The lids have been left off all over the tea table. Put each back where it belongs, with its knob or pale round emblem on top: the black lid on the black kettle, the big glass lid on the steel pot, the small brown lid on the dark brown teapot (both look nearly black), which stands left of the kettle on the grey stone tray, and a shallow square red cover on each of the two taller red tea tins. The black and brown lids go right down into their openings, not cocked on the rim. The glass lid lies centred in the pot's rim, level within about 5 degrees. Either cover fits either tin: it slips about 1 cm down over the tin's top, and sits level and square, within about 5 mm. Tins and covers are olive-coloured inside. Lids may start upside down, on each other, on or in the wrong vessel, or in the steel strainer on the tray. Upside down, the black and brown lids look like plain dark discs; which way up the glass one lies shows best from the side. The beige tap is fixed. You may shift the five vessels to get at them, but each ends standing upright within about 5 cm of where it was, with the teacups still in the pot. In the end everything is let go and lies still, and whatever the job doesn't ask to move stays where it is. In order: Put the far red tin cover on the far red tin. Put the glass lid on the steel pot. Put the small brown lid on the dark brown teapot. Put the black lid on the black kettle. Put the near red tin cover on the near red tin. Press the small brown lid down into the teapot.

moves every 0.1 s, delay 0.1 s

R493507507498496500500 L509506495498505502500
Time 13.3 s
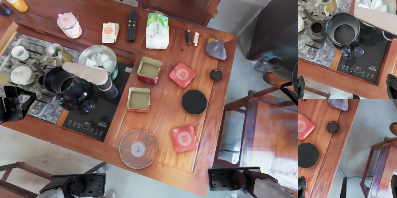C576 R596583279495588547600504504098 L421583270499588547600500501098

R487515513497492501500 L517512490496511504500
R476527524495486501500 L529522481494520506500
R469535531494482502500 L536527475493527508500
R459541540494477503500 L544534468491534510500
R455544545495475504500 L548539466491539511500
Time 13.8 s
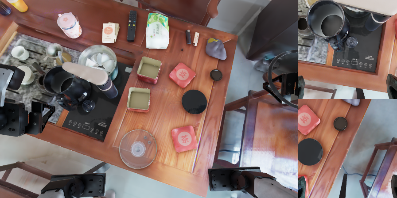C576 R589591285489592539599506516098 L431591264505592539598504480098

R451547548496474505500 L551543465490543511500
R450548548498474505500 L550545465491545510500
R449548546499474506500 L550544466492546509469
R448548545500474507500 L549544466492546507469
R448547544502474508500 L550544466493546505484
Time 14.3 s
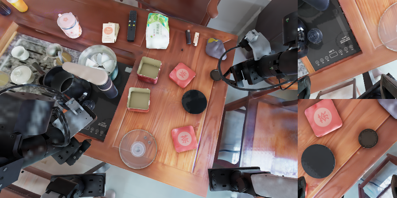C576 R571613302475594523589513544098 L452610249512597519568506427076

R447544545504474508500 L551544467494546503500
R450537542506476509500 L549542470494543502500
R453532538507478509500 L547540474494540500500
R461528528506482508500 L541535482496530499500
R467525520505486507500 L535531487497523498500
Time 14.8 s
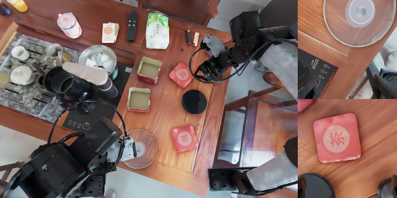C576 R554634316463592513572520566098 L471627236512599502516500401068

R473521512505491506500 L529526493499513497500
R477519507504494505500 L524523497499507497500
R484514503503496504500 L516515498499503497500
R489511500500497503500 L509508498
R493507500499498503500 L504503496
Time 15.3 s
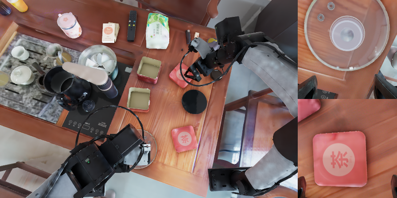C576 R547641320459590514566519573098 L480637235514599500500500400068

R494506499499498502500 L501502495
R494506498498498502500 L499502493
R494506498498498502500 L499502493497500501500
R495506497498498502500 L498502493497500501500
R496503498 L498501495
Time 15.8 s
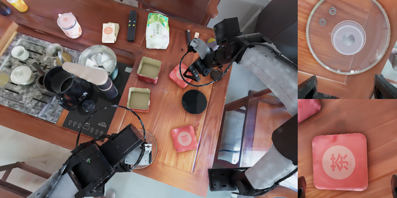C576 R546642320458590513565520573098 L481637235515599500499501400068

R497499499 L497501496
R498499499 L498501498
L498501499
hold
hold
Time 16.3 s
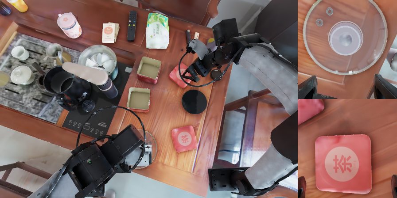C576 R545643320456589512564521574098 L481637234515599499500499400067

hold
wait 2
R497507502 L506506500
R492514504 L512512500
R489521504 L520518500
R488527503 L526519502
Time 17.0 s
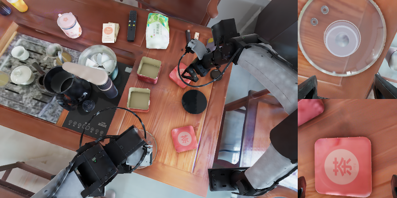C576 R544644320456589513563521575098 L482640233513599497499497400067

R492526501 L526518505503499498500
R496523501 L524517507504499497500
R499515501 L517516507504499497500
R501508503 L512516507504499497500
R501505503 L508510507504499497500
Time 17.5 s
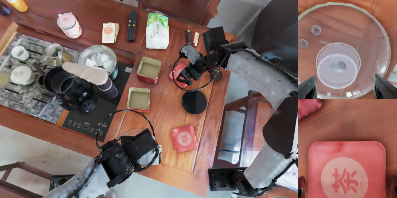C576 R540652320456589511562521575098 L488648232512599495499495400067

R501504502 L507504507504499497500
R502504501 L507499507504500498500
R502505500 L505498506503500498500
R502505500 L504499505503500499500
R502504499 L504499505503500499500
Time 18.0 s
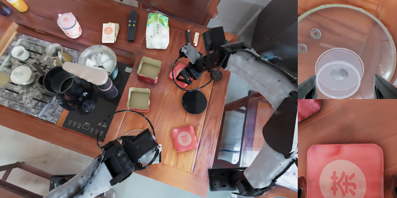C576 R540652321455589513563521575098 L489650233513599496500496400067

R502503499 L504499505
L503499503
L502499502
L501499501
L501499501
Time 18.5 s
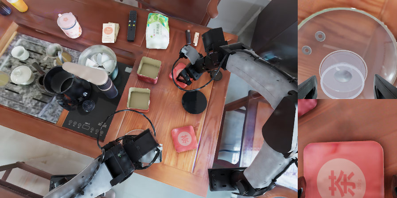C576 R541653320456589512564521574098 L490650234514599499500499400067

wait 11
R497499497501500500500
R494498494
R493498494503500499500
R494496495504500498500
R496497496506500496500
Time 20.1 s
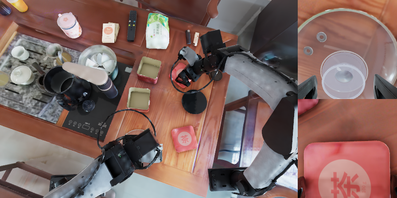C576 R540654319457589513564519575098 L490650234514599499500499400067

R498499497509500493500
R501501499510501491500
R503504500511501489500
R504505501507501491500
R506506501504501493500
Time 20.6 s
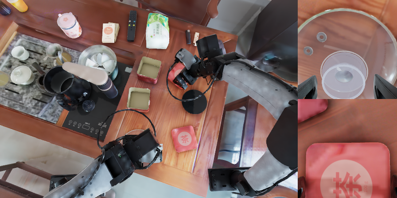C576 R537653318460589522563509577098 L490650234514599499500499400067

R507507500501502494500
R508508499501502494500
R509508499500502494500
R509508499500502494500
R509508499500501494500
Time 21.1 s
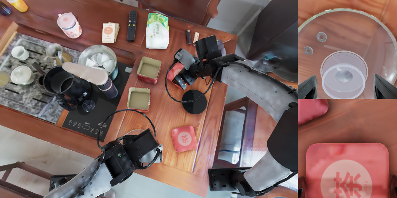C576 R536653318461589524563507577098 L490650234514599499500499400067

R509508499500501495500
R509508499500501495500
R508508499500501495500
R508508499500501495500
R509508499500501495500
R509508499500501495500
R506505498500501496500
R503502497500501497500
R500500497500500498500
R498498496500500500500
R498498496
R498498496
R499498496
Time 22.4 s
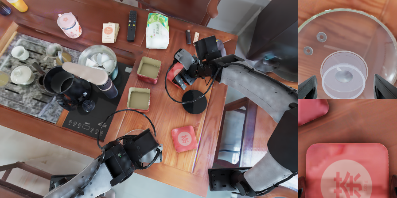C576 R536653318461589525564506577098 L490650234514599499500499400067

R499499496
R499499496
R499498496
R499499496
R500499496
R500499497
R501499498
R501499498
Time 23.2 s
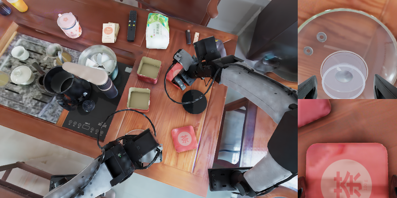C576 R535653318461589526564506577098 L490650234514599499500499400067

R501499498
R501499499
hold
hold
hold
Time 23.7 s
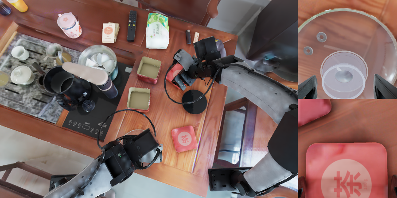C576 R536653317461589525564506577098 L490650234514599499500499400067

hold
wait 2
R498498500500499501500
R496497499499499502500
R494497498499498504500
R492496497499497505500
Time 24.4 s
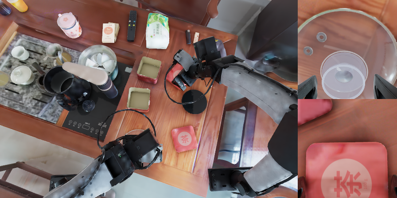C576 R536653317461589524564507577098 L490650234514599499500499400067

R492498499500498503500
R492498502501499502500
R492499504502500501500
R492500505503501500500
R493501507503502499500
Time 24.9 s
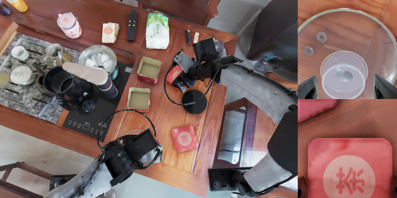C576 R535653315462590521563508577098 L490650234514599499500499400067

R494502508503503499500
R495503508503503498500
R495504509503504498500
R495504509503503499500
R495503509503503501500
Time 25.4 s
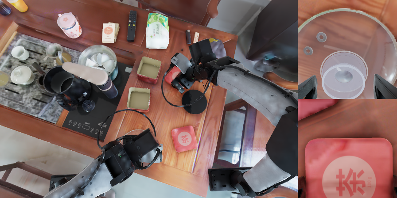C576 R535654314467592523564504577098 L490650234514599499500499400067

R495503509502502502500
R495503509502502502500
R495502509502502502500
R495502509502501503500
R495502508502501503500
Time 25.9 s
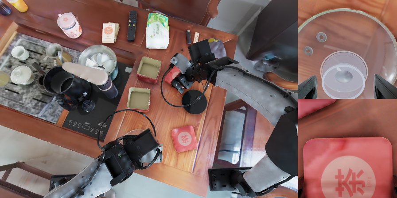C576 R535655314468592523565503576098 L490650234514599499500499400067

R495500508503500502500
R495497507503500502500
R496496505
R497497503
R498497502
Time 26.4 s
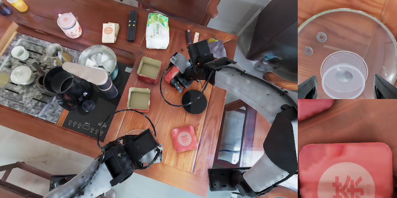C576 R534655316467591525566503575098 L490650234514599499500499400067

R498498501
R499498500
hold
hold
hold
R500500499499500500486 L500500500500500500466
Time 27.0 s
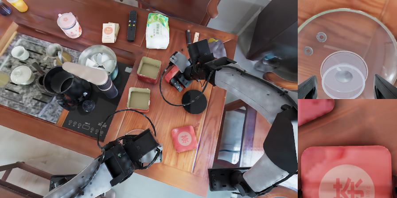C576 R533655316467591526565503576098 L490650234514599499500499400067

R500500499499500500486 L500500500500500500466
R500500499500500500489 L500500500500500500483
R501501499499500500490 L500500500500500500486
R501501499499500500490 L500500500500500500486
L500500500500500500486
R501489499 L500487500
R501477499 L501475500
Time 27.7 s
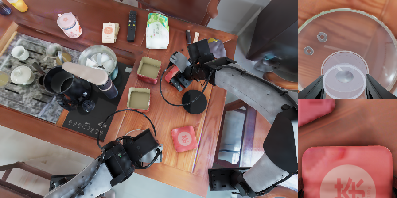C576 R533655316466591525565503576095 L490650234514599499500499400048

R501463500 L501463505501499499490
R501453499 L500456508503498498490
R505448500501496501490 L496452517505495498490
R509445501501492502490 L492452525507492500490
R506449498501487502490 L486447538510488502490
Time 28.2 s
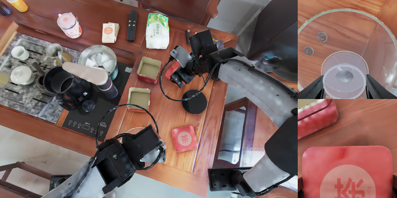C576 R532645317466591523564505577095 L491637237515599500502500400048

R504455493499483501490 L482442546512485503490
R492465490498480500490 L478439553513483503490
R479472490497478500490 L475441556513481504490
R472489494497478499490 L473448559512480505490
R470504493497478496490 L474451561511479504490
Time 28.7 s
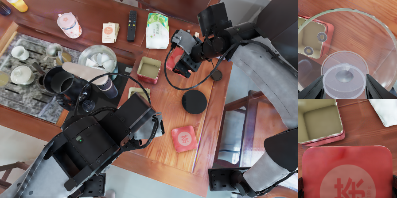C576 R529627321459589520548503588095 L487614257515597518523514404048

R472515491496482496490 L474454564512478502490
R476515492497486496490 L475454566512478500490
R479514495499491498490 L475457569513477497490
R480512497500495499490 L476459571514477495490
R487509498 L475464574515476492490
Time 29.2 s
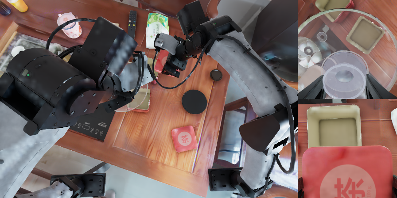C576 R517631320459591510531504595095 L480596284509594534548525416048

R493504501 L475467575516476490490
R498501504 L474476574516476489490
R500499505 L474482573516476488490
R500499505 L475495567513478488490
R501500504 L477502564511479488490
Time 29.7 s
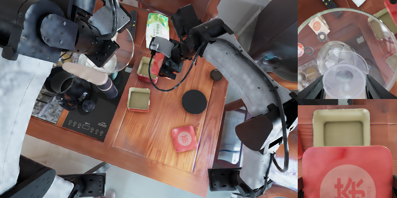C576 R515633319459591509529504596095 L469590311507587548573528438048

R501500504 L476518556506480488490
R501501503 L476528550502481488490
R501501501 L474542540497481488490
L473551533493481489490
L476550524491482489490
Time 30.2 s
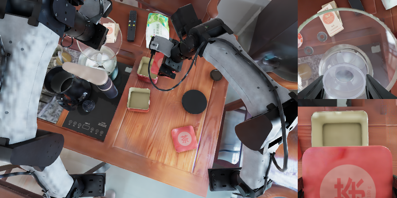C576 R514633320459591509529503596095 L458605327504590543589517457048

L480549516490484490490
L486536510492487492490
L490523506495490493490
L495507505499493495490
L498497506502496497490
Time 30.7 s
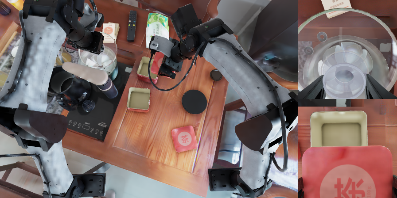C576 R514633320459591510529503596095 L450624331506596528596502471048

L499495506503497498490
L499495507503498499490
L498495507504498499490
L498495507504498500490
L498496506503498500490
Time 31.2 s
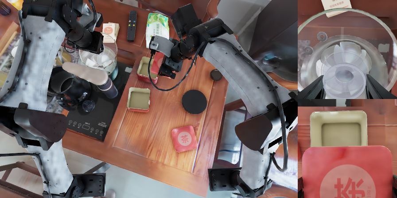C576 R514633320459591510529503596095 L450624331508596528596500473048

L498496505503499500490
L498496504
L498497504
L499497502
L500498501
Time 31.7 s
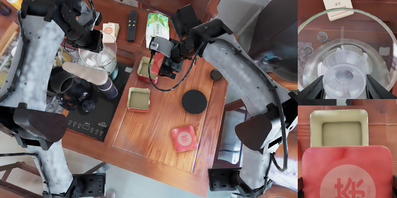C576 R514633320459591509529503596095 L450624332508595530597500474048

L500498500
L500498499
L500498499
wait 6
R492502502498500503490 L498503492496500501490
R485505503496500505490 L496508484492500502490
R477507505494499508490 L494513476488500502490
R471510505492499510490 L493518470484500503490
R471513501491499509490 L493518473486500503490
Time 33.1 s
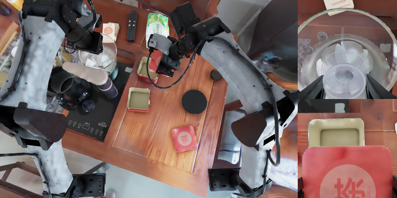C576 R511633322455589509529504595095 L449626329507597525597500474048

R472513497491499508490 L494517478489500502490
R475512494493498506490 L495518485491500502490
R477511494494499505490 L496514490494500501490
R484509495495499504490 L496505495
R489506496496499503490 L497505496
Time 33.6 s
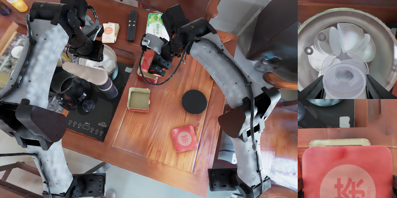C576 R504637323450586505528511595095 L449632324505599515597499475048

R493505497497499502490 L497503496
R494504497498500502490 L497503495
R494504497497500502490 L497503495
R494504497497500502490 L497503495
R495503497 L497503496
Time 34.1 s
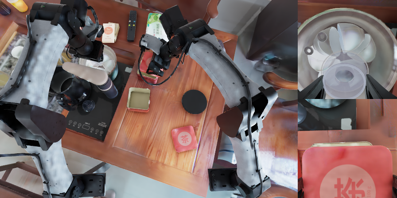C576 R503637323449586504528513595095 L448632324505599515597499475048

R496503498 L497503496
R497502499 L498503496
L499503496
L500502497
L500502498
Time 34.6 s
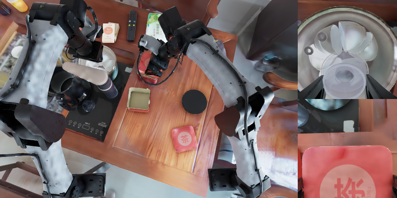C576 R501638323447585502528515595095 L448632324505599514597499475048

L500502498
L500502498
L500502499
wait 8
L500501500500500500520
L500501500500500500520
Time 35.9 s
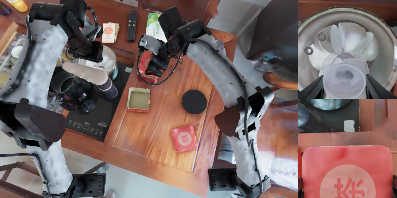C576 R501638323447585502528515595095 L448632324505599514597499475050

L500501500500500500515
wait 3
R497501498
R494501497
R493504497502500497490
R494507497504500494490
R496510499505500491490
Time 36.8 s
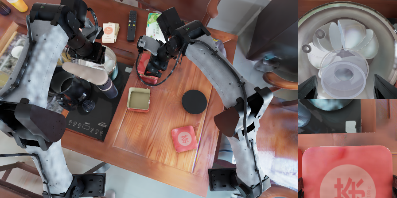C576 R500638322448585502527515595095 L448633323505599513597499474067

R499512501506501490490
R501513502506501489490
R502513502506502489490
R502511503505502491490
R502508503503501494490
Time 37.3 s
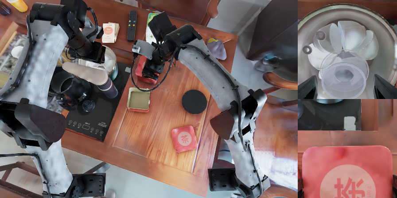C576 R498641321457590507528506596095 L448632323505599513597499474067

R503506503502501496490
R503504503502501498490
R503502502
R503502502
R504502500
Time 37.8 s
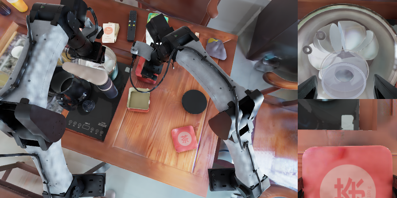C576 R498642321459591509528503596095 L448632323505599513597499474067

R504502498
R504501498
R503501498
R503501498
R503501498
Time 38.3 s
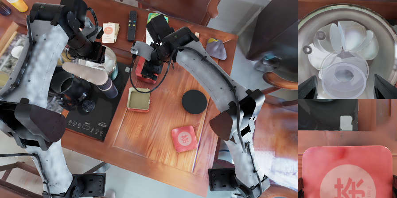C576 R498642322459591510528503596095 L448632323505599513597499474067

R503501498
R503501498
R503501498499500498514
R503501498
R502501499
R497498501
R494496503501499503500
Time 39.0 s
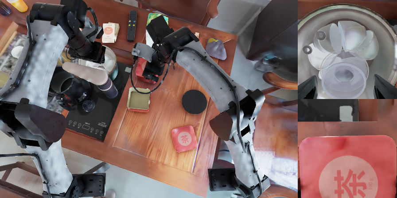C576 R500644321464593509530502595097 L448632323505599513597499474067

R493496503501499504500
R493485504503499505500 L501488499502500500500
R493475504504499506500 L501477499503500500500
R493465504506499507500 L500463499505500499500
R493455504508499508500 L501451500507500499500
R498452504508501507500 L502453499507499497500
R502449505508502507500 L503462496505498495500
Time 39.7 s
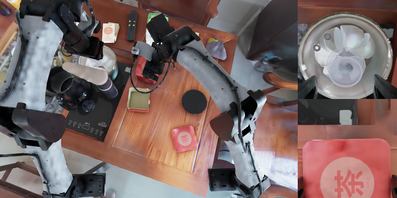C576 R500641321462592510529501596097 L448624325505598519597500474067

R513452504506505506500 L508470492502495487500
R522459501503508505500 L512471493502493480500
R540466497499513503500 L520461487501489468500
R554469500498517502500 L527451482500485460500
R568475501497521500500 L534446471494482452462
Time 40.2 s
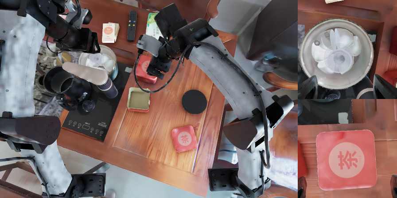C576 R507630319461591514535501594097 L449614322521595522597482484067

R574478501497523499500 L539445466489480447462
R577487498497525498500 L541452461481480446480
R578493497497525497500 L540457458476480445500
R577498495498526497500 L537463460474483450500
R577500497499526496500 L533465463473485454500
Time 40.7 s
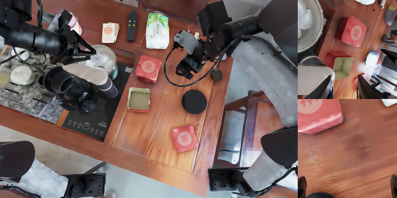C576 R537628317470594515561507579097 L457598307565574519571433519030

R576501496500527496483 L526467473479489463500
R576501496501527497483 L521472479482492469500
R569502496502526497490 L515478489489495479500
R562503496503524497500 L510483495495498486500
R547503499504520498500 L507486499499499491500
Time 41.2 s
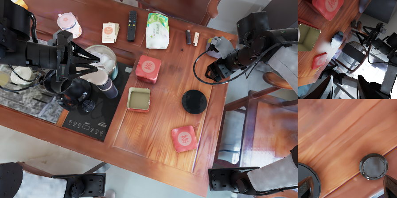C576 R568632313481597516584507553081 L462593298585551514540421547030

R537503500504517498500 L506488499500500493500
R523504505505512499500 L505490498501501494500
R513507508505508499500 L504490498501501495500
R504511510505505499500 L503492498501501496500
R500515511505503499500 L502494498501501497500
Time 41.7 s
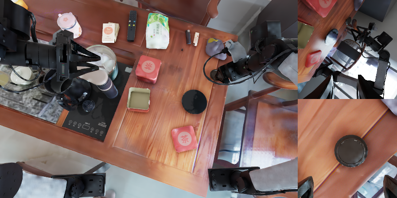C576 R579637312486597519592505539081 L463591298587547514536420548030

R500512509504502499500 L501496499
R502509507503502500500 L501498499
R502506505
R502506503
R502506501
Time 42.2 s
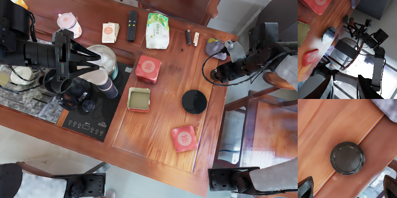C576 R579639315487596523592504538081 L464590298588545514534419548030

R502505501
R502504501
R501503501
R501502500
R501502499
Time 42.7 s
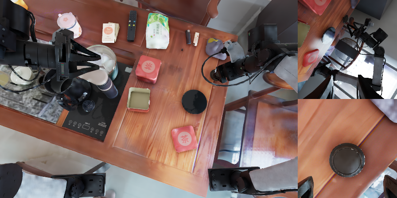C576 R579640315487596524593504537081 L464590298588545514534419547030

hold
hold
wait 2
R499510503499500499500
R498519505
R498526507
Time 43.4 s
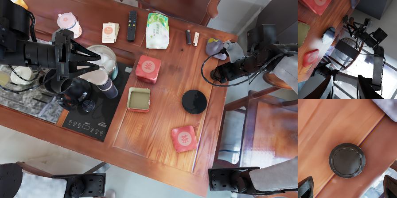C576 R579642315487596523593504537081 L464590298588545514534419547030

R498527507
R497521509
R496516510
R496508509
R496502506
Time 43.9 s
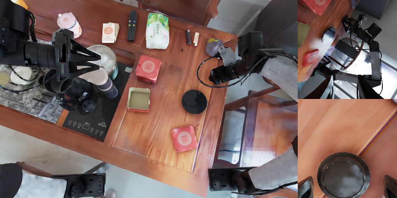C576 R579652317487597521593504536081 L464590298588545514534418547030

R497499504
R497498502
R497499501
R497499501
R497499501
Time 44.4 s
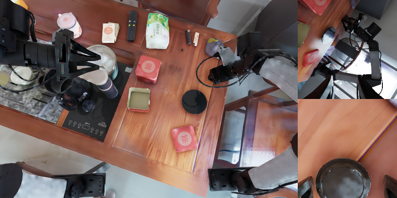C576 R579653318487597522593504536081 L464590298588545514534418547030

R498499500
hold
hold
hold
R499499500500500500489
R498499499500500500489
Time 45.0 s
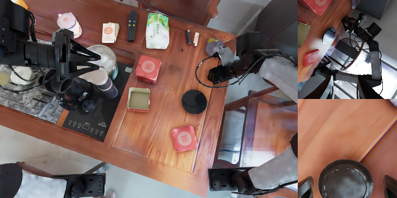C576 R578653318487597522593504537078 L464590298588545514534419547030

R498499499500500500494
R498499499
R499499499500500500473
R500499499500500500473
R500499499500500500486
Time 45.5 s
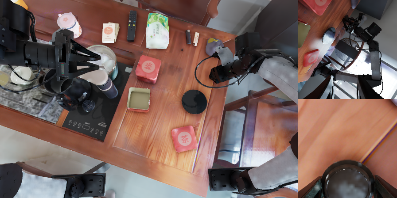C576 R577653318487597522593504537058 L464590298588545514534419547030

R500499499500500500487
R500499499500500500487
R500488499
R500476499
R500465499
R500454500
R495453502505495502490
R490456501508491504490
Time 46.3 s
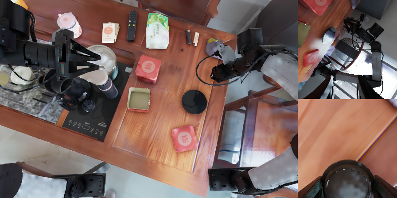C576 R578648317487597520593504537058 L464590298588545514534419547030

R481463498511482506490
R472466497514474509490
R458467495520463512490
R448465497526455514490
R437461499534449515490
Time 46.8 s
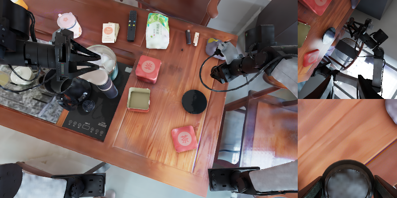C576 R571639314475593527581506558058 L464590298588545514534419547030

R429457501539446515490
R424455501545446514490
R422453501548446514490
R424451499552448513490
R425448500555450513490
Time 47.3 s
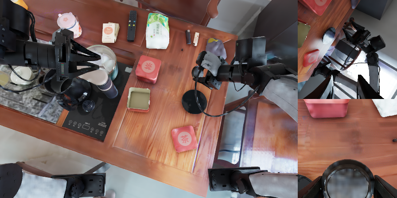C576 R546632310441574533533485593058 L464590298588545514534419547030

R427445498559454513490
R429443497562456514490
R431444495564459515490
R432445493565462515490
R433451491565465516490
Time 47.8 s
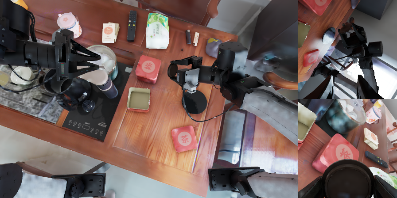C576 R520620306415543530490431572058 L464590298588545514534419547030

R435456488565468517490
R438455486566472519490
R440449486568476521490
R447442488565481523490
R454440488562485524490
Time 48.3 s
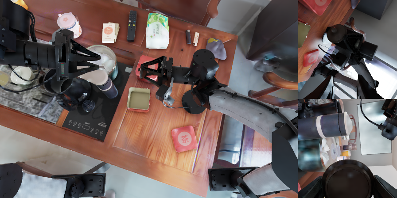C576 R494614301401511512490401509058 L464590298588545514534419547030

R468447488551490521490
R478457489542493518490
R490469492528496513490
R496477496519498509490
R500485499512500506490
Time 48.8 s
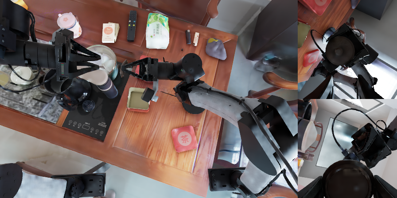C576 R482603297401488498512408462058 L464590298588545514534419547029

R500488501509500504490
R499490502507500503490
R499492502506500503490
R500493502505500502490
R500496501503500501490
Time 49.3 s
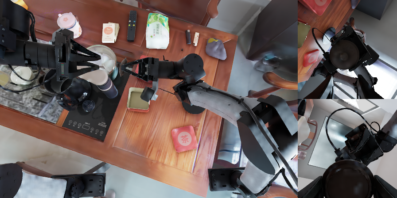C576 R482600297401484497516412455058 L464590298588545514534419547029

hold
hold
hold
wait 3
L509504502501500501500
L518508504
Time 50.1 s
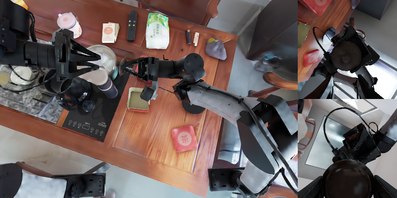C576 R482599297401484496516413453058 L464590298588545514534419547029

L525513506501499502500
L529518507
L526518508
L521516508
L513511507
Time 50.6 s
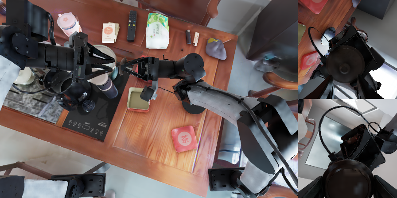C576 R482599297401484496516413453058 L473593298588546513536419547029

L507506506
L502504505
L501505503
L501505501
L501506500
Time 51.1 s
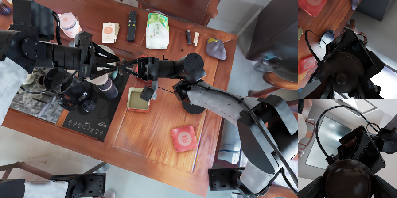C576 R482599297401484496516413453058 L475594300587546515535419547029

L501505500
L501503500
hold
hold
hold
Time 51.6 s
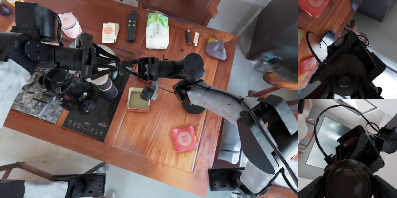C576 R482599297401484496516413454058 L475595300587547515535419547029

hold
L501501499500500500492
L502502499500500500492
L502502499
hold
L500499501501500500483
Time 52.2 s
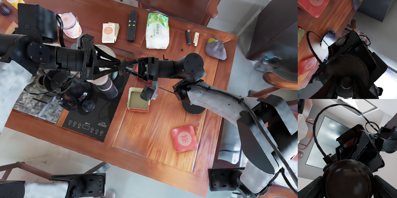C576 R482599297401484496516413454058 L476596299587547515535419547022

L500499501501500500483
L500499500500500501493
L500499500500500500493
L500499500500500500493
hold
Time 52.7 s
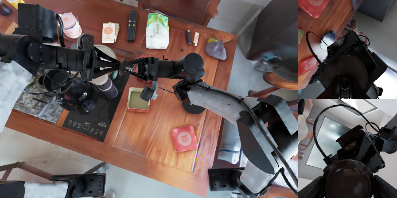C576 R482600297401484496516413454058 L476596300587546515535419547013

hold
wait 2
R500499501500501501523
R500499501500501501523
R500500501500501501517
R500500501
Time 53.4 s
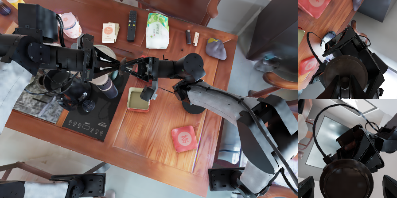C576 R482599297401484496516413454079 L476596300587547515536419547013

hold
hold
R513504502
R525506504
R532508500495500498500
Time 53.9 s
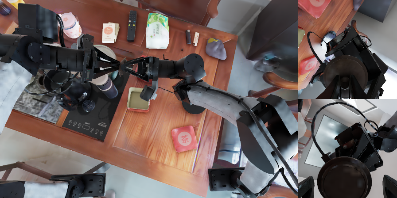C576 R482599298402483497517413453079 L476596300587547515536419547013

R537510498490499496500
R537507491480497493500 L488495497504499503490
R536498484473495492500 L476492493507498506490
R543497479459496491500 L458490486512497512490
R550505478448497489500 L443491481515497517490
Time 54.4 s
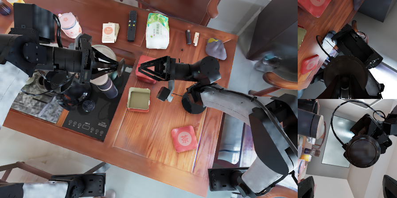C576 R497605299401490503509404474079 L474595298586548517537419545013

R556518477436499488500 L429501475515498523490
R558526478429501489500 L422513472513499527490
R558530475424503492500 L418526471509501530490
R557532472421505494500 L417534471506502531490
R556533470420507498500 L418540471503505531490
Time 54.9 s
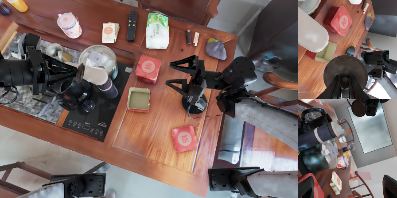C576 R520609296401507513500411546079 L446591290568564535556423532013

R555533467419509501500 L418541471501506531490
R554534465419512505500 L418540472501508532490
R553534463419514509500 L418540473500510532490
R551532461421518513500 L420543478499512533490
R549529460423520515500 L421546483498514533490
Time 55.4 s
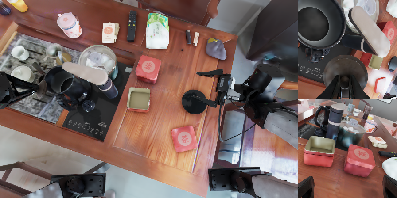C576 R545620291405521523520482596079 L415601281541583538580447528013

R545527460425522519500 L430551494498516531490
R542524461427524521500 L436554504497517529490
R536524461428525524500 L451557517498520526490
R532523462429526526500 L461557527499521525490
R524521466434524525460 L475556536501522523490
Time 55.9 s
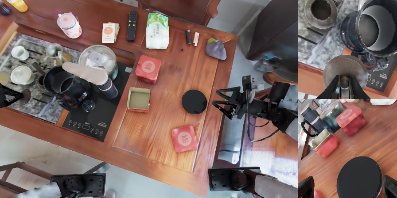C576 R567632284412531536547563561079 L394617280518593533597477512013

R519522469438522525460 L486555543503522521490
R511517475449517522469 L491549542503518517490
R508510481459514519489 L490545538503513513490
R499505487473508514494 L485537530502507509490
R492505491482505510500 L484532524501504507490
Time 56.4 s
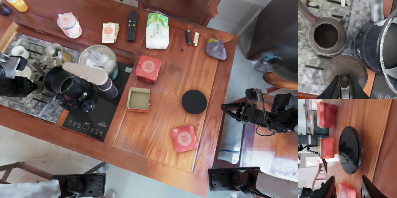C576 R576641277415537538539592496030 L392633294508594534599496489013

R486509495490502508500 L487524514499502505490
R483514498494501506500 L490516509499501504490
R482515498496500505500 L492509506500501503490
R484512499498500505500 L493508504500501503490
R490505500500501504500 L494510502
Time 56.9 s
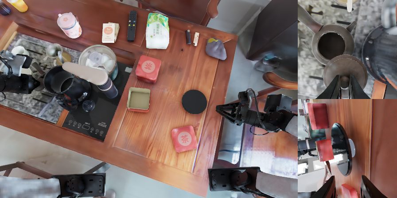C576 R573647277415538537534592483030 L390637298506594535599498487013

R493500498501500504500 L494510502
R494497496501500504500 L495510501
R494497494500499504500 L497509499
R493497492499498504500 L498504499
R492497491499498504500
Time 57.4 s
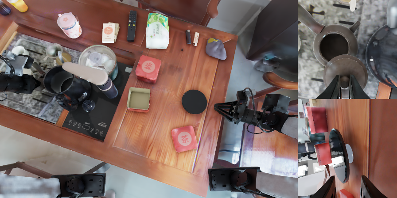C576 R572649279416538539534593483030 L389640299504594534599500486013

R493497492499498504500
R494496493499498504500
R496495497501499503500 L500501498
R498496498
R499497499
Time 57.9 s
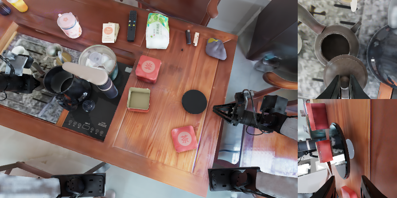C576 R571649277414536537531593482030 L388640299504594534599501486013

R500497501
R500498501 L501501499
R501498501 L501501499
R501499501 L501501499
hold
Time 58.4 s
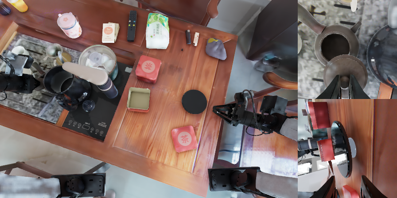C576 R571648277414535537531594483030 L388640299504594534599501486013

hold
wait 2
R498503502 L498505505499501500490
R495505503 L496509510499502499490
R493507504 L493513517499504500490
R492508505 L490512523501505500490
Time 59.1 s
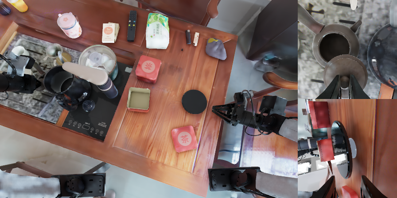C576 R569649277414535537531594484030 L388642300505595532599500485013

R493509507 L491510523502505501490
R493510507 L492508522503504501490
R493509508497502500500 L495508517503503500490
R492509508497502499500 L495509514503502500490
R492508509497502499500 L497505511503502500490
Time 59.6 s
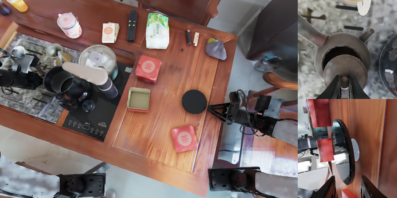C576 R565650278413533536530594486030 L385649305506595531598500482013

R492508509497502498500 L498501510503502501490
R492508510497503498500 L498501508
R492508510497503498500 L498501507
R491507511498503499500 L498501506
R491505512498504499500 L499501506
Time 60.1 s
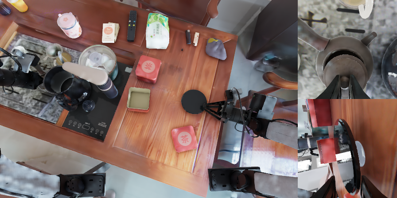C576 R561650279412533535530594486030 L385649306506595532598501480013

R493501511498504498500 L499501505
R496497510499504498500 L500501503
R499494510499504498500
R499491509500504498500
R500493509500503498500
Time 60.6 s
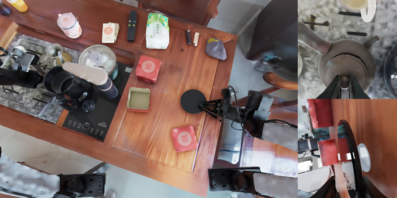C576 R557649281412533535530594484030 L384649307505594533598501480013

R501497507500503498500
R502501507499503498470
R502502507499503498470
R502501507500502498489
R502500506500502498492
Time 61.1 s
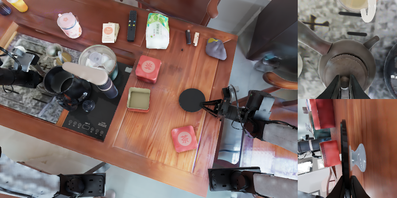C576 R557648281413534536530594483008 L384649308505594533598501480013

R501500506501501499492
R501499505501501499492
R501498505
R501498504
R500498503
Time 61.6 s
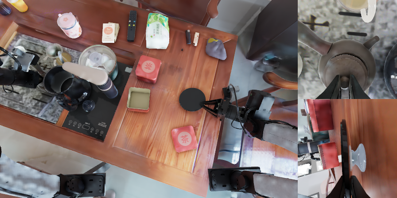C576 R557648282414536537531593482008 L384649308505594533598501480013

hold
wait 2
L500500500500500499518
L500500500500500499518
L500500500500500499514
L499496500
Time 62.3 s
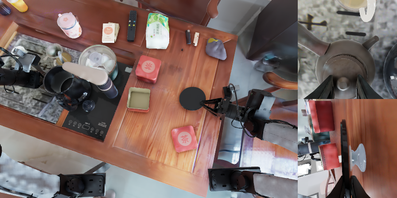C576 R557647283414535537531594483008 L385651308507594533598500480029

L499496500
L499496500
R500493500 L499484500
R500485500 L499472499
R500476499 L498458498
R500469499 L498449496
R499472497500499500492 L496441488501506503500
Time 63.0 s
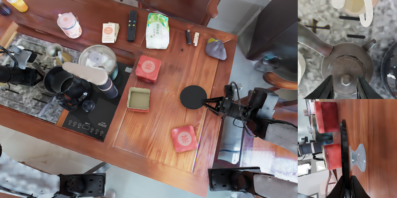C576 R557643284414535538531594486008 L384645309507594533598500480029

R498479495500498499492 L494436480501513506500
R494486494507494496492 L499433471500520507500
R490489494515490493492 L502432466500524508500
R485486496529485488492 L518439464499525506500
R482482498540481485492 L534445463497525504500
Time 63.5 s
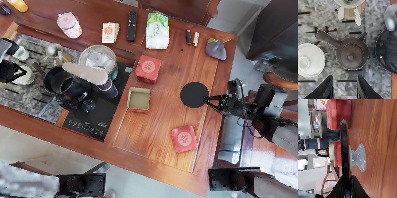C576 R555635283413534536535594497008 L383623305506594534592507462029

R478478500550478482492 L553454464496522500500
R476476503557476481492 L566460467495521498500
R473475504561476481492 L579468470495519496500
R472474505563476482492 L583474470494517494500
R471473506564476483492 L584482470494516493500
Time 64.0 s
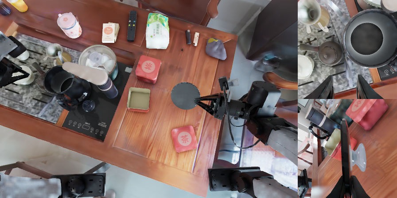C576 R544629281410532528543570557008 L404607296515595528578507437029

R470472507565477484492 L583486471493514493500
R470472507566478485492 L582489472494513493532
R469474506566479485492 L581488472494512493532
R468476507566480486492 L579488472495511492517
R467478507566480487492 L578487473496510492500
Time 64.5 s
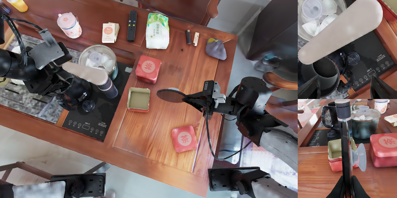C576 R531621280407530520522502597008 L438602290527595518558498419061

R465482508566481488492 L577488473497510492500
R464486507565482488492 L577488474498510492500
R462488507566483489492 L568489477498508493500
R460488508566483490492 L560488481500507493500
R462489509564485492492 L545488488501504494500
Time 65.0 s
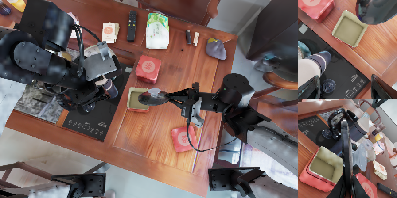C576 R515616279405528515491431572008 L470599281538592507539491408061

R464489509561487494492 L535489492502502495500
R473490508551490496492 L519493497501499496500
R478490508543493497492 L508496500500498498500
R488492508529497498492 L502498502500497499500
R495494508518500499492 L500498503500497499500
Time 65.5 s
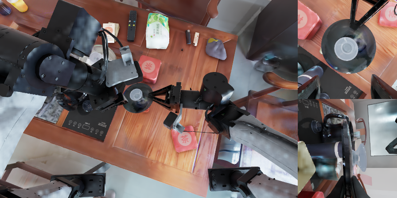C576 R502614279404525512477404516008 L481597278542591506534490406061

R499496508510501500492 L500499502
R500497507506502500492 L500499502
R500498507504502500492 L500499502
R500498507502502500492
R500498506
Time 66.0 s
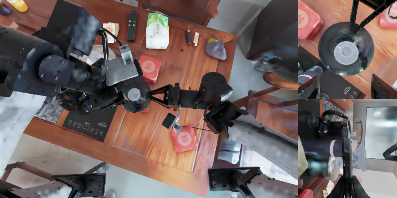C576 R501613280404524514477403505008 L481597278542590506535490407061

R500498504
R501499502
hold
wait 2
L507509503
L514518506
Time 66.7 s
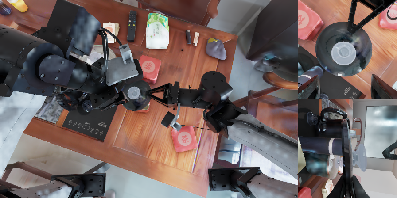C576 R501613281404524515477403505008 L481597278543590507536490407061

L518527507
L520533507
L516532507
L511528507
L506519505
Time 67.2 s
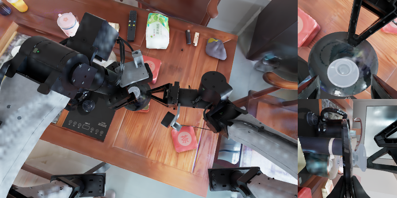C576 R501613281404524515477403505008 L487605280543590505535489407061

L502511504
L501506503
L499506501
L499506499
L498506498
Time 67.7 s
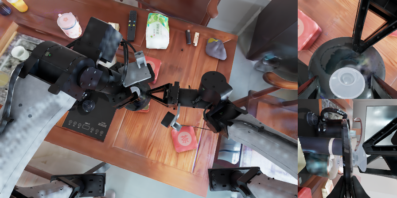C576 R501613281404524515477403505008 L489608281544589507536490407061

L498506498
L498504499
L499502500
hold
hold
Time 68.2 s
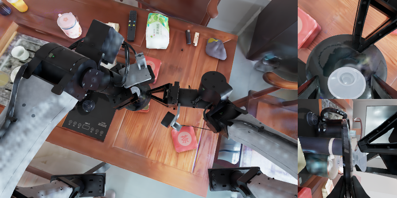C576 R501613281404524515477403505008 L488609281543590507536490407061

hold
hold
L500500499500500499488
L501500499500500499488
L501499499500500499472
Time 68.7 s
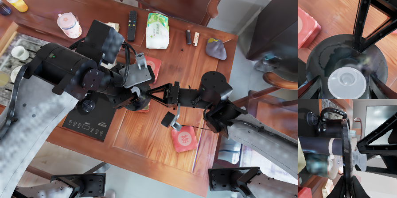C576 R501613281404524515477403505008 L488610281542590506536490407053

L501497499501500499479
L501497500501500499489
L500497500501500499490
L500497500501500499490
L500497500
L500497500
L500497500
L500497500
L500497500
L500497500
L500497500
L501497500
L501497500
L500498500
L500498501
L501498500
L501498500
R500501500500500500520 L501498500
R500501500500500500520
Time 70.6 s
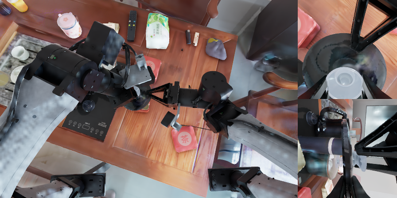C576 R501613281404523515477403505010 L489610280543590506536489407040

R500501500500500500516
R500501502
R500501502
R500501502
R511499502
R523496501501503500500
R529495498
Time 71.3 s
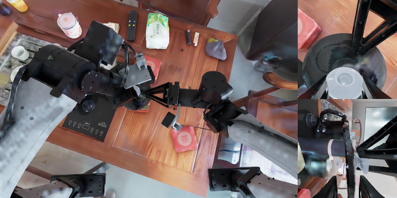C576 R502612281404523515478403504027 L489609280543590507536490407040

R532497493499501499500
R524504489493500496500 L489498495499498502490
R520513487486501493500 L479495489498496503490
R520522483476503488500 L463490478497493506490
R523527480469505485500 L449487469496490508490
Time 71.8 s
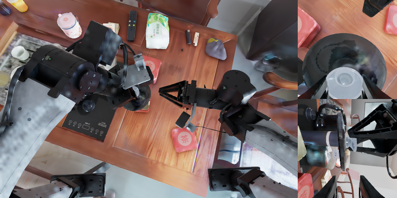C576 R511608280405524518477403507027 L487608279543590507537489408040

R529533476461509481500 L435487465495487510490
R533535474456513477500 L426491464494484512490
R539540470451517473500 L421500474493481514490
R543545466447519469500 L420507482493480514490
R548550460444522466500 L419515496493479514490
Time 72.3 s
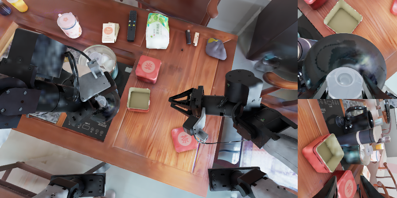C576 R521614273414550513462421548027 L463601270534593513557491418040

R552550456444523464500 L418519505494479513490
R553549453445524461540 L420522516495479513490
R552547451446524460540 L423525522496481512490
R546541454451522461540 L435529529497484511490
R542533457456521463532 L444527534499487510490
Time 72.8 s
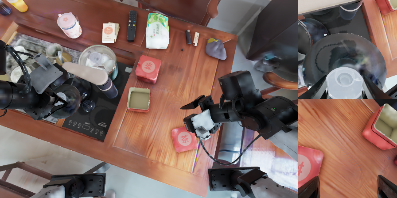C576 R535627264443582494461479590071 L433606274519597516581494441040

R534524464465517469522 L460524533501492508490
R528517468472514473507 L469521532502495507490
R517515472479509480500 L479520528502497506490
R509516476484506486500 L483519526502499505490
R501519479489503490500 L488513518501499504490
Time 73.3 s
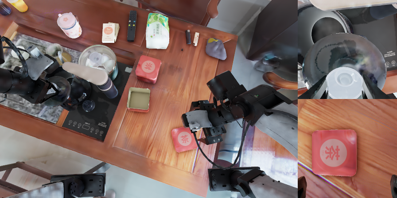C576 R542635257466591476479518596097 L421615285512598518587498450040

R497523480491502493500 L490508511500499504490
R500521482492501494500 L491503506500499504490
R503516486493501495500 L492502503500499504490
R505509489494501496500 L492503502499499504490
R506507489494500496500 L492504501499499503490
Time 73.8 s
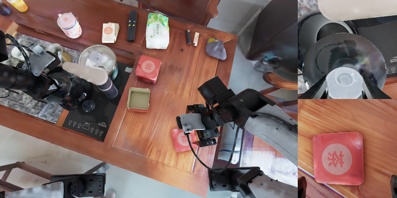C576 R540639255468591474482521596097 L420617289511597519587500450040

R507507487493499496500 L494504501499500503490
R508507486493499495500 L496503501
R507506487493499496500 L497502500
R506504489494499496500
R504502492497499498500
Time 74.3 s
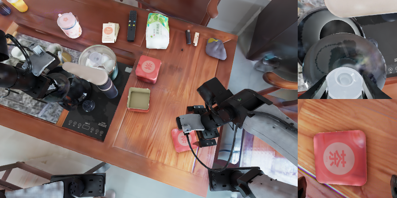C576 R541641254470591471483525595097 L418618289508598519587502451040

R502501495
R501500498
hold
R499498501
R499498502
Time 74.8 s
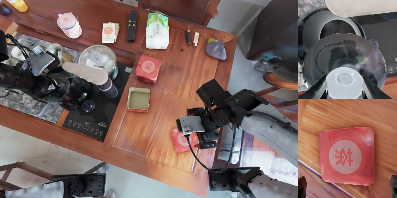C576 R542642252472591468483528594097 L418618289508598519587503450040

R499498502
R499498502
R499498502
R499498501
R499498502
R499498502
R494506500 L500505507500499499490
R488514498500499500500 L499510515501498499490
R485521496502499500500 L499511522501497499490
R486527494502500500500 L499509526503496499490
R492527495503501500500 L500504525504496499490
R495523499505502501500 L500503522504496499490
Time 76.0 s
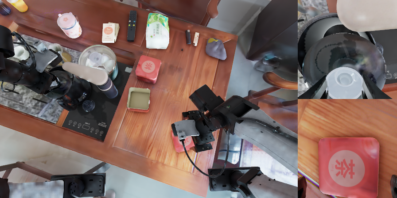C576 R538646249473591469478526594097 L417622294508598518587502451040

R497520502506503501500 L501504516503497499490
R498517502507503502500 L502506511502497498490
R497510503506502502500 L503504507501498498490
R496505505505502502500 L503503505
R496502506503502502500 L504503503
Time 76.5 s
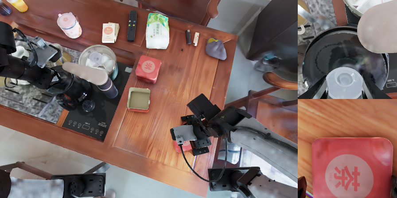C576 R538652247473592473478521595097 L416624298507597521588503453040

R497502504502502501500 L504503503
R499502503 L504503504
R499502502 L504503504
R499502501 L503503503
L502502502
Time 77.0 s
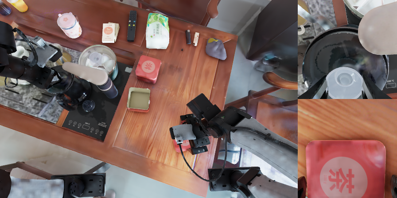C576 R537652248472593475479519596097 L416624299508597521589503454040

L502501501
L501498500
hold
hold
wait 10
L500500499500500501523
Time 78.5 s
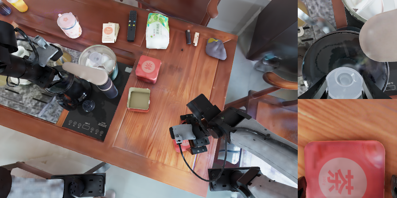C576 R537652248471593476480519596097 L417624300509597522589502454040

L500500499500500501523
L500500499500500501515
hold
L499500498
L499500498
R501500497 L499500498
R502500494
R502501493501500501500
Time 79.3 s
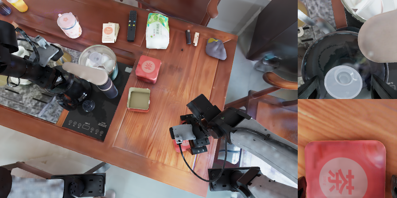C576 R537653248471593476480519596097 L417624300509597522589502454061

R501501494
R500501498503501501500
R498502500504501501500
R498502502505501501500
R498503502505501502500
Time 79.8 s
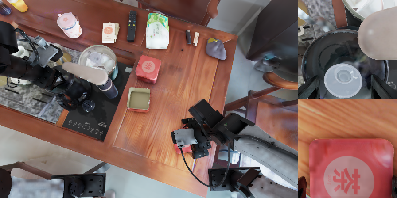C576 R538653245471593478479517596097 L417624299508597522589503454061

R498503503505501502500
R498503503505501502500
R497502504506501502500
R497502504506501502500
R497502504506501502500
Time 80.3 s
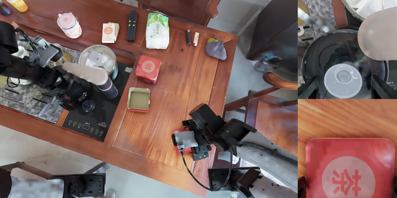C576 R539654244470594483479511597097 L417624299508597522589503454061

R497503504506501502500
R497503504506501501500
R497503504506501501500
R497502504504501501500
R497501505503501502500
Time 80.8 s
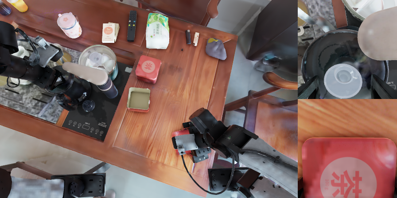C576 R539655243470594488479506598097 L417624299508597522589503454061

R497500505
R497499505
R497499505
R497499505
R497499504
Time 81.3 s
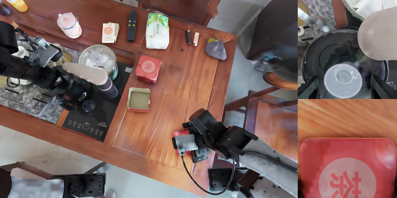C576 R539656244469594489479505598097 L417624299508597522589503454061

R498499503
R499500502
hold
hold
hold
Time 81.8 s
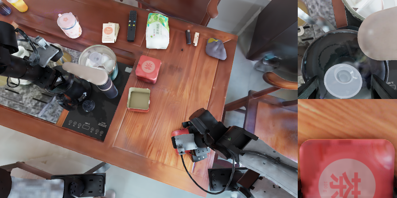C576 R538655244468594490479503598097 L417624299508597522589503454061

hold
hold
R500500500500500499486
R500500499499500499486
R501500500499500499489
R501500500500500500489
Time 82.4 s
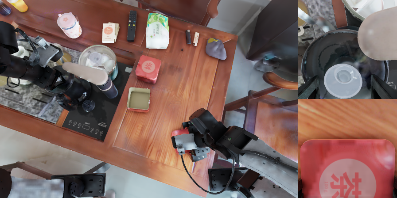C576 R538655244468594490479503598095 L417624299508597522589503454061

R500500500500500500490
R500488499 L500489500
R500476500 L500477500
R500467502 L499465499
R498462506501502500490 L498458499
R495467512500504500490 L496463487
R494473517499506499490 L494468477496499499500
R487473531499510500490 L493477471495500498500
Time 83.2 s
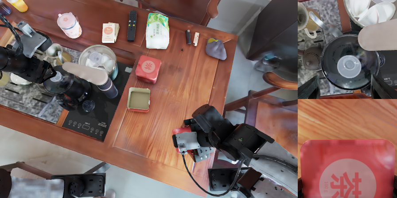C576 R537644247467594492481501598095 L417610300507596526589506455061

R481472542499513500490 L491477471496500499500
R474469555500515501490 L493481479
R470467562501516501490 L497487488
R468470564501515501490 L499494494
R468475561500514501490 L499497497
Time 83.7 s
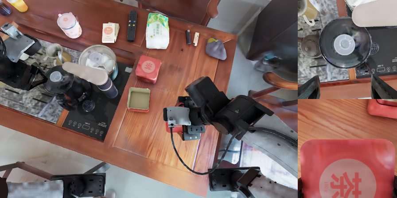C576 R526632267464593499496500600095 L415604292507597522590503456061

R469486550498511500490 L498497499
R469494542497509498490 L498497499
R474502529495506497490 L498497500
R477506522495505497490 L499498500
R481509511496503497490
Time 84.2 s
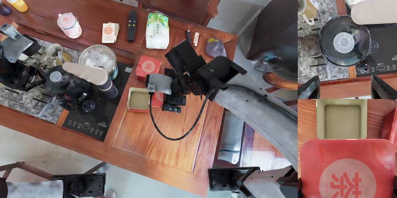C576 R513627287464593503509500600095 L414603292508597522589503455061

R480511505497502498490
R478513499
R476514499
R481510501
R486504505
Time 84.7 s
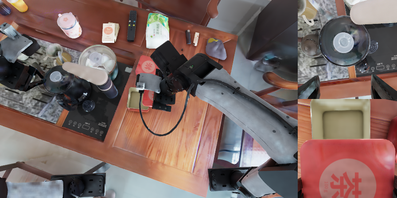C576 R506633287467595499511505599095 L415603292508597522589503454061

R491499508502501502490
R493497508503500502490
R493498508503500502490
R493499507
R494499506
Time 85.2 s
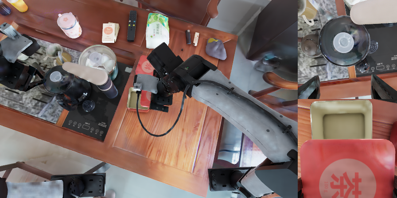C576 R505633287467594499511505599095 L415603292508597522589503454061

R496500504
R498501502
hold
hold
hold
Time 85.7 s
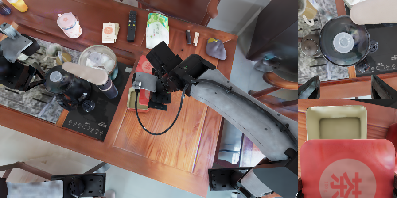C576 R503633288466594501511503599095 L415603292508597522589503454061

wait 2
R490504499496499504490
R480509498492498507490
R472512497490497510490
R470513494489497512490
R474510492491498510490
R476506493494498508490
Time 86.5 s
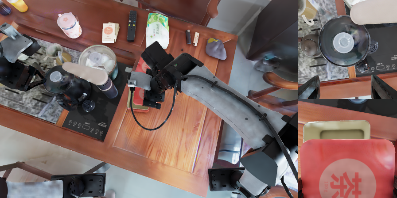C576 R497638289460592493509511599095 L415603292508597522589503454061

R483501495497499506490
R489498496498499505490
R495497496498500504490
R497498497498500503490
R498499496497500502490
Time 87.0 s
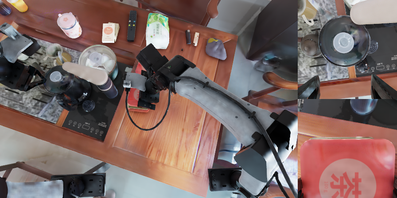C576 R492640289456590492508513599095 L415603292508597522589503454061

R499499495497500502490
R500499496
R501500497
R501500498
R502501499
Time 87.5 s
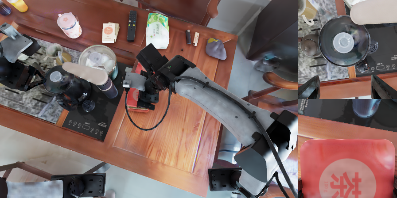C576 R491639288454588490507515599095 L415603292508597522589503454061

R502501499
R502501499
hold
hold
hold
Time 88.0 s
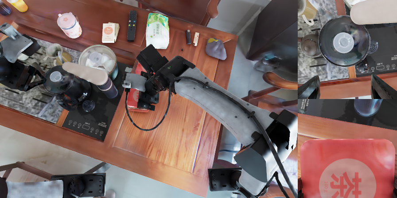C576 R492640287455588489508516598095 L415603292508597522589503454061

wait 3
R498499499
R495499497
R495501497502500498490
R495503496503500497490
R495505497505499495490
R497507500506500493490
R499508501507500492490
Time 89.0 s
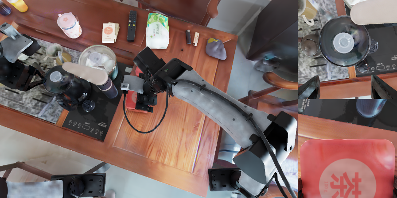C576 R490640286456590490508514599095 L415603292508597522589503454061

R499509502507501492490
R500510502507501491490
R500511502507501491490
R500509502506501493490
R500508503504500495490
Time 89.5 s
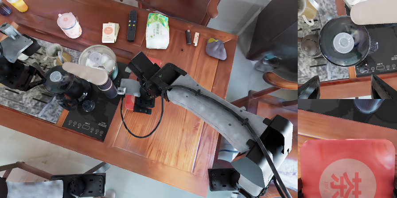C576 R490642285463593497508506599095 L415603292508597522589503454061

R500507503502500496490
R500507503502500497490
R500507503501500497490
R500507502
R499506502
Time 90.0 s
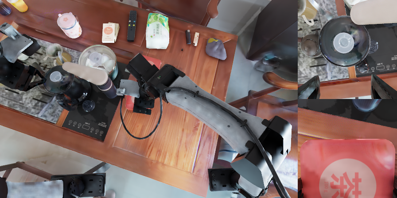C576 R490642286466594499509504600095 L415603292508597522589503454061

R499504501
R500502501
R501502500
R501502500
R501502500
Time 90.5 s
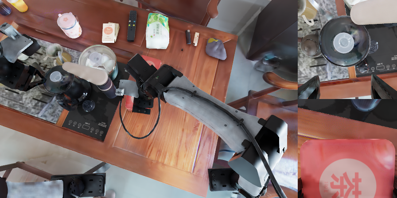C576 R489643286466594500509503600095 L415603292508597522589503454061

R501502499
R501502499
R502502499
R502502499
R501502499
R501502499
R501502499500500500514
R501502499
R501502499
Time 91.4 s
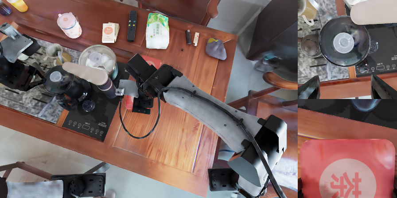C576 R489643286467594500509503600096 L415603292508597522589503454061

hold
hold
hold
R498487501502500503500
R498475502504500505500
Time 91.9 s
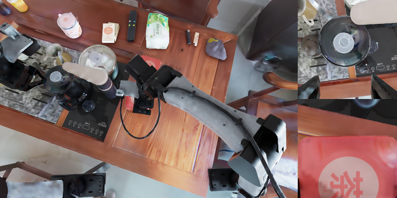C576 R490644286468595499509504600097 L415603292508597522589503454061

R499464503506501507500
R500453505507501509500
R507448504508501509500
R513449503508501509500
R528456496506500506500
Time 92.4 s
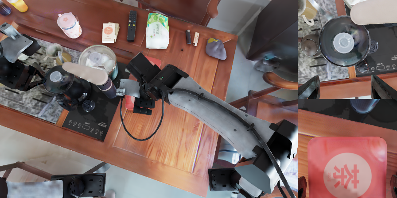C576 R491638285464593503509501600097 L415603292508597522589503454061

R540462495504500505500
R547465494503500504500
R547465493503499504500
R538469491503498504500
R531475490502497503500
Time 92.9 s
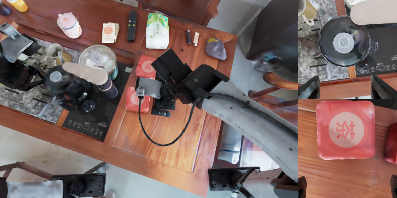C576 R507629283463593506511498599097 L415603292508597522589503454061

R518481492501497503500
R509486494500497503500
R503487496500498503500
R502487496501498503500
R502487497501499503500
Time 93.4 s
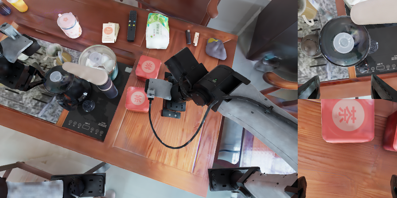C576 R513626282463593506510498599097 L415603292508597522589503454061

R502487497501499503500
R502488498501500503500
R501490498
R501495499
hold
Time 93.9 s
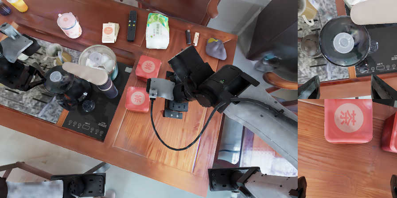C576 R513623281460591507509497600097 L415603292508597522589503454061

R500502500
R500502500
hold
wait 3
L490504501500499500500
L480508502500497500500
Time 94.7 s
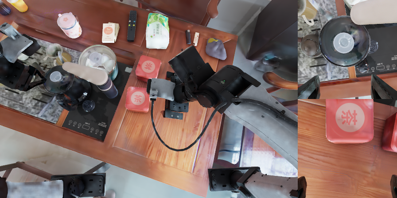C576 R514623281460592506509497600097 L414603292508597522589503455061

L463515504501496501474
L454521505501496502474
L450528508501495502487
L450533510501495502500
L464539517502496501500
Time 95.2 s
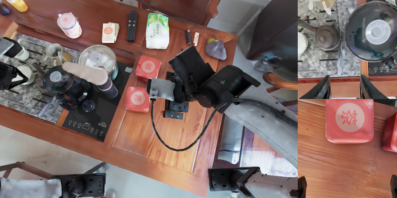C576 R514623281460592506509497600097 L398609293504597524593505464036

L476543522502496500500
L486548526502492498500
L489551529503487497500
L490550526503486497500
L491546524503487498500
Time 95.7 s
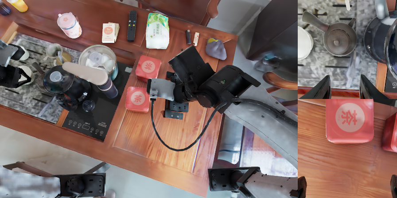C576 R514623281460592506509497600097 L388627299503597524597504474036

L492541523504491499500
L492539522503494500500
L495535518502497500500
L496532514
L499527509
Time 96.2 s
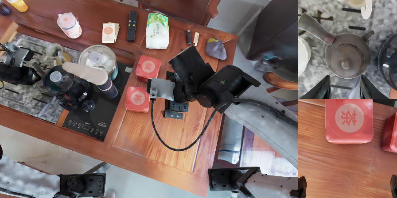C576 R513623281460591506509497600097 L384642306502597526599503483036

L500523506
L502517504
L503512502
L503509500
L504508499
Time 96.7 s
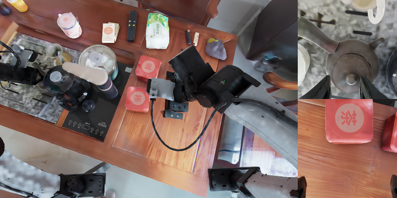C576 R513623281460591506509497600097 L383647309501596528599504483036

L505508498
L505507498
L504506499
L503503500
hold
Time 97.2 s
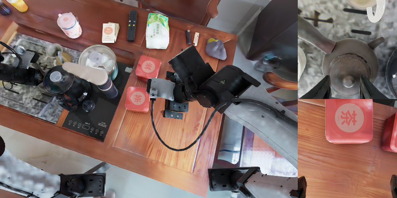C576 R514623281460591507509497600097 L384649308501596527599503484036

hold
hold
hold
L503500500501500500488
L505500501501501500488
L505499501501501500493
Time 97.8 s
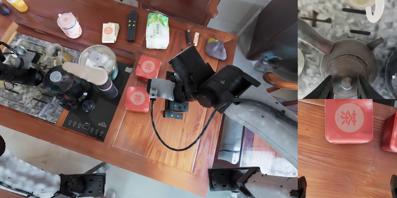C576 R514623281460591507509497600097 L384650308502597526599503484027

L502495503
L501494502
L501494501
L501494501
L501494501
L501494501
L501494501
L501494501
L501495500
L501495501
L500495501
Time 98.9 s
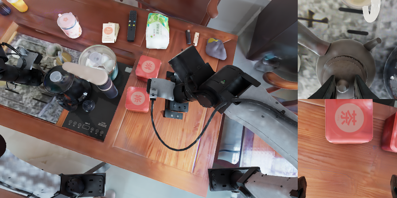C576 R514623281460591507509497600097 L385651308502596526599503483024

L500495501
L499496501
L499497501
hold
hold
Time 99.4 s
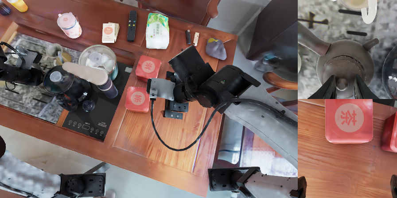C576 R514623281460591507509497600097 L385650308502596527599503483024

hold
L499499500500500500482
L499499500500500500482
L499500500500500500492
L499500500500500500493
L499500500500500500493
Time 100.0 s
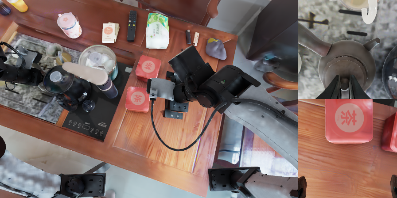C576 R514623281460591507509497600097 L385649309502596527599503483013

L500500500500500500493
L498494502502500501490
L497489505504500502490
L498493504503500502490
L498498503501500501490
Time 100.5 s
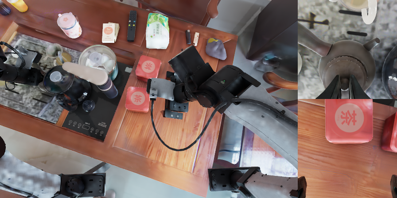C576 R514623281460591507509497600097 L385649309502596528599503483013

L498501503
L498502502
L498502502
L499503501
L499503502
L499503501
L499503501
L499503501
L499503501
L499503501
L499503501
L499503501
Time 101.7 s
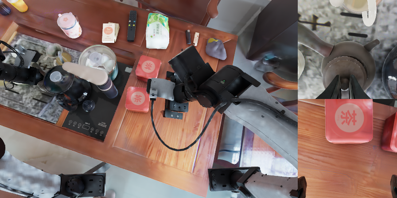C576 R514623281460591507509497600097 L385648309501596529598504483013

L499503501
L499503500
L500503500
L499503499501499498490
L498503498502499497490
L499504498503499495490
L502505497503500493490
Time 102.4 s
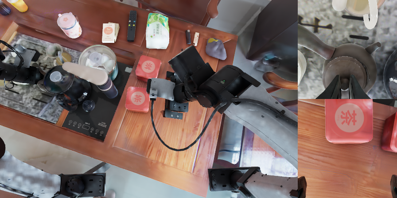C576 R514623281460591507509497600097 L385648310501595530598504483013

L503506495503500492490
L505505495503500492490
L505504496502500493490
L505502497502501495490
L504501498501501496490
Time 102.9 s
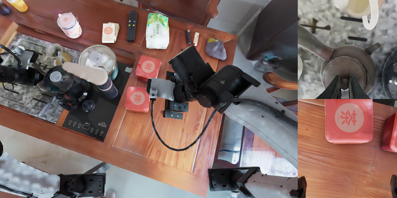C576 R514623281460591507509497600097 L384649310506594534599499484013

L503502497501500497490
L503502496
L502502496
L502501496
L502501496
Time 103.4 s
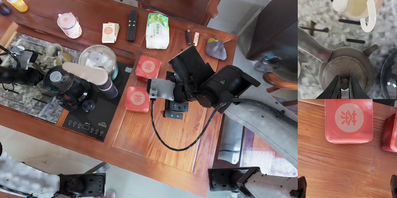C576 R514623281460591507509497600097 L385649310509593536599497484013

L502501496
L502500496
L502500496
L502500496
L502500496
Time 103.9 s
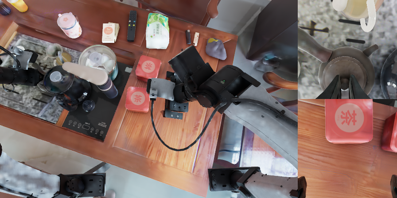C576 R514623281460591507509497600097 L385649310509593536599497484013

L501501497
L500500498
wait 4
L500500498
hold
L501500499
L501500499
hold
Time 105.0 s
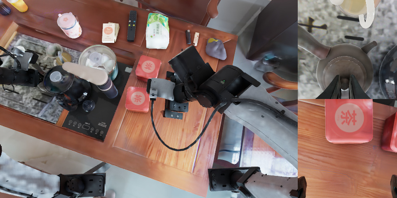C576 R514623281460591507509497600097 L385650308509594534599496484013

L499497504
L498497504
L499497504
L499497503
L499497503
L499497503
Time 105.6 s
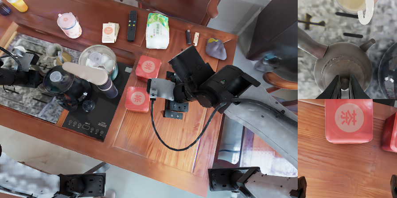C576 R514623281460591507509497600097 L386650308509594533599496484013

L499497503
L499497503
L499497503
L499497503
L499497503
L499498503
L500498503502500500524
L500498503501500500524
L500498502501500500518
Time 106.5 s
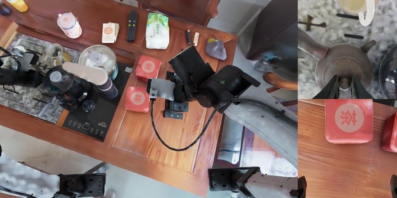C576 R514623281460591507509497600097 L385650308509594534599497484026

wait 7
L499487502503500501500
L498475503505500503500
L498462502507500504500
L498454499508500504500
L500455488505500503500
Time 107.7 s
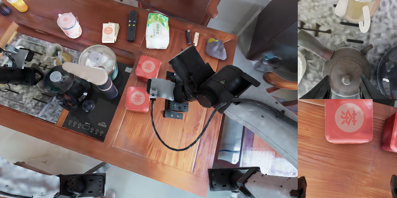C576 R514623281460591507509497600097 L385642309506591540599500484035

L501460477
L501470473
L501480472496501499500
L502494479495502498500
L503503487495502498500
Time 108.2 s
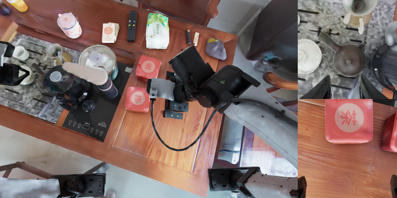C576 R514623281460591507509497600097 L385625304503589546599504486035

L502506492496502499500
L501505495497502499500
L500505496
L500504497
L499504498
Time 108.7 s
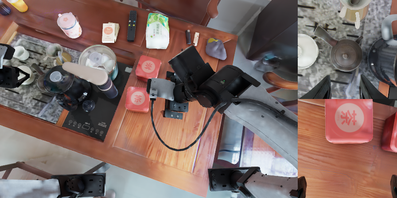C576 R514623281460591507509497600097 L386625301505590543599502485035

L499503499
L499503500
L499503501
L499502501
L499503501
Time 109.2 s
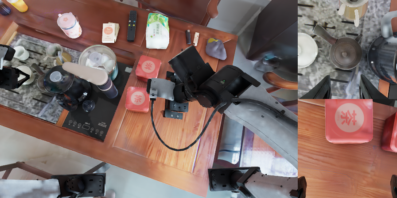C576 R514623281460591507509497600097 L386625301505590543599502484035

L500503501
L500504500
L500503500
hold
hold
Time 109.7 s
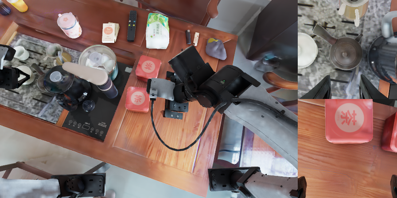C576 R514623281460591507509497600097 L385626301505590542599502484035

hold
hold
hold
hold
hold
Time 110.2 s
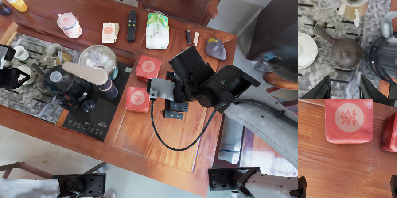C576 R514623281460591507509497600097 L385626301505590542599502484035

hold
hold
hold
hold
hold
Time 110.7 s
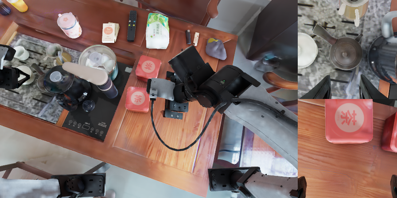C576 R514623281460591507509497600097 L385626301505590542599502484035

done
